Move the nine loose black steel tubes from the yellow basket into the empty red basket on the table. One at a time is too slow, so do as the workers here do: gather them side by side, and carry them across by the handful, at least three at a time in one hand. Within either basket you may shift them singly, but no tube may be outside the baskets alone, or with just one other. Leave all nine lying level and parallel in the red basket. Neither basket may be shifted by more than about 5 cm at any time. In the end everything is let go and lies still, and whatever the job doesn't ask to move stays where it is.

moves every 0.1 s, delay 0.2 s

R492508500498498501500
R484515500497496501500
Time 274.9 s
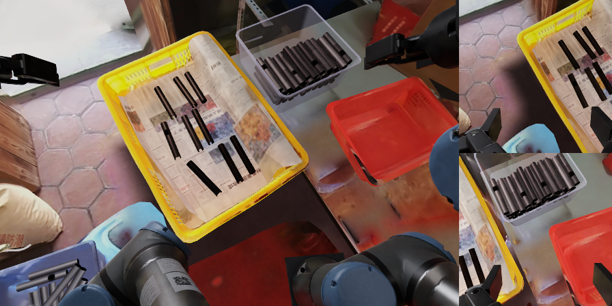C567 R573590333496588546600501506087 L421591319498588548600499507087

R465535499492491502500
R452548499490487503500
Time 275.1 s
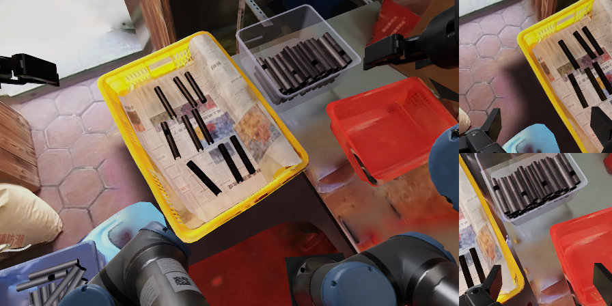C567 R571591332495589545600502507087 L421591319498588548600499507087

R441560499487485504500
R439560499487484504500
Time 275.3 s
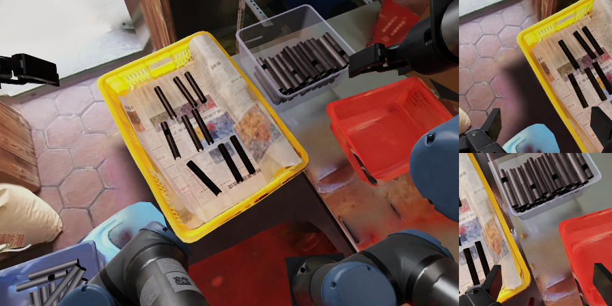C567 R565598332492591541599503513087 L421591319498588548600499507087

R438561499486484502500
R438561498486484502500
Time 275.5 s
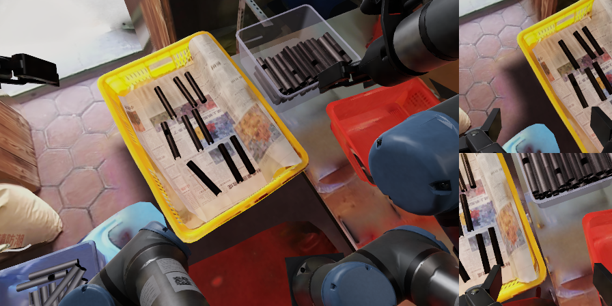C567 R555608331486594532597507522087 L421591319498588548600499507087

R438562498486485501500
R438562498485485501500
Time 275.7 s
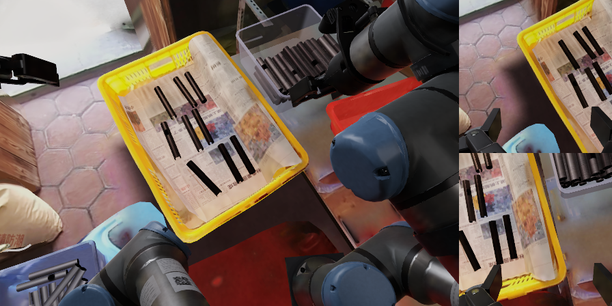C567 R543619331482596522594510531087 L421591319498588548600499507087

R441563498486486500500
R443565498486486500500
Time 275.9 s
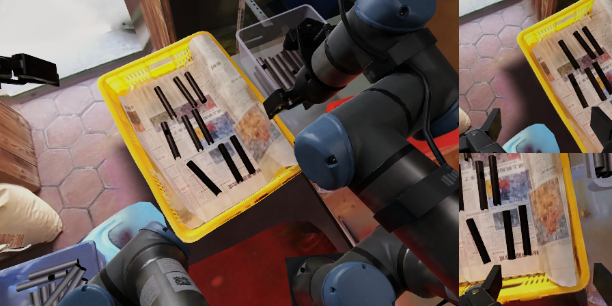C567 R532630330480597512591514539087 L421591319498588548600499507087

R452571498489489500500
R459575499490490500500
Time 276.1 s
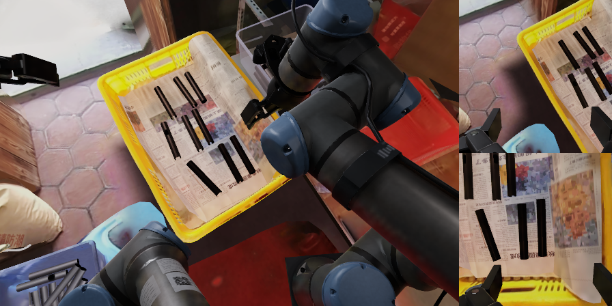C567 R521642330480598501587518545087 L421591319498588548600499507087

R476573499494495500500
R486568499497497499500
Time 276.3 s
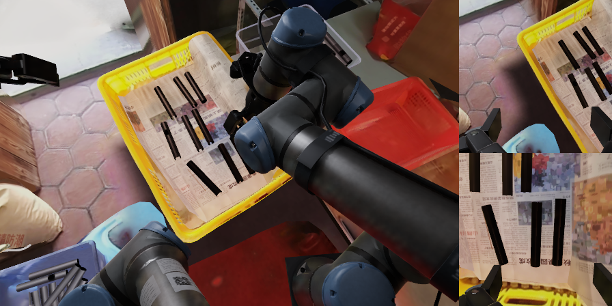C567 R513654329480598493584521550087 L421591319498588548600499507087

R497549499
R498533499
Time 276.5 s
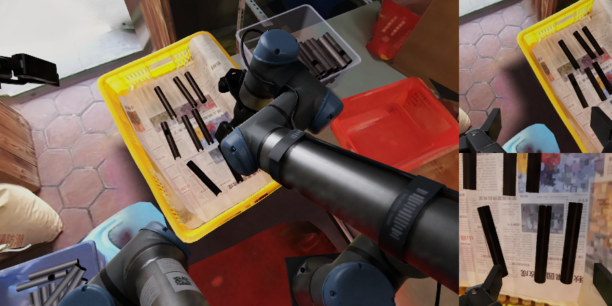C567 R508668329480597488582523552087 L421591319498588548600499507087

R500513500
R500506499
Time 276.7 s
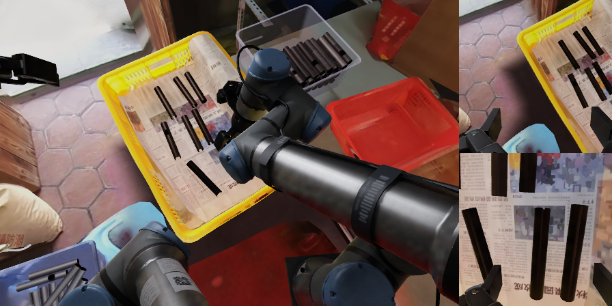C567 R508676329481598488582522552087 L421591319498588548600499507087

hold
hold
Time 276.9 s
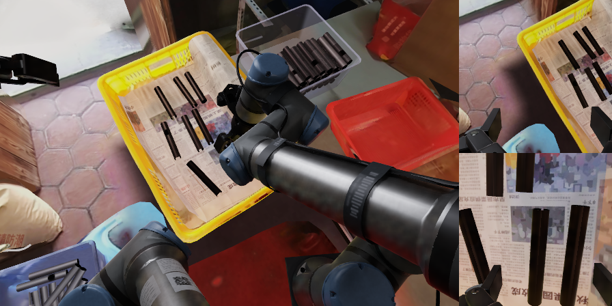C567 R508679329481598488582522552087 L421591319498588548600499507087

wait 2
R500508499500501500500
R500515499500503500500
R500526499
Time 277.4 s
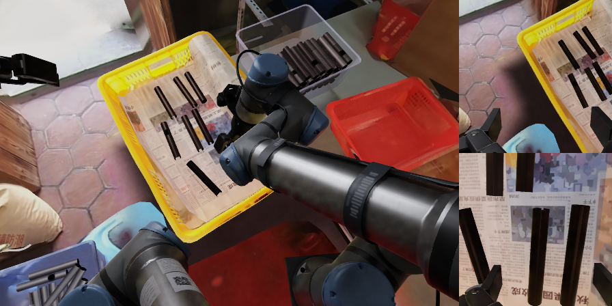C567 R508679329481598488582522552087 L421591319498588548600499507087

R500530499
R500528499
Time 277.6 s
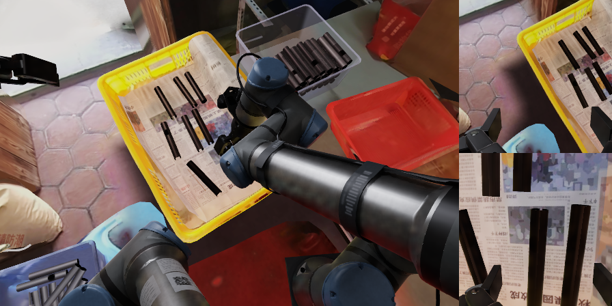C567 R508682328481597489583522551087 L421591319498588548600499507087

R500521499
R495511496500499500500
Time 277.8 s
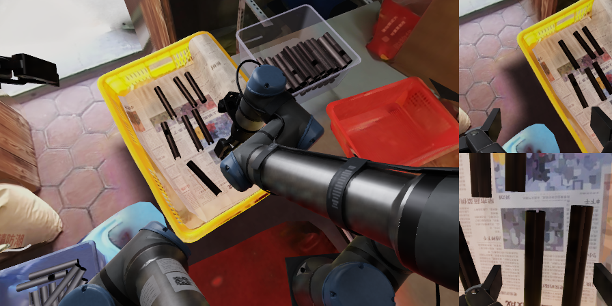C567 R508687328481598489584522550087 L421591319498588548600499507087

R491506492500498500500
R485502488500497500500
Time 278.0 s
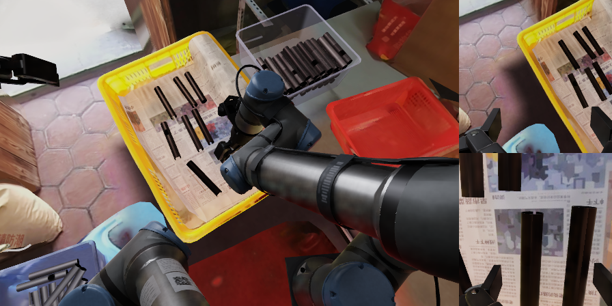C567 R508691328481598489584522550087 L421591319498588548600499507087

R484501486500497500500
R482500485500497500500
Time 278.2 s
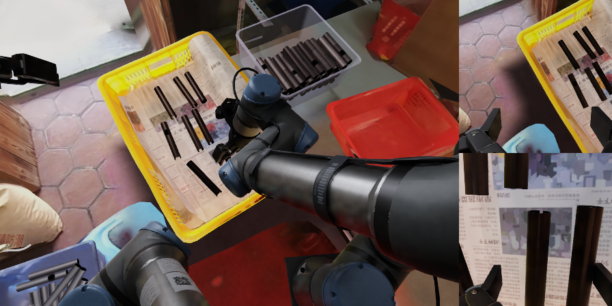C567 R506691326481598488583522551087 L421591319498588548600499507087

R482500486500497500500
R482500486500496500500
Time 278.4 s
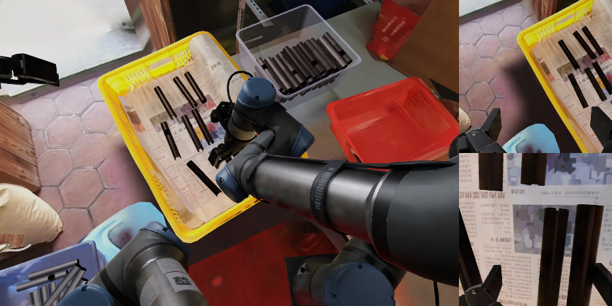C567 R503692324481598488582522553087 L421591319498588548600499507087

R482500486500496500500
R483500485500496500500
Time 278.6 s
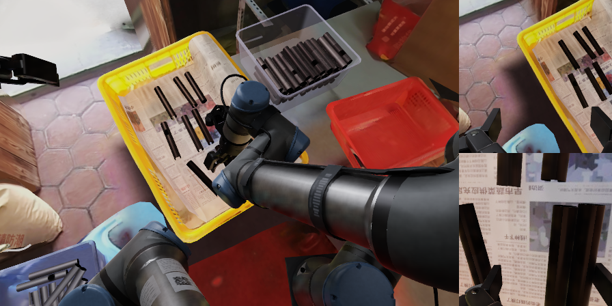C567 R500692321482598488581522555087 L421591319498588548600499507087

R482500485500497500500
R483500486500497500500
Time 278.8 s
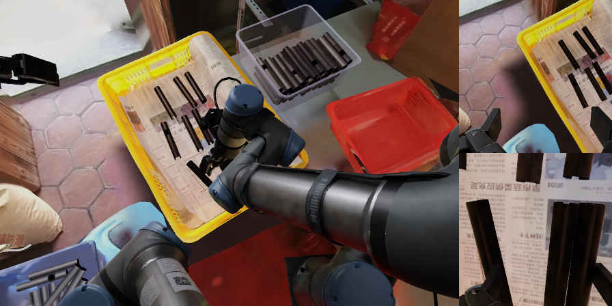C567 R497692318482598487579522557087 L421591319498588548600499507087

R483500486500497500500
R487500489
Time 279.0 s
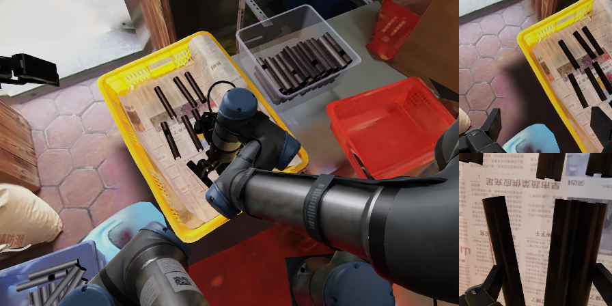C567 R493692315482598487578522558087 L421591319498588548600499507087

R489500491501498498500
R495502496506499492500
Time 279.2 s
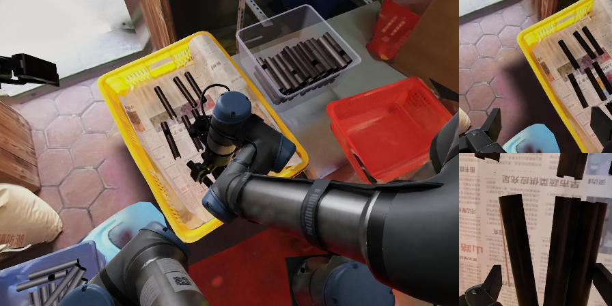C567 R491692313483598486577522560087 L421591319498588548600499507087

R498504498510499486500
R499504501511500486500
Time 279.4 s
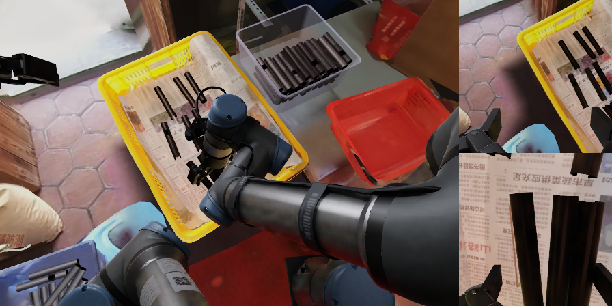C567 R489692311484598487577520561087 L421591319498588548600499507087

R499502501508500489500
R499500501504500495460
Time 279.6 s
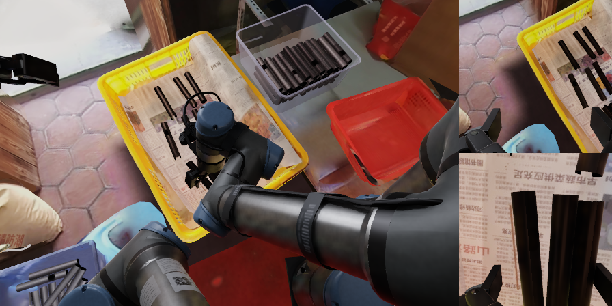C567 R489693311493600494578509562087 L421591319498588548600499507087

R499499501502500498460
R499498501500500501460
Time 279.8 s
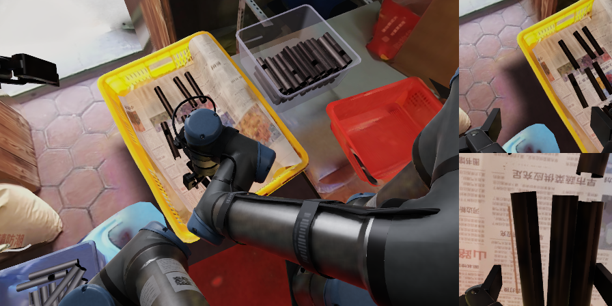C567 R489693311499600499578501562087 L421591319498588548600499507087

R499499500500500500460
R500499500500500500460
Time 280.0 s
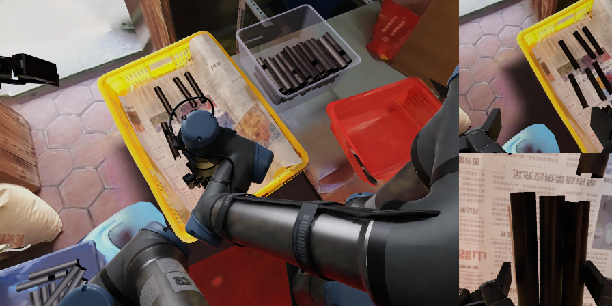C567 R489693311500600500578500562067 L421591319498588548600499507087

R500500500500500500460
R499500501500500500460
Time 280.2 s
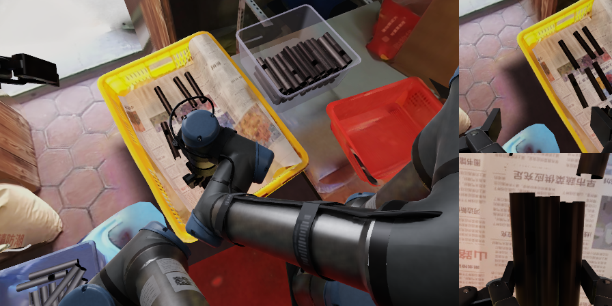C567 R489693311500600500578500562063 L421591319498588548600499507087

R499500500
hold
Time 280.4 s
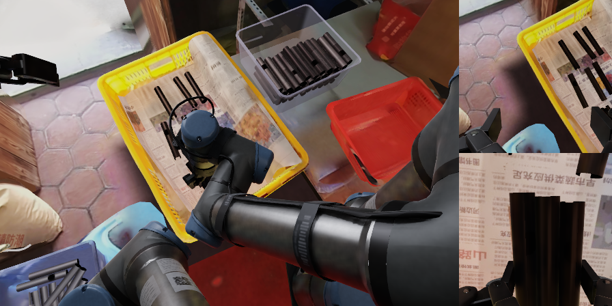C567 R489693311500600500578500562063 L421591319498588548600499507087

hold
hold
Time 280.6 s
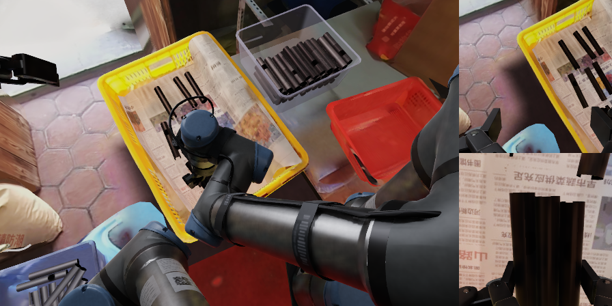C567 R489693311500600500578500562063 L421591319498588548600499507087

R500494500
R500488500
R504472501
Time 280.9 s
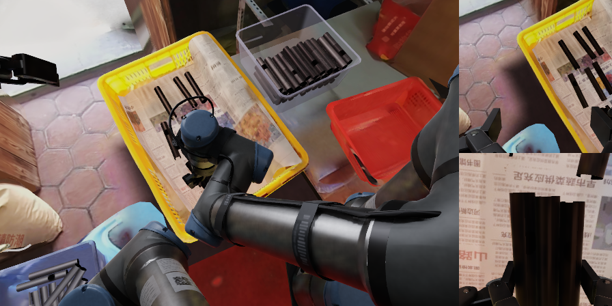C567 R489693311500600500578500562063 L421591319498588548600499507087

R508461502
R524446506500501501490
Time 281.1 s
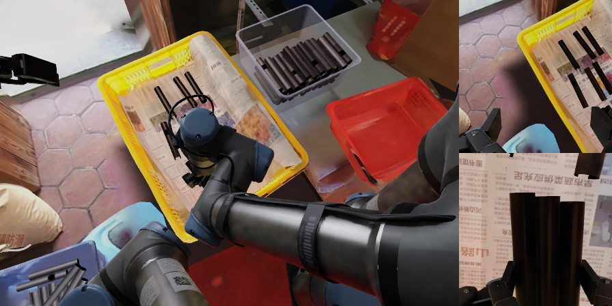C567 R489690311501600500578500562063 L421591319498588548600499507087

R537440509500503501490
R556444512500504501490
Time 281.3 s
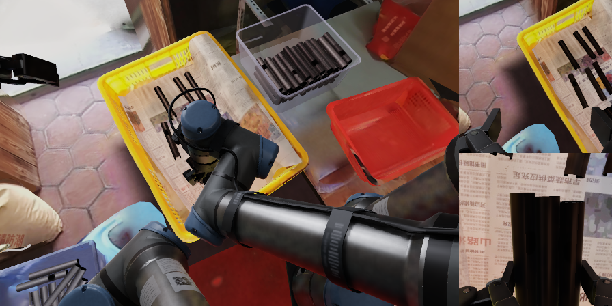C567 R491683312501600500578500562063 L421591319498588548600499507087

R563451514501505500490
R572463515501505500490
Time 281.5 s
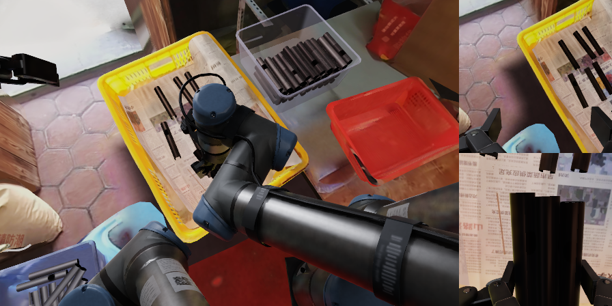C567 R499672314500600499579500561063 L421591319498588548600499507087

R575467515500505500490
R578477516500505500490
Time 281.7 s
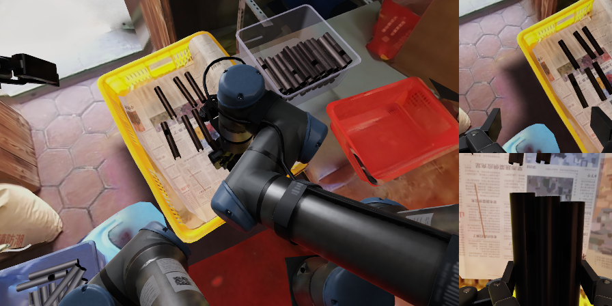C567 R511664316500600500581500558063 L421591319498588548600499507087

R579483516500505500490
R581491517500505500490
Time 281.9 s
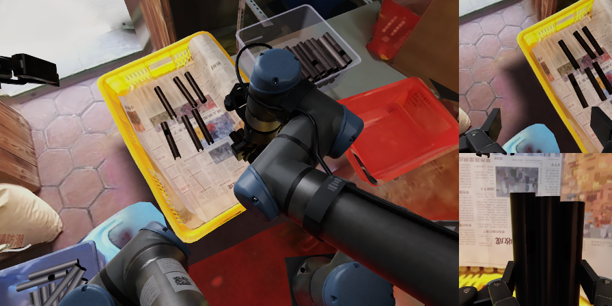C567 R524658320500600500583500556063 L421591319498588548600499507087

R582496516500505500490
R581499517500506500490
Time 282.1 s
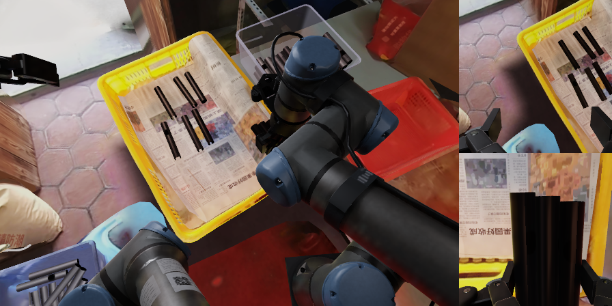C567 R538655323500600500585500553063 L421591319498588548600499507087

R581500517500506500490
R582499518500506500490
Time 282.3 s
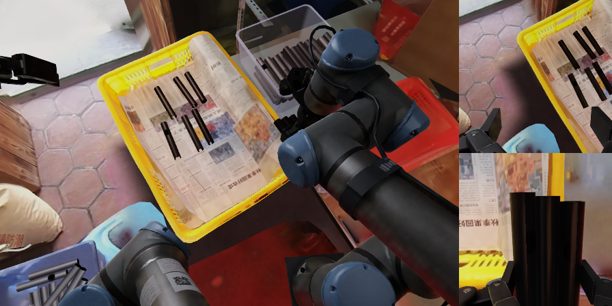C567 R553655327500600500586500550063 L421591319498588548600499507087

R582499517500505500490
R581502517500505500490
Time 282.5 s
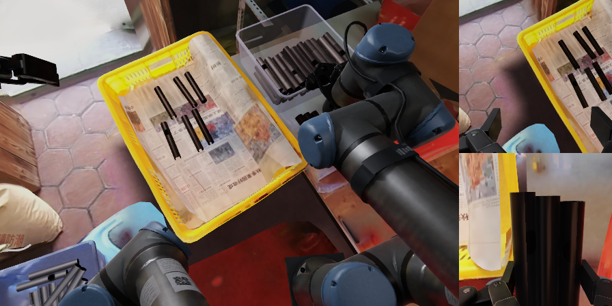C567 R568655330500600500588500547063 L421591319498588548600499507087

R581504517500505500490
R573514516500505500490
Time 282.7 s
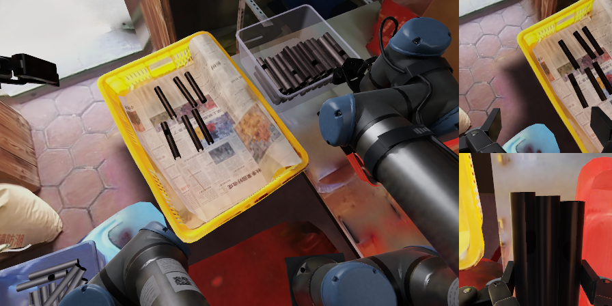C567 R583655334500600500590500544063 L421591319498588548600499507087

R565521514501505500490
R544523509500503500490
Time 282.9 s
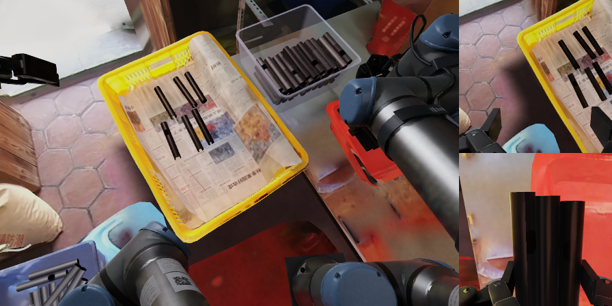C567 R597656337500600499591500541063 L421591319498588548600499507087

R530517506
R512508503
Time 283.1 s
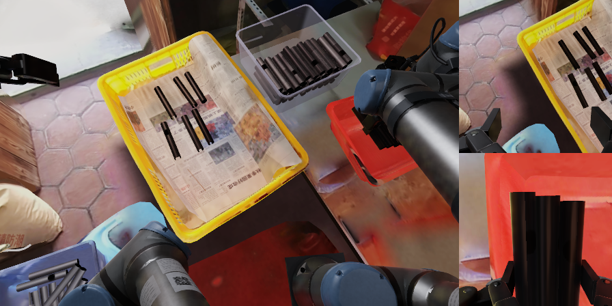C567 R608660340500600500592500539063 L421591319498588548600499507087

R506503502
hold
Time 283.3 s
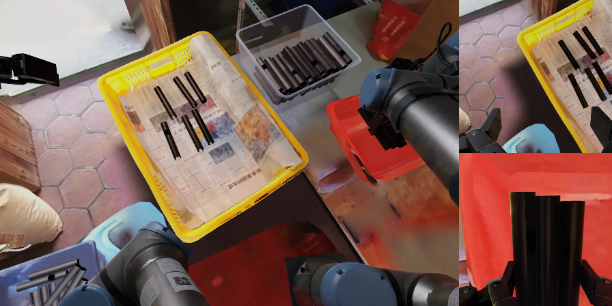C567 R612663341500600499592500538063 L421591319498588548600499507087

hold
hold
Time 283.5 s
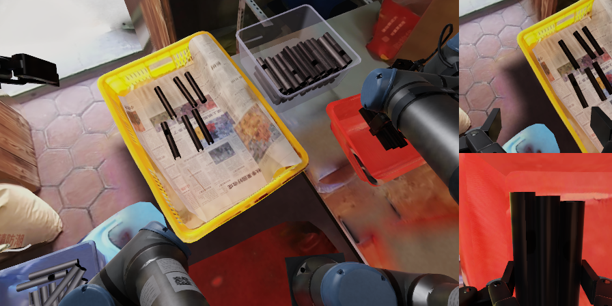C567 R613663341500600499592500538063 L421591319498588548600499507087

hold
R502508500
R505515499501501500490
R504533498
R502545498
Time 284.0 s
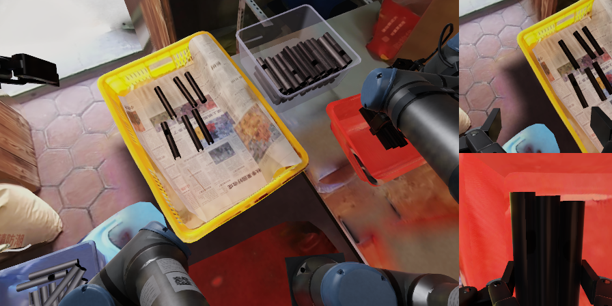C567 R613665341500600500593500538063 L421591319498588548600499507087

R499551499
R499547499
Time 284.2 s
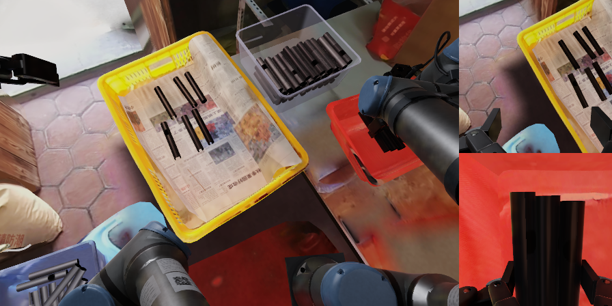C567 R614670341500600501593499537063 L421591319498588548600499507087

R499537499
R499531498
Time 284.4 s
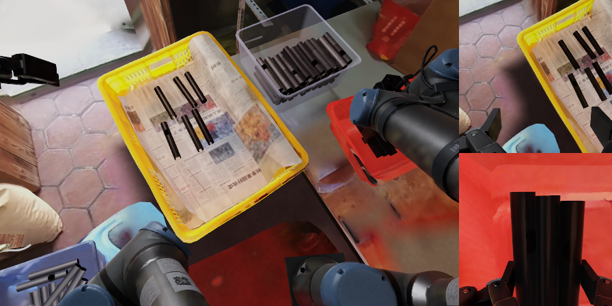C567 R614679341500600501593499537063 L421591319498588548600499507087

R499520499
R499514498
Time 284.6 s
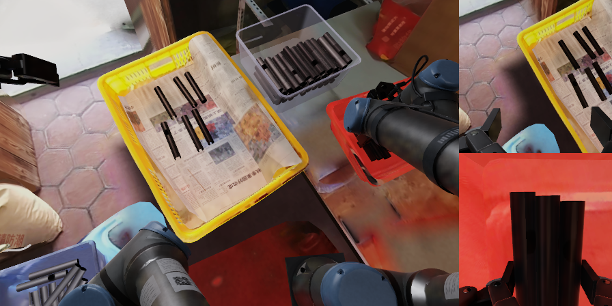C567 R614686341500600501593500537063 L421591319498588548600499507087

R499506499499500501514
R499504498499500501507
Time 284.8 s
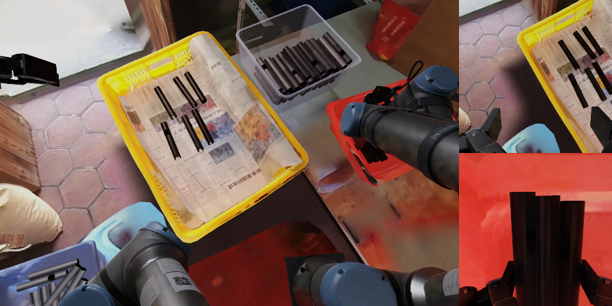C567 R614690341500600501593500537063 L421591319498588548600499507087

R499501499500500500507
hold
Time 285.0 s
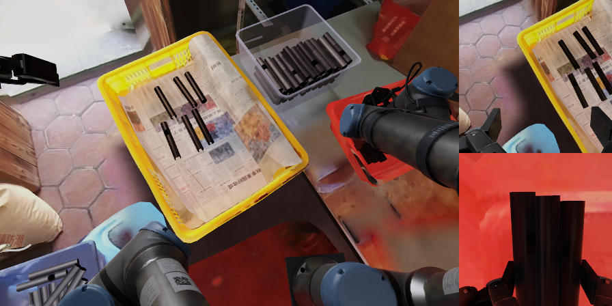C567 R614691341500600500593500537065 L421591319498588548600499507087

hold
hold
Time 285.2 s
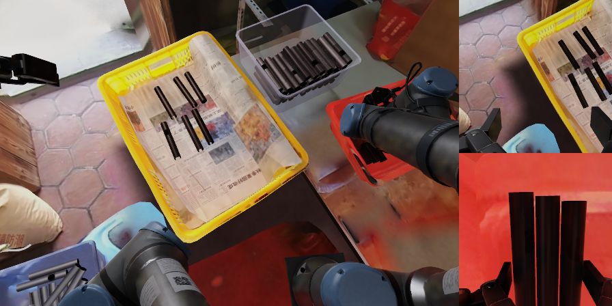C567 R614691341500600500593500537070 L421591319498588548600499507087

hold
hold
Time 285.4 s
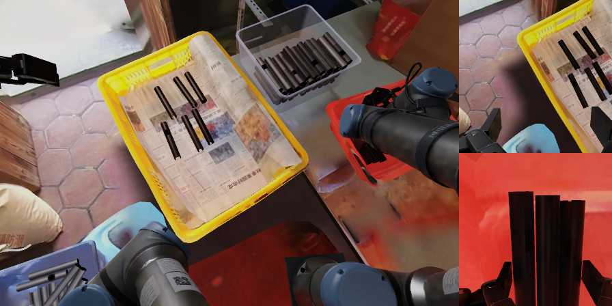C567 R614691341500600500593500537070 L421591319498588548600499507087

R500492500
R500484500
R498461501
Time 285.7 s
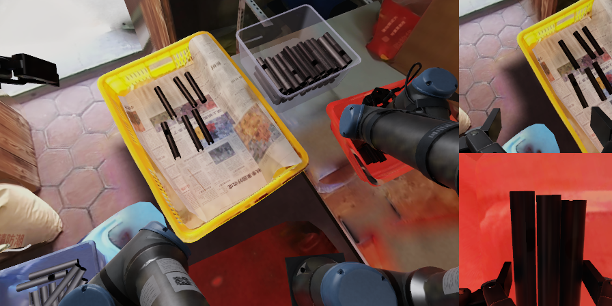C567 R614691341500600500593500537070 L421591319498588548600499507087

R495445503
R482431507500499499517
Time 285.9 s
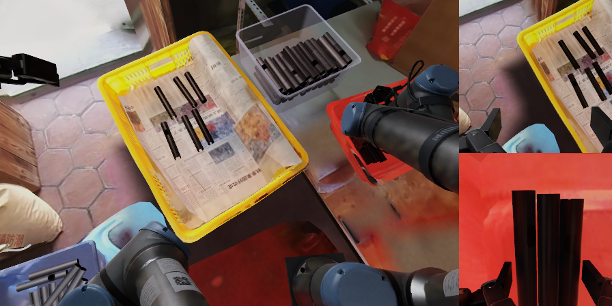C567 R614687340500600500593500537070 L421591319498588548600499507087

R471430510500499499517
R452441514501498498517
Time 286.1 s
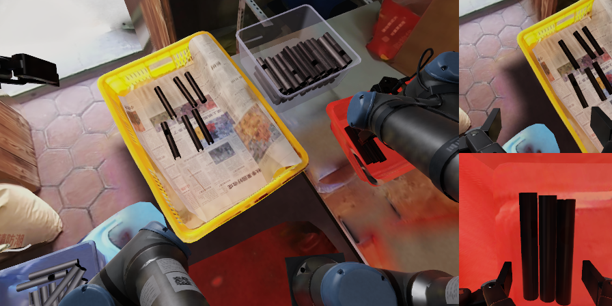C567 R613676341500600500593500537070 L421591319498588548600499507087

R440454518502498498505
R427476520502497497500
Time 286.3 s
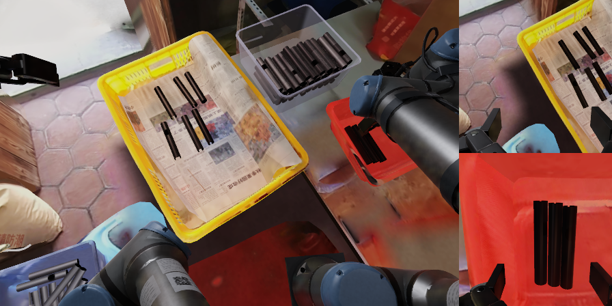C567 R606664342501600500592499538085 L421591319498588548600499507087

R424487522501497497500
R422498522501497497500
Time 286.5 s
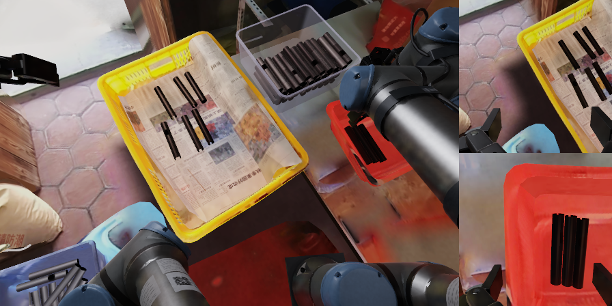C567 R595657345502600501592497539087 L421591319498588548600499507087

R422499522501498497500
R422500522502498497500
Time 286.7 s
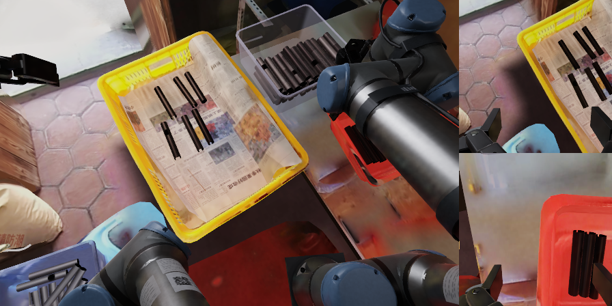C567 R581655348504600502591495541087 L421591319498588548600499507087

R422499523502497497500
R422500523501497497500
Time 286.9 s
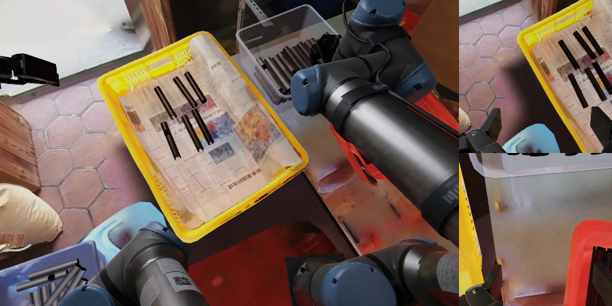C567 R566655352506600503590493542087 L421591319498588548600499507087

R422500523501497497500
R422500522501498497500
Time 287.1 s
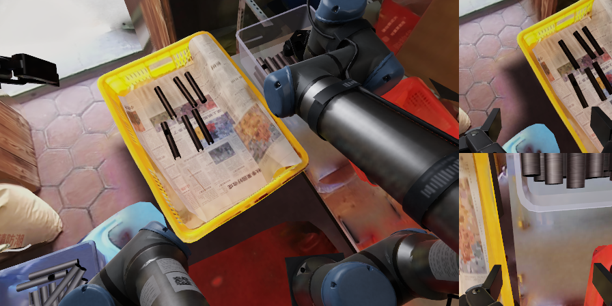C567 R552655355508600504589491544087 L421591319498588548600499507087

R422500522502497497500
R421500522502497497500
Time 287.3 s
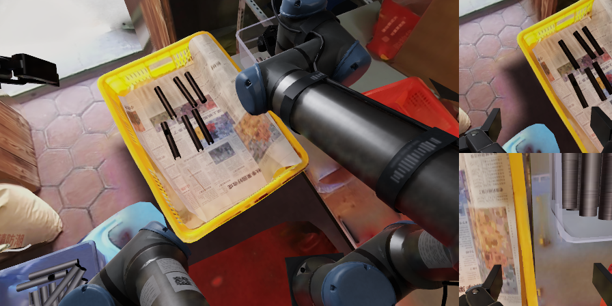C567 R538655359509599505588489545087 L421591319498588548600499507087

R421500522502497497500
R421500522501498497500
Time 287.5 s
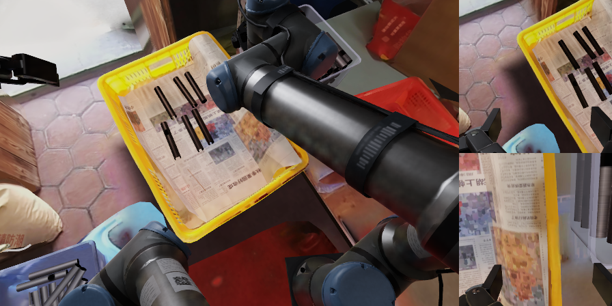C567 R523655362511599506587487547087 L421591319498588548600499507087

R422500522501498497500
R423508522501497497500
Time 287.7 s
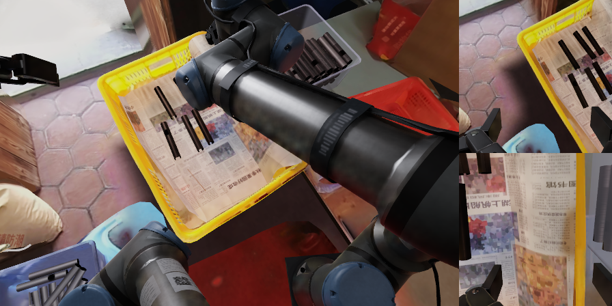C567 R509655366513599508586485548087 L421591319498588548600499507087

R424515521502497497500
R428529520502497497500
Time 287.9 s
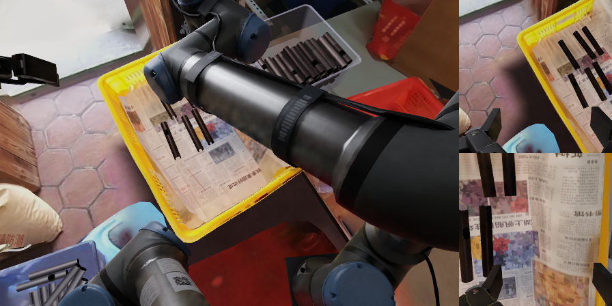C567 R495655369514599508585483549087 L421591319498588548600499507087

R432538519501498497500
R440548517501498498500
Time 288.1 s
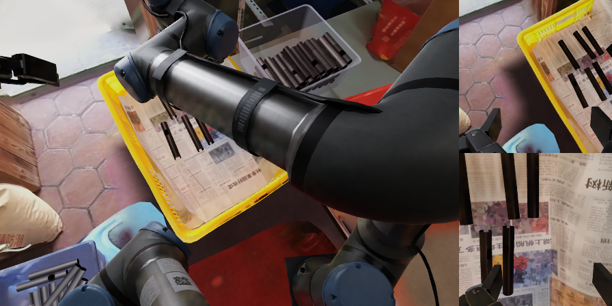C567 R481658373516598510584481551087 L421591319498588548600499507087

R445551516501498498500
R461541511
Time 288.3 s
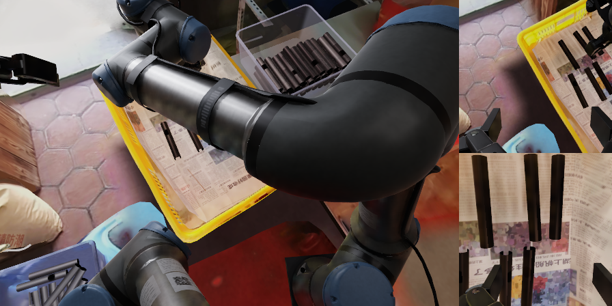C567 R469665375518598511583479552087 L421591319498588548600499507087

R472529508
R488512503
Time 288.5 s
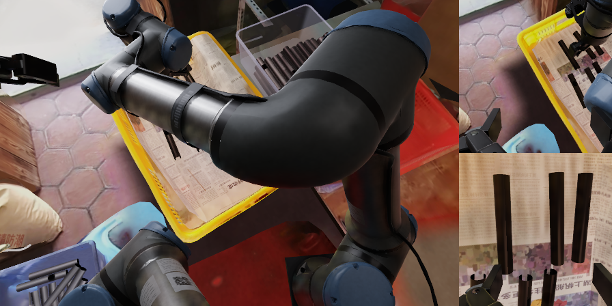C567 R459674378518598512582478553087 L421591319498588548600499507087

R494506502
hold
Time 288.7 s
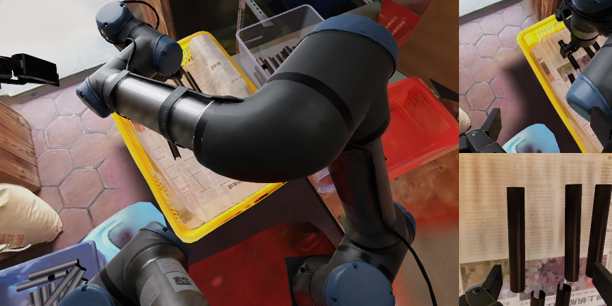C567 R455678379519597512582478553087 L421591319498588548600499507087

hold
hold
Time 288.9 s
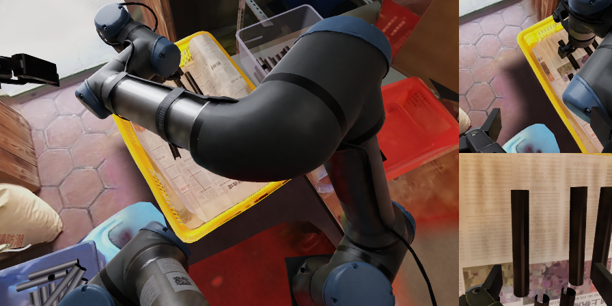C567 R455679379519597512582478553087 L421591319498588548600499507087

hold
R500508506501501500500
R501515511501502500500
R501525511
R501529507
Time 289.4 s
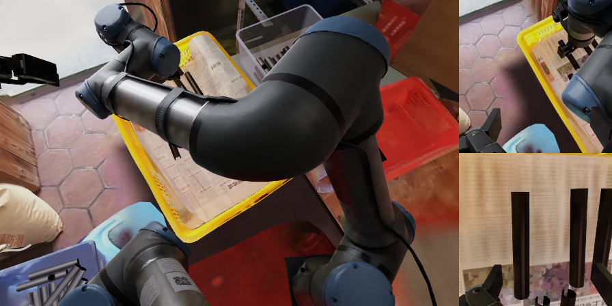C567 R454681380519597512582478553087 L421591319498588548600499507087

R501527502
R503521501
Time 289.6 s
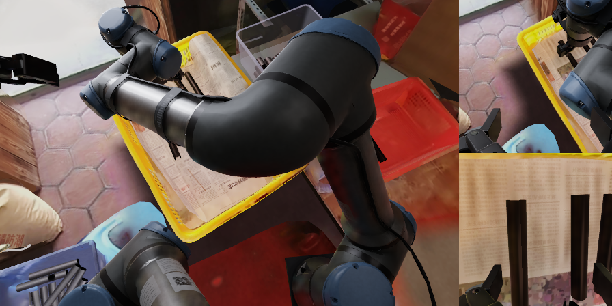C567 R454685382519597512583477551087 L421591319498588548600499507087

R507511503
R512506506
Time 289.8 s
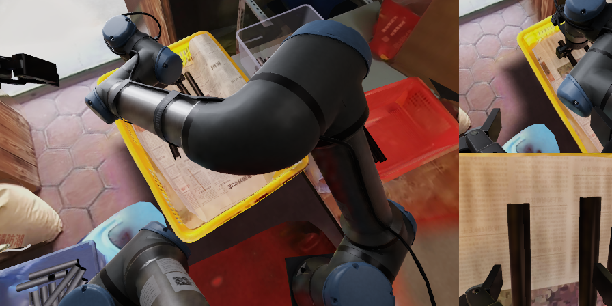C567 R454690382519597512583478551087 L421591319498588548600499507087

R518503509
R520501511
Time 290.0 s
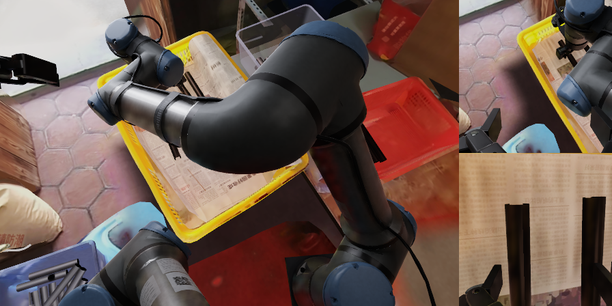C567 R455691383519597512583477551087 L421591319498588548600499507087

R521499512
R521498512
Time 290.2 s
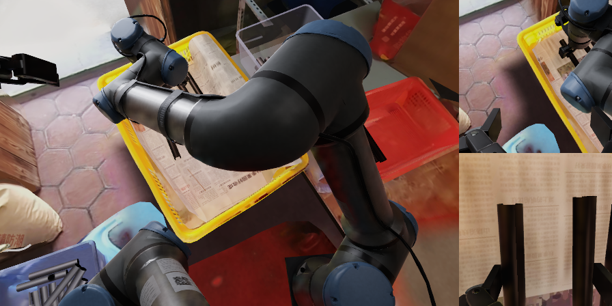C567 R458692384519597512583477551087 L421591319498588548600499507087

R520499511
R519499511
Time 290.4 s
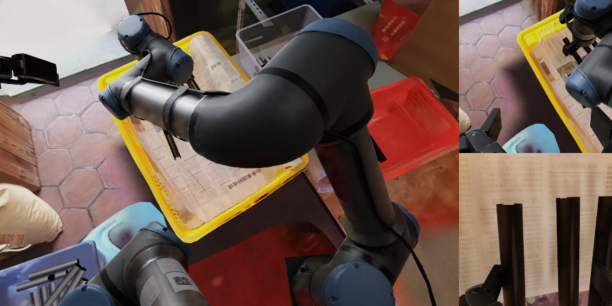C567 R462692387519597512583477551087 L421591319498588548600499507087

R515499508499500501500
R513500506498500502500
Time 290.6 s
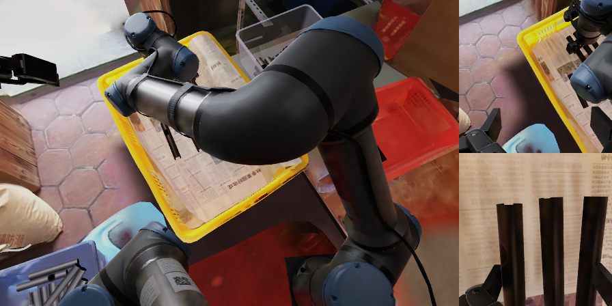C567 R465692389519597512583477551087 L421591319498588548600499507087

R507502503495500509500
R503503501492500515500
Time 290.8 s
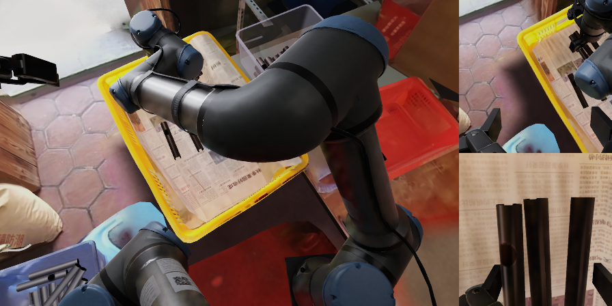C567 R468692390519598512583478552087 L421591319498588548600499507087

R501503500491500516500
R500502500493500512500
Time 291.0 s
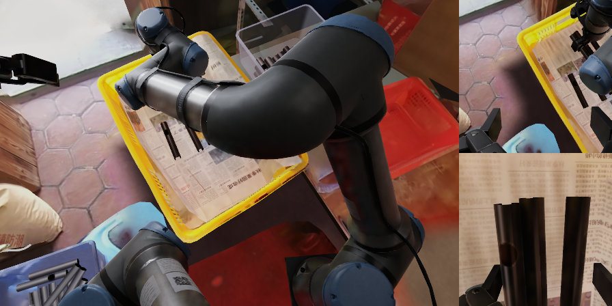C567 R469693391513599508584485552087 L421591319498588548600499507087

R501500500497500505460
R501500500499500502460
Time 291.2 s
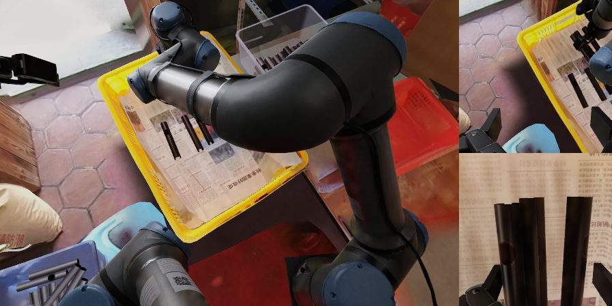C567 R469693391503600502585496553087 L421591319498588548600499507087

R501500499500500500460
R501500499500500500460
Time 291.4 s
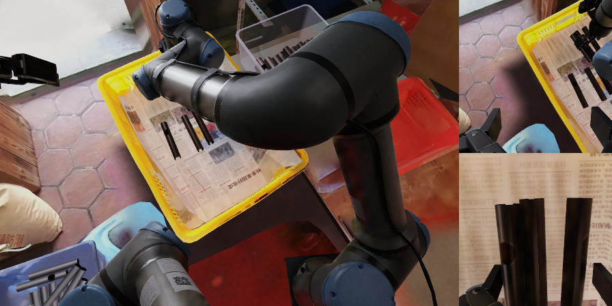C567 R469693391500600500585500553079 L421591319498588548600499507087

R501499499500500500460
R501499499500500500460
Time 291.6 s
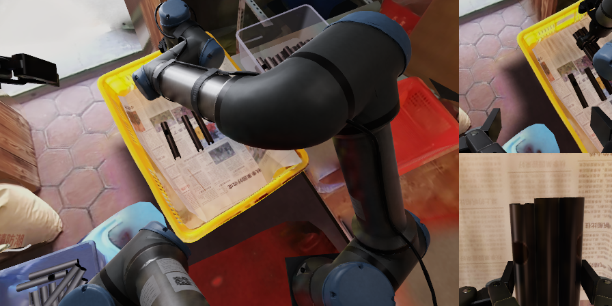C567 R469693391500600500585500553064 L421591319498588548600499507087

R500494499500500500460
R500488500
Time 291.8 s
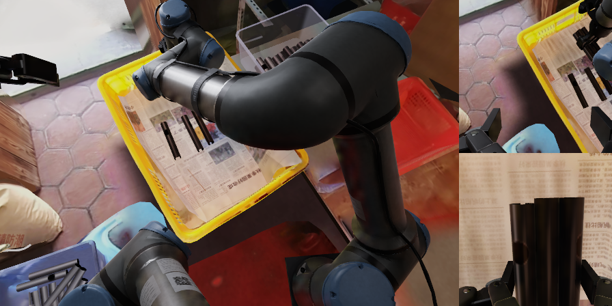C567 R469693391500600500585500553064 L421591319498588548600499507087

R500471500
R500457501
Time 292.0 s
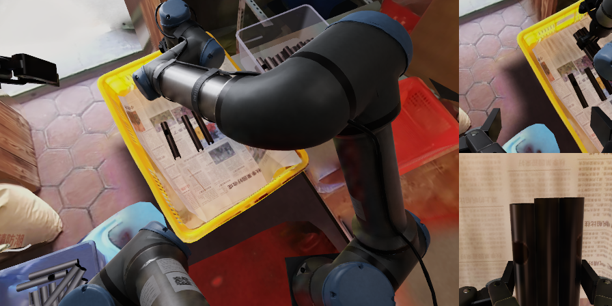C567 R469692391500600500585500553064 L421591319498588548600499507087

R509438498
R518429496500501500490
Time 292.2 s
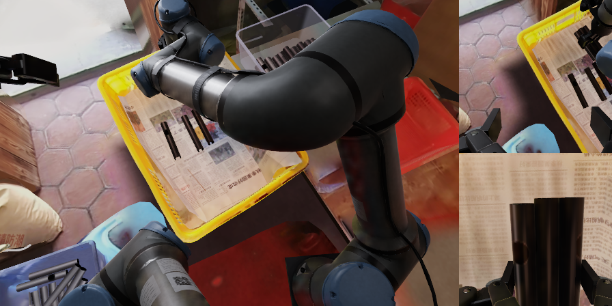C567 R469687391500600500585500553063 L421591319498588548600499507087

R538429490
R551437487500502500490
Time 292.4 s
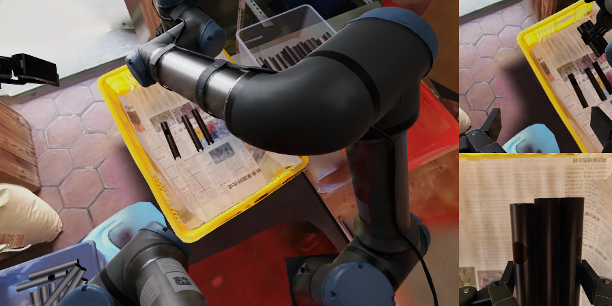C567 R471677390500600500585500553063 L421591319498588548600499507087

R568459481500502500490
R575475479500503500490
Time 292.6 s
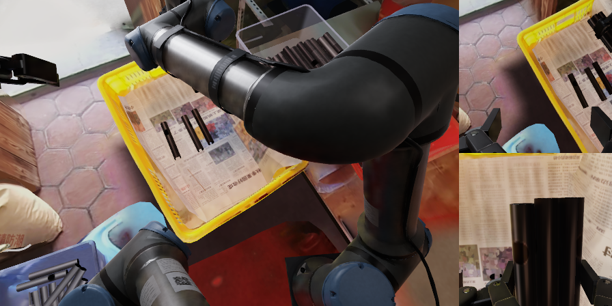C567 R478664388500600500585500552063 L421591319498588548600499507087

R581492477500503500490
R582496477
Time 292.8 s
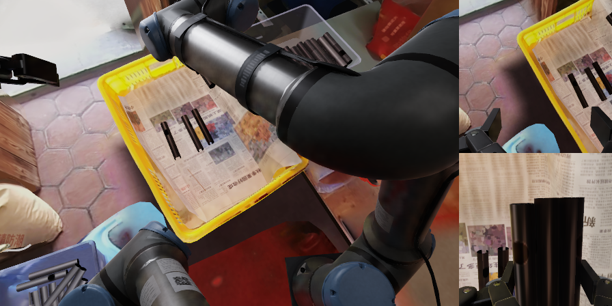C567 R490657385500600500586500551063 L421591319498588548600499507087

R582499477500503501490
R582499477
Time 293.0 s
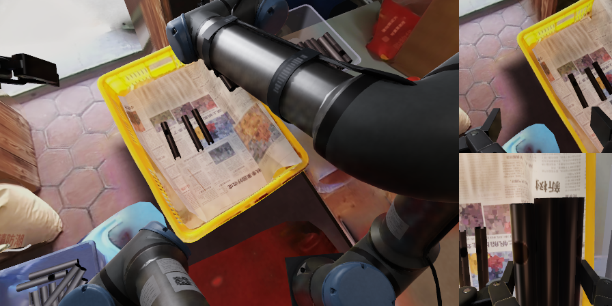C567 R505655382500600500587500549063 L421591319498588548600499507087

R581499477500503500490
R582500477501502500490
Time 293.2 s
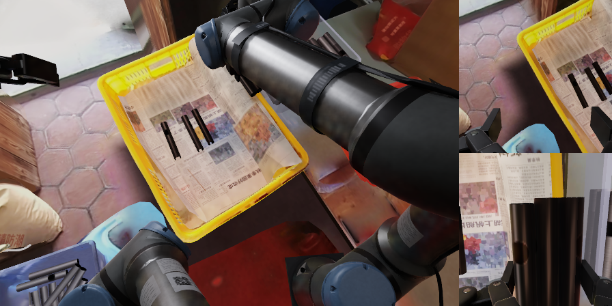C567 R520655378500600500588500548063 L421591319498588548600499507087

R582499477501503500490
R583499477501503500490
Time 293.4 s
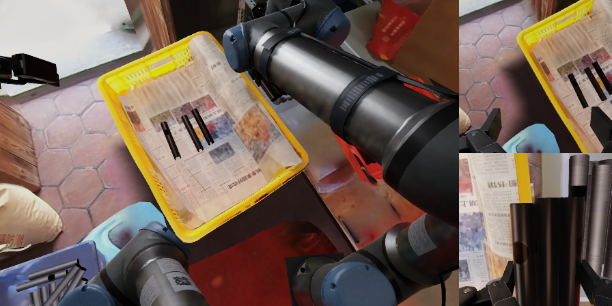C567 R535655374500600499589500547063 L421591319498588548600499507087

R581499477
R582500477500503500490
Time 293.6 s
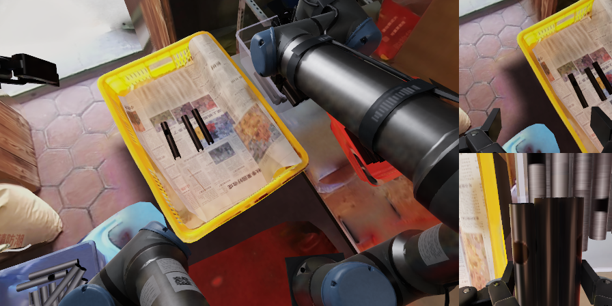C567 R550655370500600500589500545063 L421591319498588548600499507087

R582500477
R582500476500503500490
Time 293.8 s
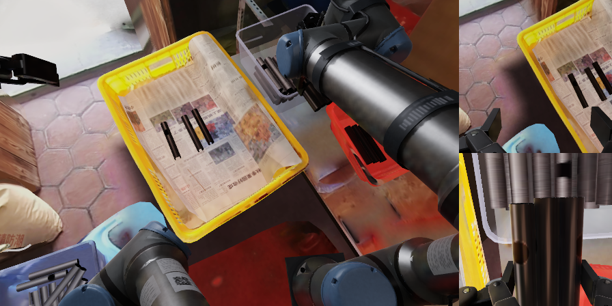C567 R565655367500600500590500544063 L421591319498588548600499507087

R582500476500502500490
R582500476500503500490
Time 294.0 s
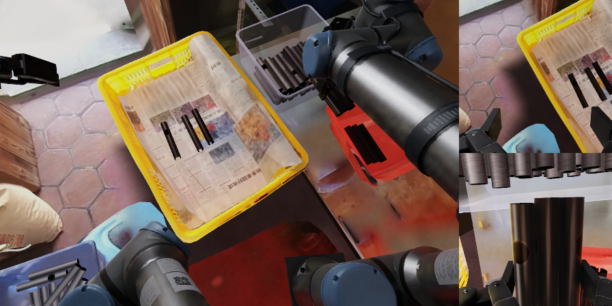C567 R580655363500600500591500542063 L421591319498588548600499507087

R581507477
R580515477500503500490
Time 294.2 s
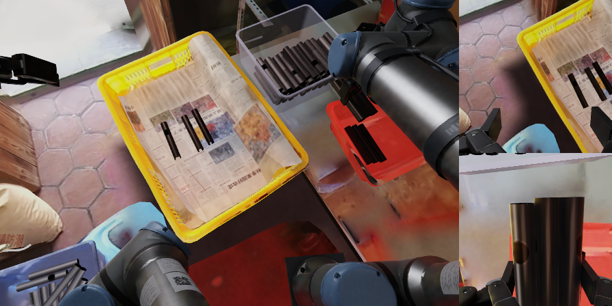C567 R595655359500600500591500541063 L421591319498588548600499507087

R571532481
R564544481500503500490
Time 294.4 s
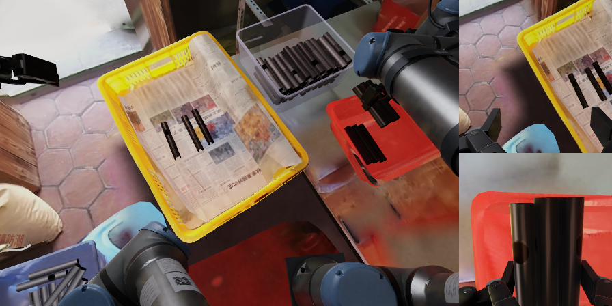C567 R610656355500600500592500539063 L421591319498588548600499507087

R544541487
R531529491
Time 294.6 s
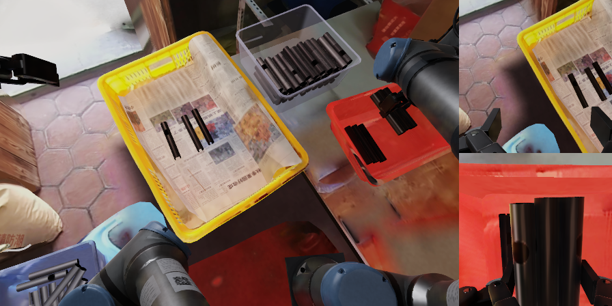C567 R623662352500600500593500538063 L421591319498588548600499507087

R513513497
R506507498
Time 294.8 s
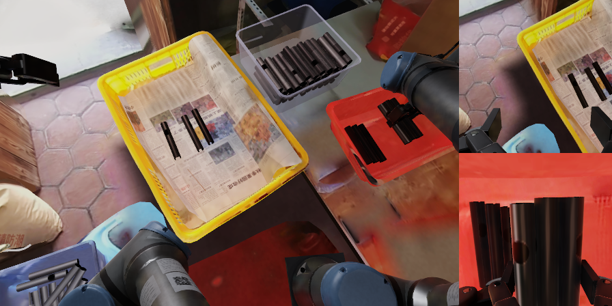C567 R631669350500600500593500537063 L421591319498588548600499507087

hold
hold
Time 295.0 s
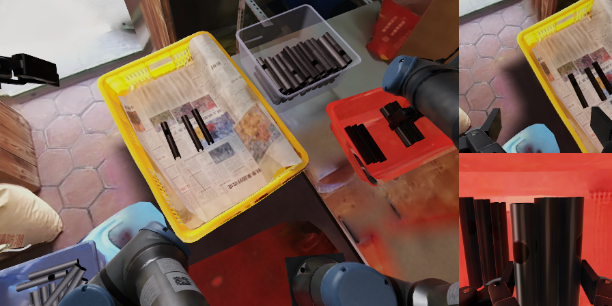C567 R633671350500600500593500537063 L421591319498588548600499507087

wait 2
R499508499
R498515498
R498529499
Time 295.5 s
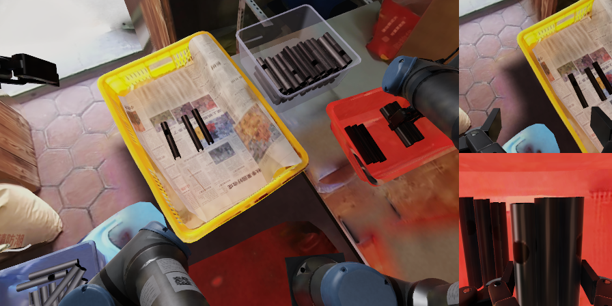C567 R633672349500600500593500537063 L421591319498588548600499507087

R499537500
R500538500
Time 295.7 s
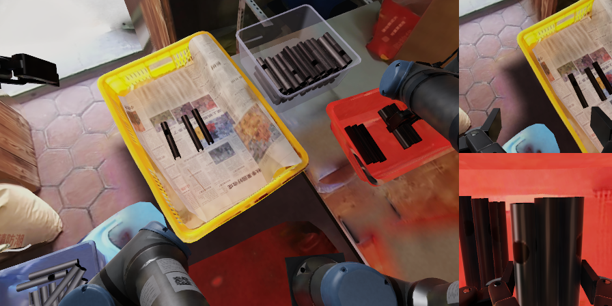C567 R633675349500600500593500537063 L421591319498588548600499507087

R500532500
R497521499
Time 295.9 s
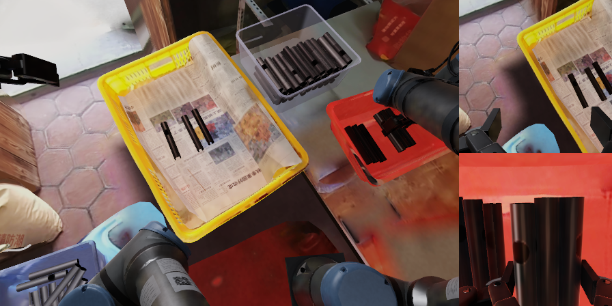C567 R633682349500600500593500537063 L421591319498588548600499507087

R494516498
R490508496
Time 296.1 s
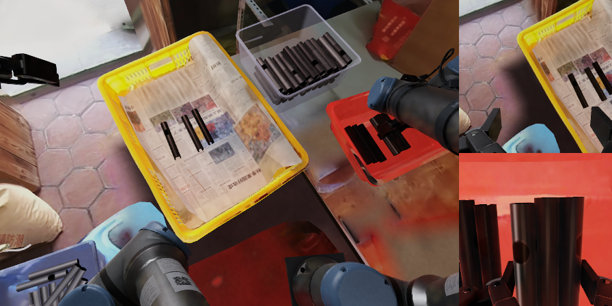C567 R633687349500600500593500537063 L421591319498588548600499507087

R488505496
R489501496
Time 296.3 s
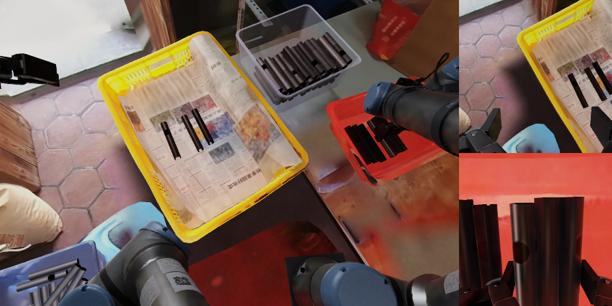C567 R632690348500600500593500537063 L421591319498588548600499507087

R492499499
R496499500500500500514
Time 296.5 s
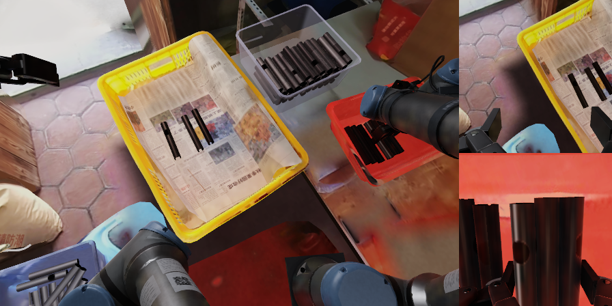C567 R630691347500600500593500537063 L421591319498588548600499507087

R498500500500500500507
R500500500500500500507
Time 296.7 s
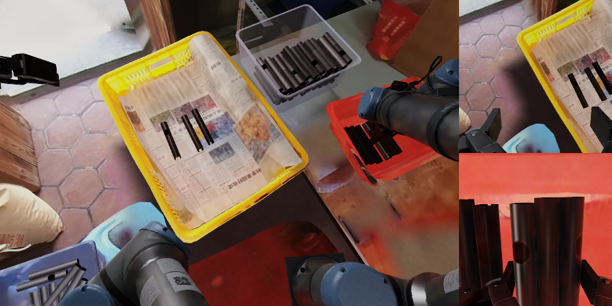C567 R628691347500600500593500537063 L421591319498588548600499507087

hold
hold
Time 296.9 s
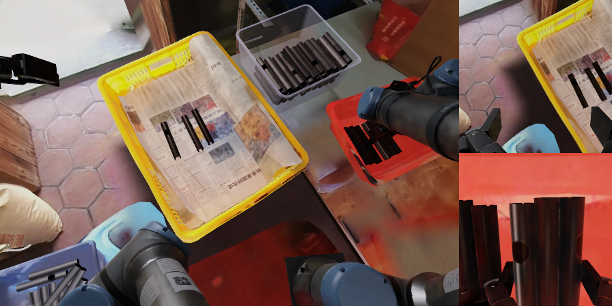C567 R628691347500600500593500537069 L421591319498588548600499507087

hold
hold
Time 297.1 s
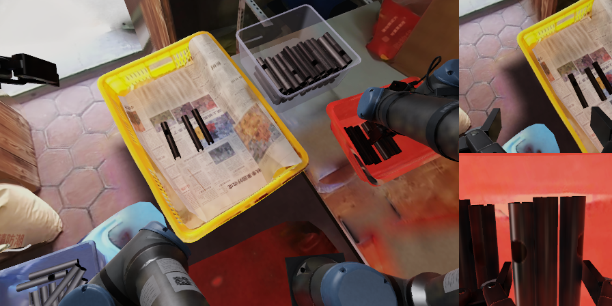C567 R628691347500600500593500537070 L421591319498588548600499507087

hold
R500490501
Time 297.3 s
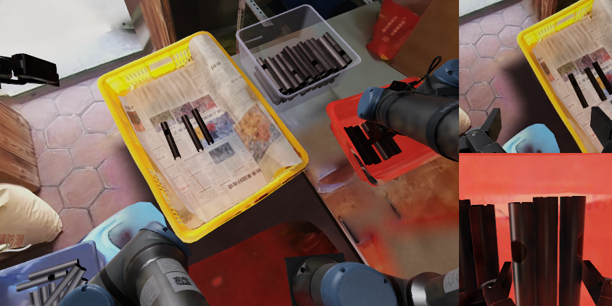C567 R628691347500600500593500537070 L421591319498588548600499507087

R499482500
R489460501
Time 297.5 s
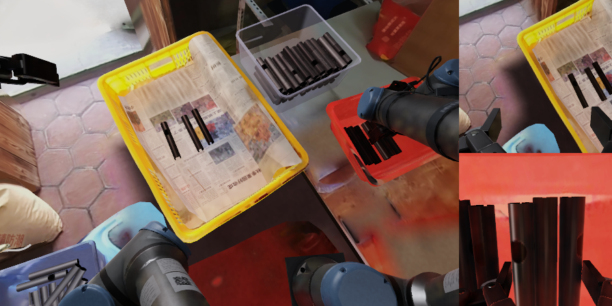C567 R628691347500600500593500537070 L421591319498588548600499507087

R479446500
R458438502501499498517
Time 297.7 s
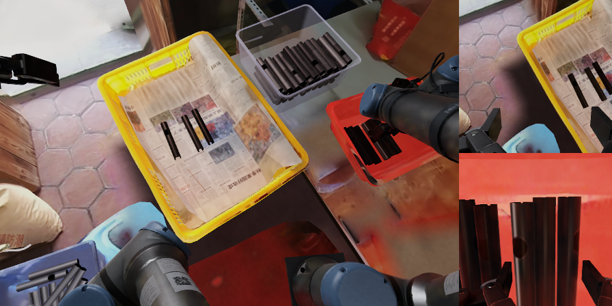C567 R628687347500600500593500537070 L421591319498588548600499507087

R445443501501499497517
R430453501502499497517
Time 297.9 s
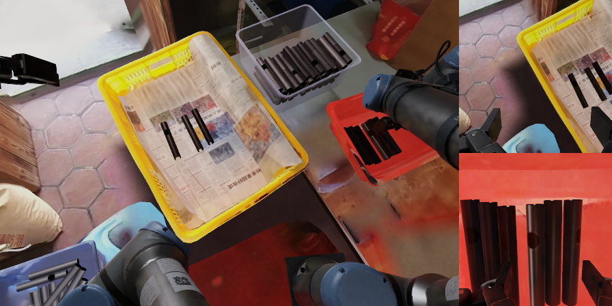C567 R623676347500600500593500537070 L421591319498588548600499507087

R427461500501499498505
R421472500501499497500
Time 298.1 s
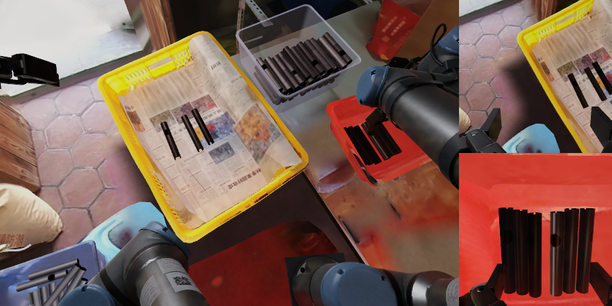C567 R613666347502600501593498537085 L421591319498588548600499507087

R419478501501499497500
R417488500501499497500
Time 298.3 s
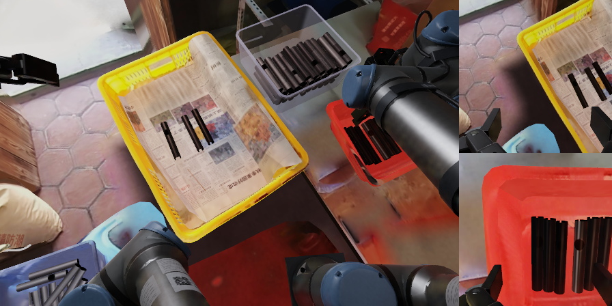C567 R599660347503600502592496538087 L421591319498588548600499507087

R416493500501499497500
R416499500501499496500
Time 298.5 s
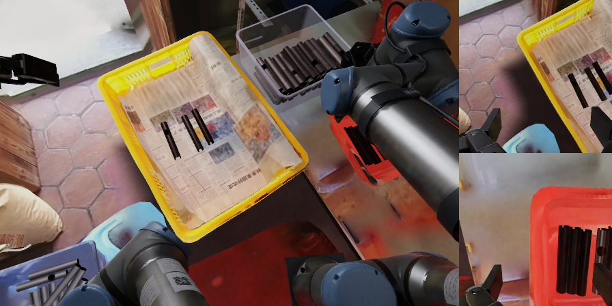C567 R584656347505600503592494538087 L421591319498588548600499507087

R416500501501499497500
R416501500501499497500
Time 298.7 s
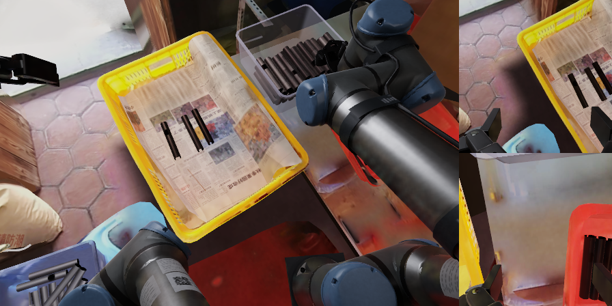C567 R569655346507600503592492539087 L421591319498588548600499507087

R415500501501499497500
R415500501501499496500
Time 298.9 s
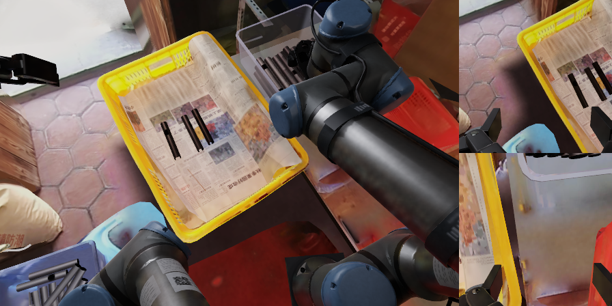C567 R554655346509599504591490540087 L421591319498588548600499507087

R416500502501499497500
R416500501501499497500
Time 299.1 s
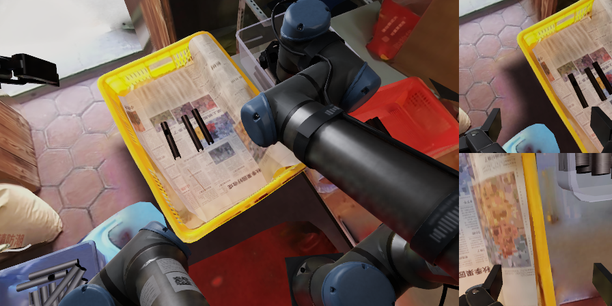C567 R538655346511599505591488540087 L421591319498588548600499507087

R416500501502499497500
R416506501501499497500
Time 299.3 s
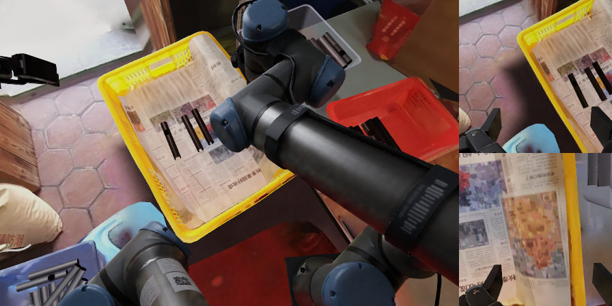C567 R523655345513599506590486541087 L421591319498588548600499507087

R416511501501499497500
R421526501501499497500
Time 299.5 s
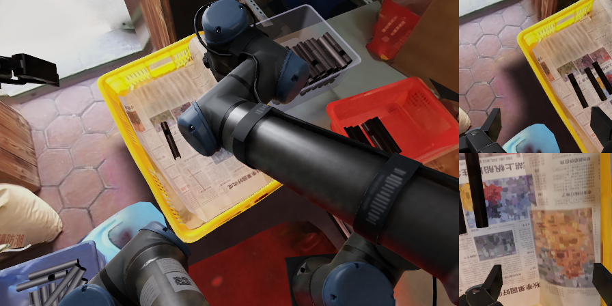C567 R508655345515599507590484541087 L421591319498588548600499507087

R426537501502499497500
R435549501501499497500
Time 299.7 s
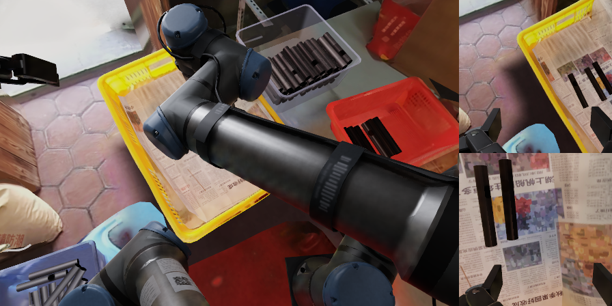C567 R493657345516598508589482541087 L421591319498588548600499507087

R440553501
R457543500
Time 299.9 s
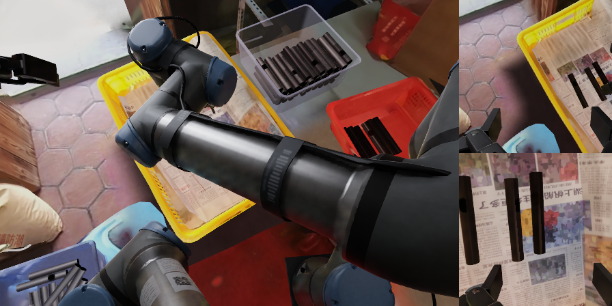C567 R480664345518598509589480542087 L421591319498588548600499507087

R469530500501500499500
R486513500
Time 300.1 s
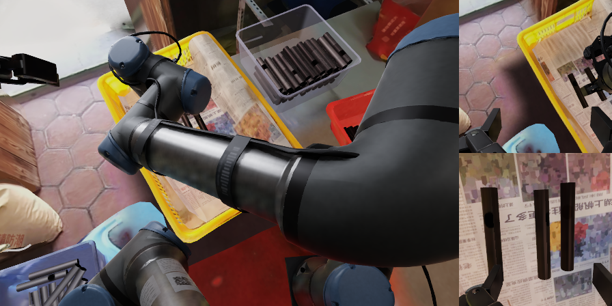C567 R469674345519598509588479542087 L421591319498588548600499507087

R494506500
hold
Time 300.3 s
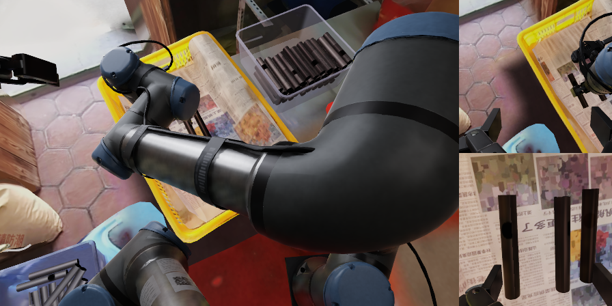C567 R465678344520598509588478542087 L421591319498588548600499507087

hold
hold
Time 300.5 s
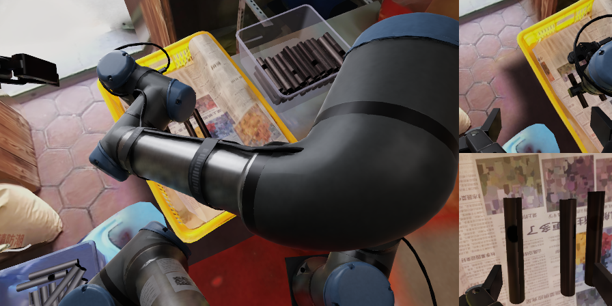C567 R464679344520597510588477542087 L421591319498588548600499507087

R500508500
R499515500
R499525500
R500530499
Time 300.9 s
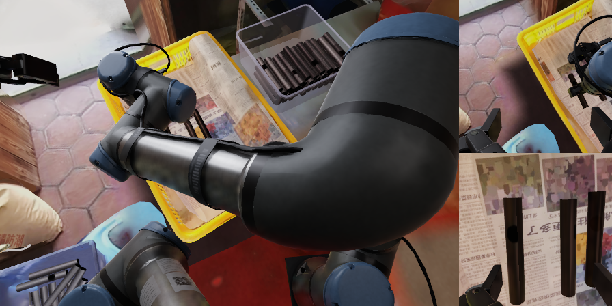C567 R464680344520597510588478542087 L421591319498588548600499507087

R501527499
R502521499
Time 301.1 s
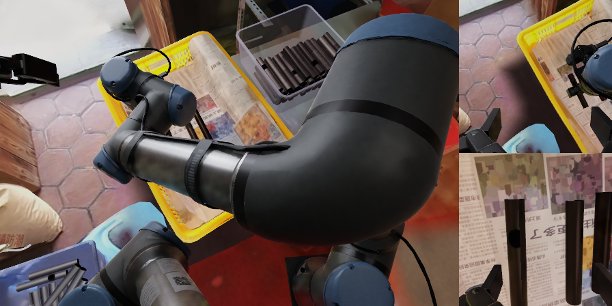C567 R463685345520597510588478542087 L421591319498588548600499507087

R507511503
R512506506500499500500
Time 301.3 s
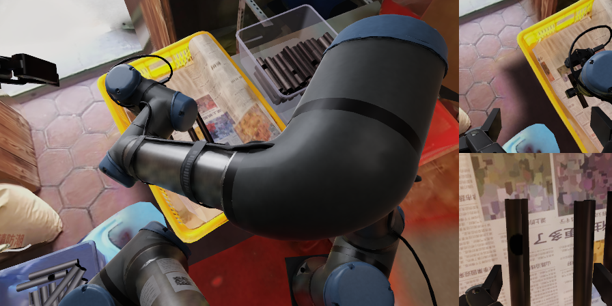C567 R464689344520597510588478542087 L421591319498588548600499507087

R518502509
R520500509
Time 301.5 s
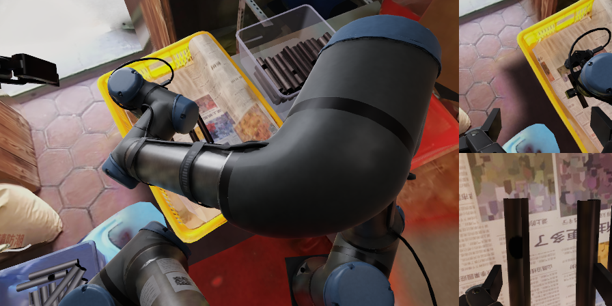C567 R465691345520597510588478542087 L421591319498588548600499507087

R521500510500499500500
R521500511
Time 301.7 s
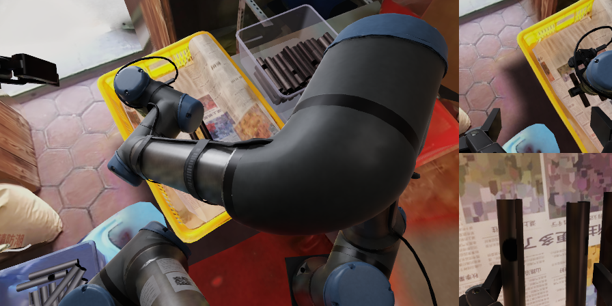C567 R468692347520597510588478543087 L421591319498588548600499507087

R520500510
R520499510500499500500
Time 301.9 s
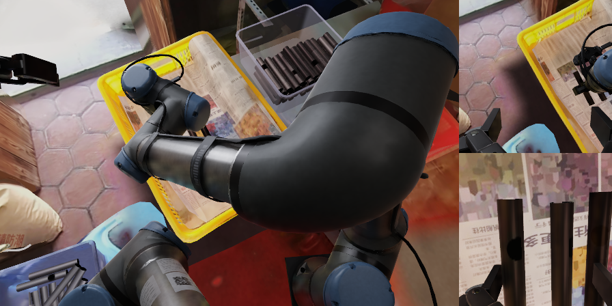C567 R471692348520597510587478543087 L421591319498588548600499507087

R516500508499499501500
R513500507499499502500
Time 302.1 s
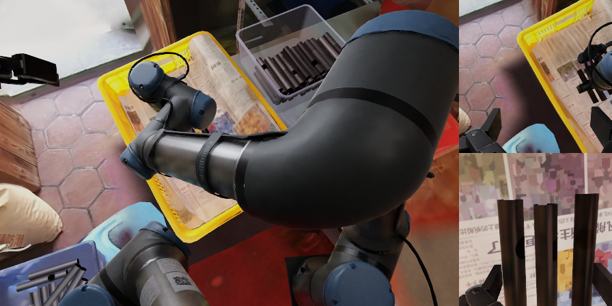C567 R475692350520597510587478544087 L421591319498588548600499507087

R507502503496500509500
R503503501493500515500
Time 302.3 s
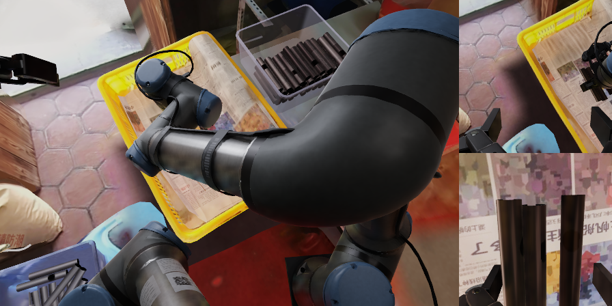C567 R478692352519598510587478545087 L421591319498588548600499507087

R501504500492500516500
R500503500494500512500
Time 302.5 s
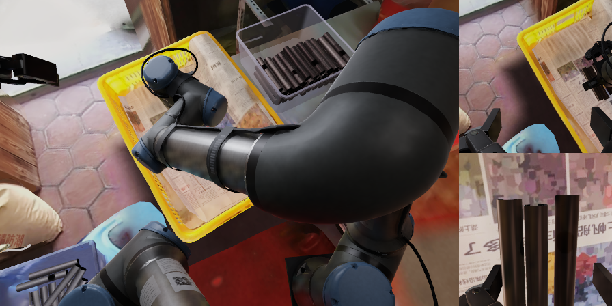C567 R479692353514599507588485545087 L421591319498588548600499507087

R500501500497500506460
R500499500499500503460
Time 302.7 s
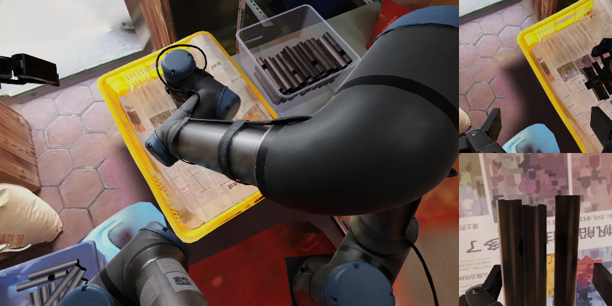C567 R479693353504600502589496546087 L421591319498588548600499507087

R501499500500500500460
R501499500500500500460
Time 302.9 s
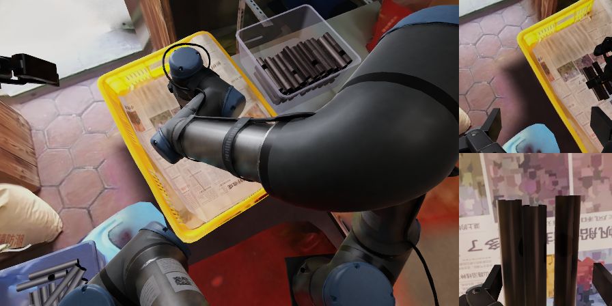C567 R479693353500600500589500546079 L421591319498588548600499507087

R501500500500500500460
R500500500500500500460
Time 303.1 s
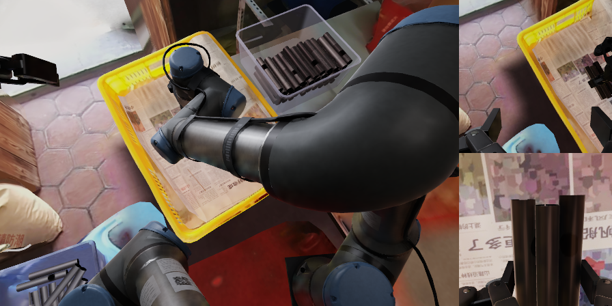C567 R479693352500600500589500546064 L421591319498588548600499507087

R500500500500500500460
R500494500
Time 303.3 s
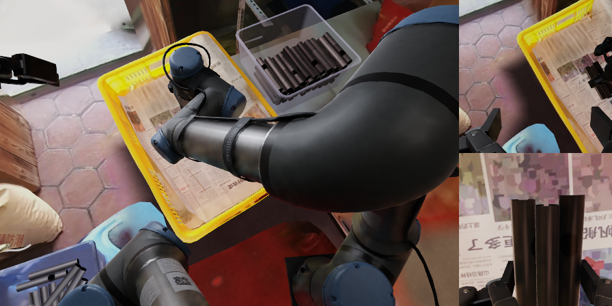C567 R479693352500600500589500546064 L421591319498588548600499507087

R500489500
R503473500
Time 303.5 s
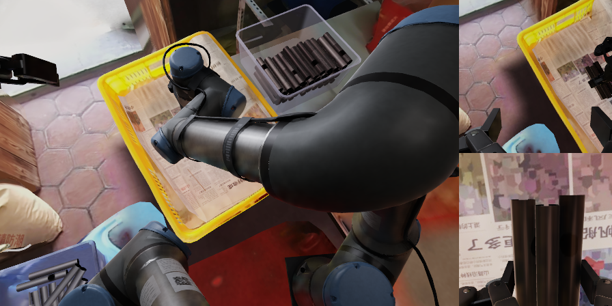C567 R479693352500600500589500546064 L421591319498588548600499507087

R505461500
R521446500
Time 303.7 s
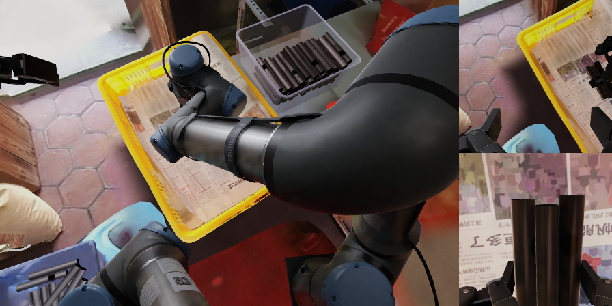C567 R479690352500600500589500546064 L421591319498588548600499507087

R534440500
R554444500
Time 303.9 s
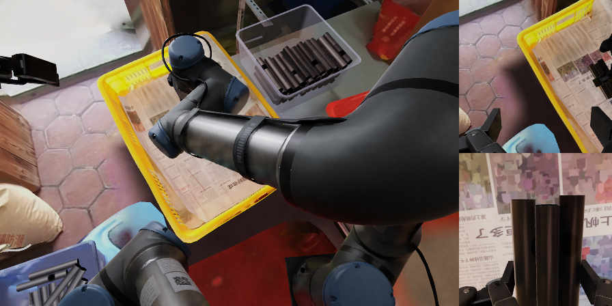C567 R481683352500600500589500546063 L421591319498588548600499507087

R563452499500501500490
R573463499
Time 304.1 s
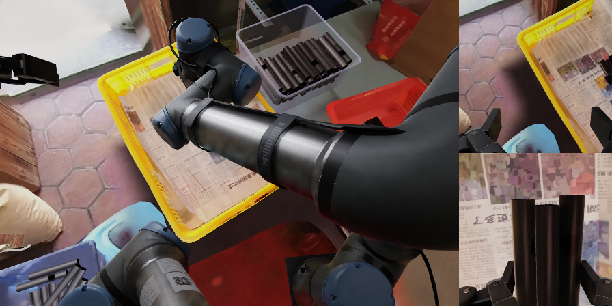C567 R488672353500600500589500546063 L421591319498588548600499507087

R576467498500502500490
R579478498
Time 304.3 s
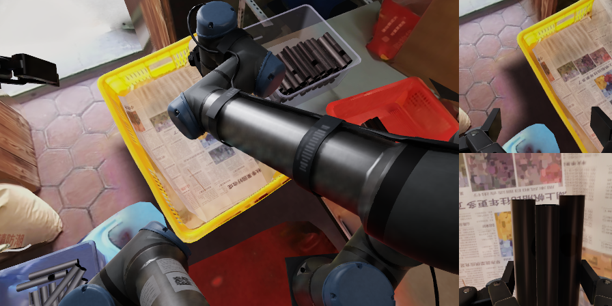C567 R500664353500600500589500545063 L421591319498588548600499507087

R580483498
R582492498500501500490
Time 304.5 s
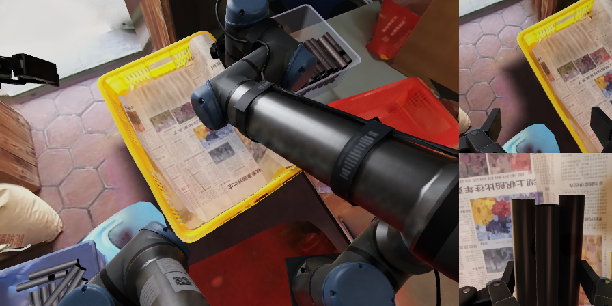C567 R514658353500600500590500544063 L421591319498588548600499507087

R583497498
R583501498
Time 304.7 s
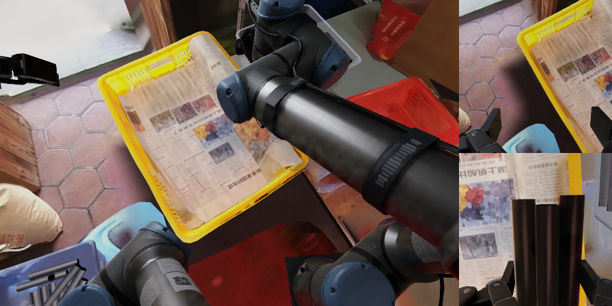C567 R528655353500600500590500544063 L421591319498588548600499507087

R582501498500501500490
R582500498
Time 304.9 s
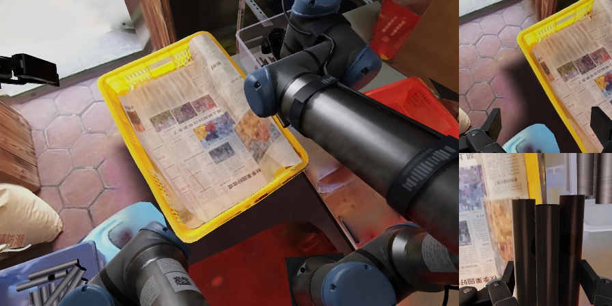C567 R543655354500600500590500543063 L421591319498588548600499507087

R582500498500502500490
R582500499
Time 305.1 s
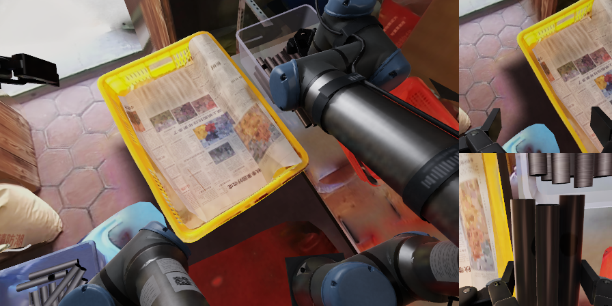C567 R558655354500600500590500543063 L421591319498588548600499507087

R582500499
R582500499500501500490
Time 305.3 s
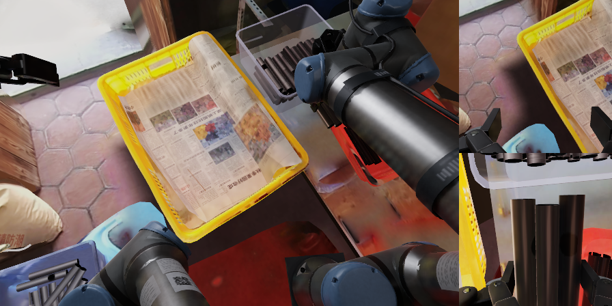C567 R573655354500600500591500542063 L421591319498588548600499507087

R582500499
R582501499500502500490
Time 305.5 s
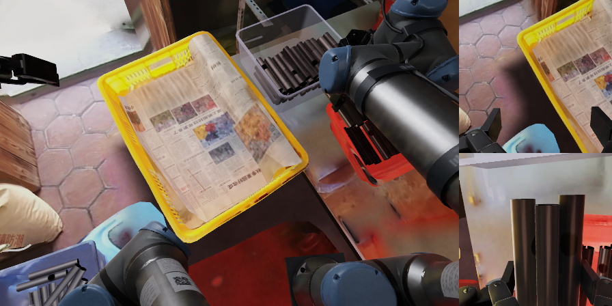C567 R588655354500600500591500541063 L421591319498588548600499507087

R582501499
R581509499
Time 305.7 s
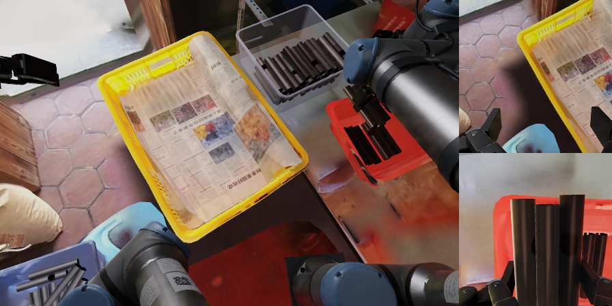C567 R603655354500600500591500540063 L421591319498588548600499507087

R580517499500501500490
R571534499
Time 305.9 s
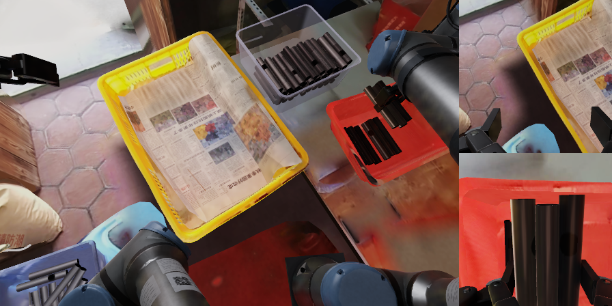C567 R618655355500600500592500540063 L421591319498588548600499507087

R563543499
R543539500500501501490
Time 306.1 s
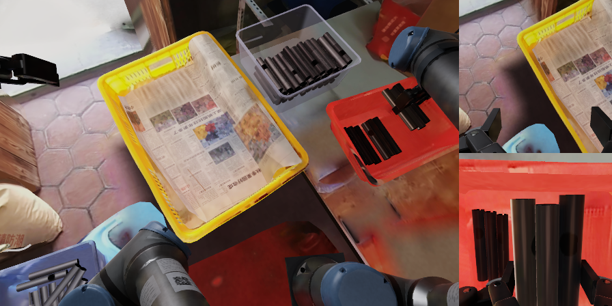C567 R632659355500600500592500539063 L421591319498588548600499507087

R530527501
R512512501
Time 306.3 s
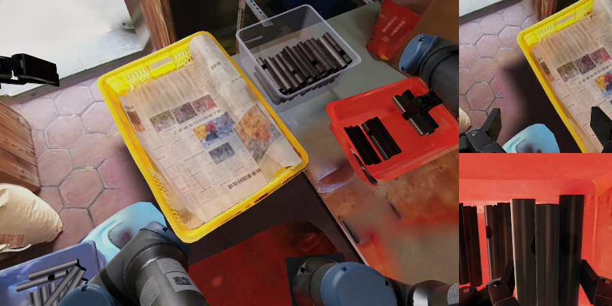C567 R643667355500600500592500539063 L421591319498588548600499507087

R505506500
hold
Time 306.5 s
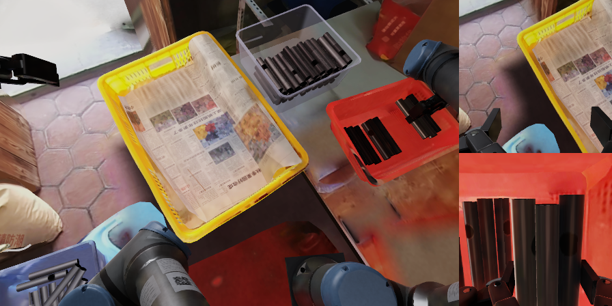C567 R647671355499600500593500538063 L421591319498588548600499507087

hold
R498509500
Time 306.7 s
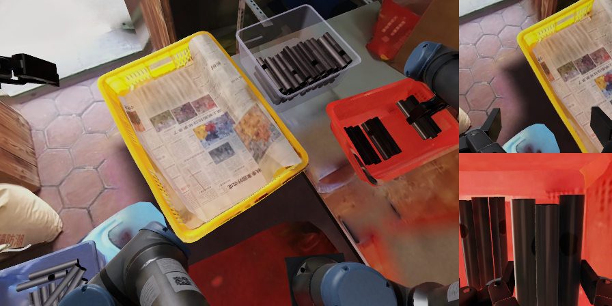C567 R648672355499600500593500538063 L421591319498588548600499507087

R497517499
R497531499
R498539499
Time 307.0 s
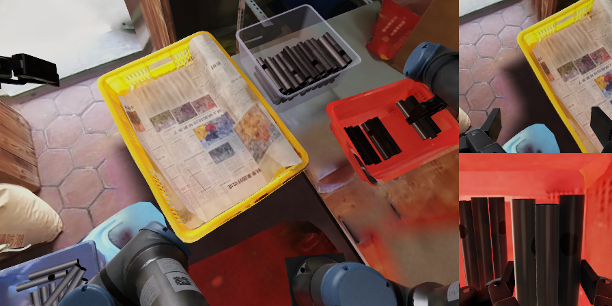C567 R648673355499600501593500538063 L421591319498588548600499507087

R499540500
R499534500
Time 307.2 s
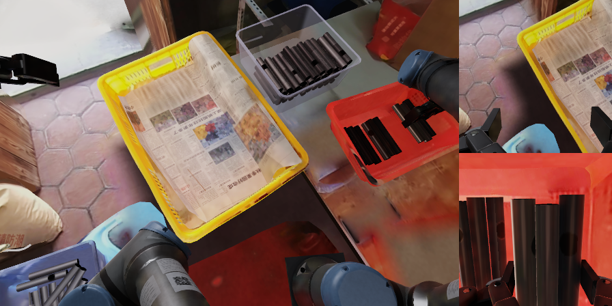C567 R648678355499600501593500538063 L421591319498588548600499507087

R499522500
R499515500
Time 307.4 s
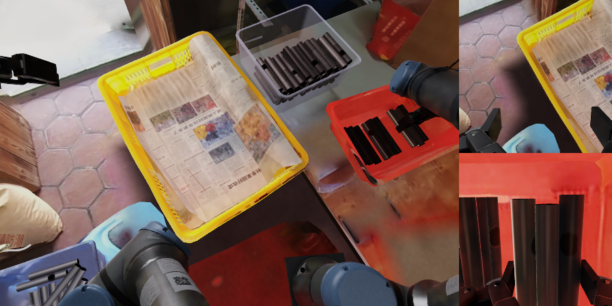C567 R648685355499600501593500538063 L421591319498588548600499507087

R499507500499500500514
R499505500499500500507
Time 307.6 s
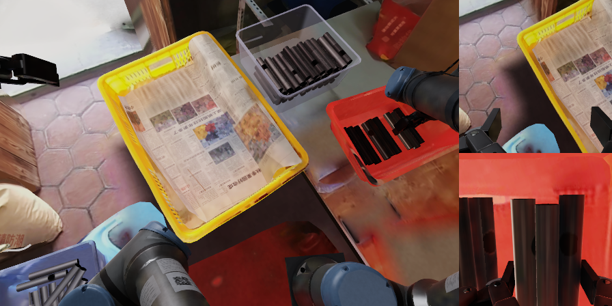C567 R648689355499600501593500538063 L421591319498588548600499507087

R499502500499500499507
hold
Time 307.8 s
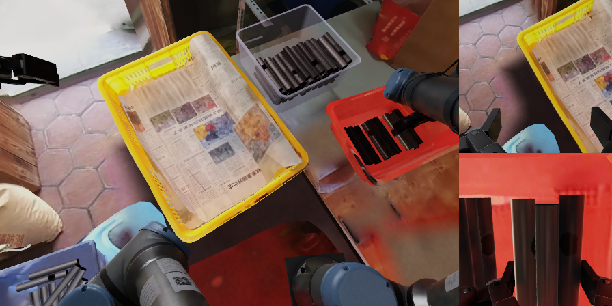C567 R647690355499600500593501538065 L421591319498588548600499507087

hold
hold
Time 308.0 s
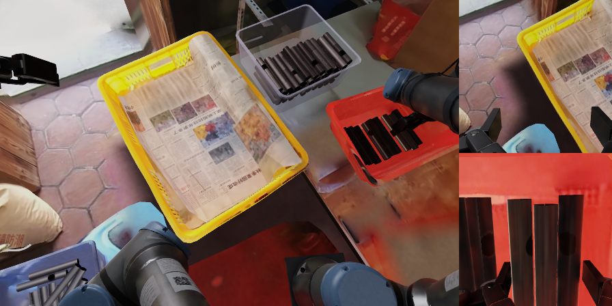C567 R647691355500600500593500538070 L421591319498588548600499507087

R500494500
R500487500
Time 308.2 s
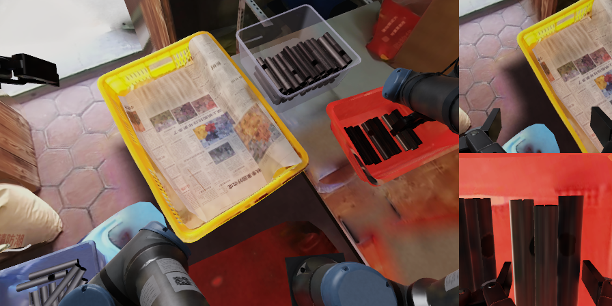C567 R647691355500600500593500538070 L421591319498588548600499507087

R500467500
R501452501
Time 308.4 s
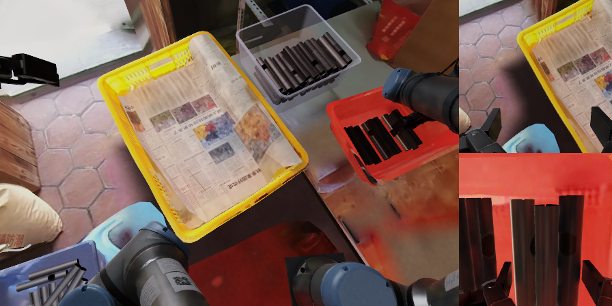C567 R647690355500600499593500538070 L421591319498588548600499507087

R496433499501500500517
R492425496501500500517
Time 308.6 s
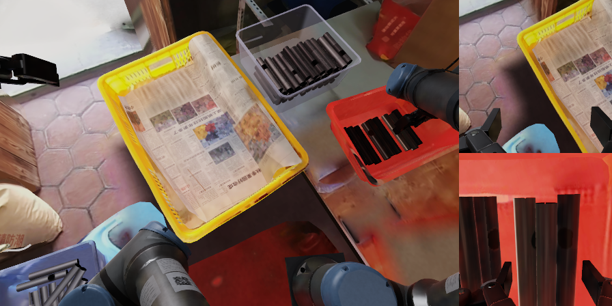C567 R647684354500600499593500538070 L421591319498588548600499507087

R479427490501500500517
R470435485500500500505
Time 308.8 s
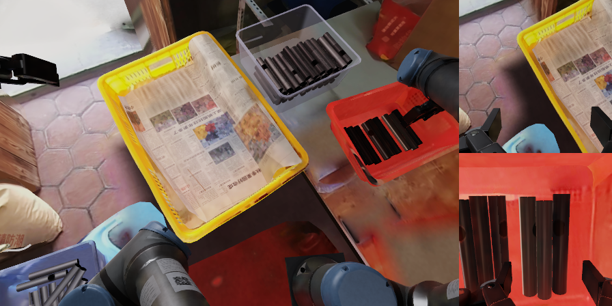C567 R647672354500600499593500538076 L421591319498588548600499507087

R471456485
R479470488
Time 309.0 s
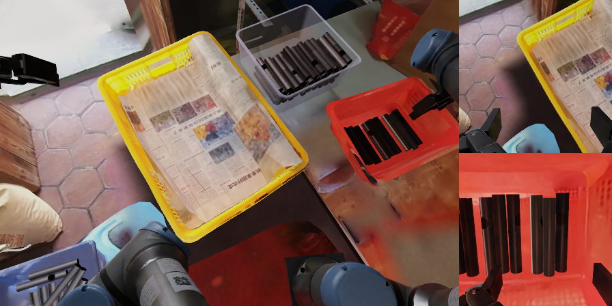C567 R643659352500600500593500538087 L421591319498588548600499507087

R490489495
R495494498
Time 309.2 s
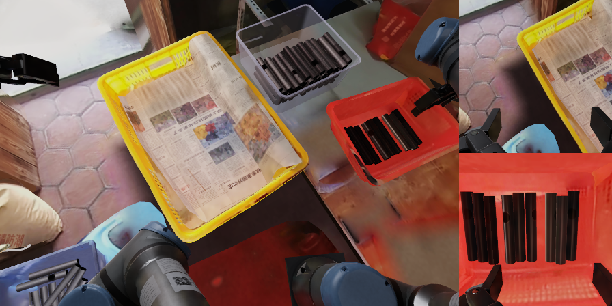C567 R638651349500600500593500538087 L421591319498588548600499507087

hold
hold
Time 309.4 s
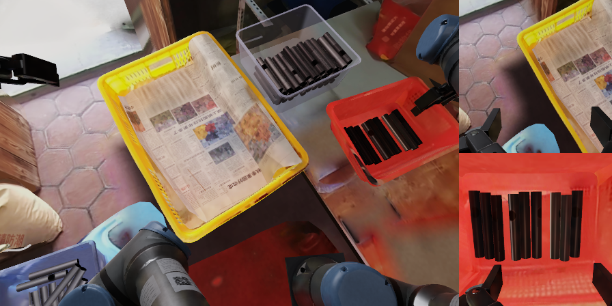C567 R636649348500600500593500538087 L421591319498588548600499507087

hold
hold
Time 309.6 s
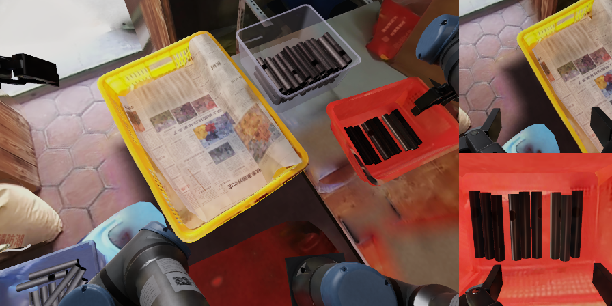C567 R636649348500600500593500538087 L421591319498588548600499507087

hold
hold
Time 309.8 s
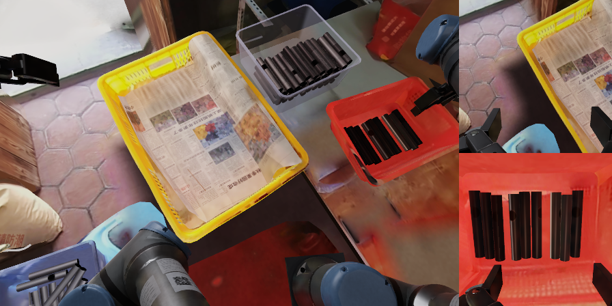C567 R636649348500600500593500538087 L421591319498588548600499507087

hold
hold
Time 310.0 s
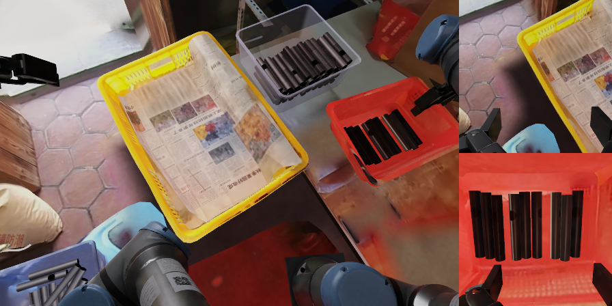C567 R636649348500600500593500538087 L421591319498588548600499507087

hold
hold
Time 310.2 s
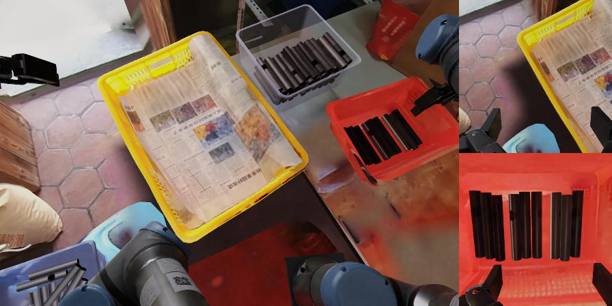C567 R636649348500600500593500538087 L421591319498588548600499507087

hold
hold
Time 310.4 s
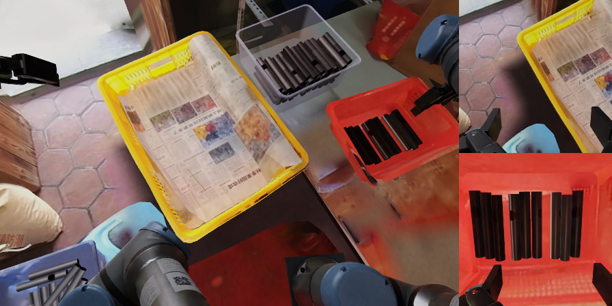C567 R636649348500600500593500538087 L421591319498588548600499507087

hold
hold
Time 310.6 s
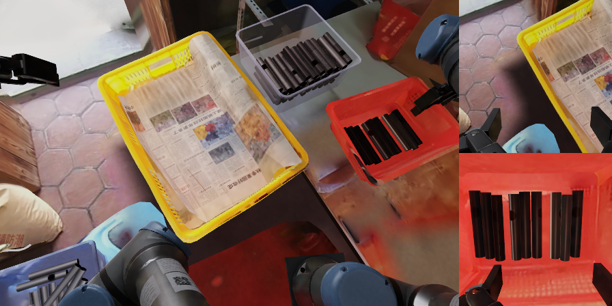C567 R636649348500600500593500538087 L421591319498588548600499507087

done
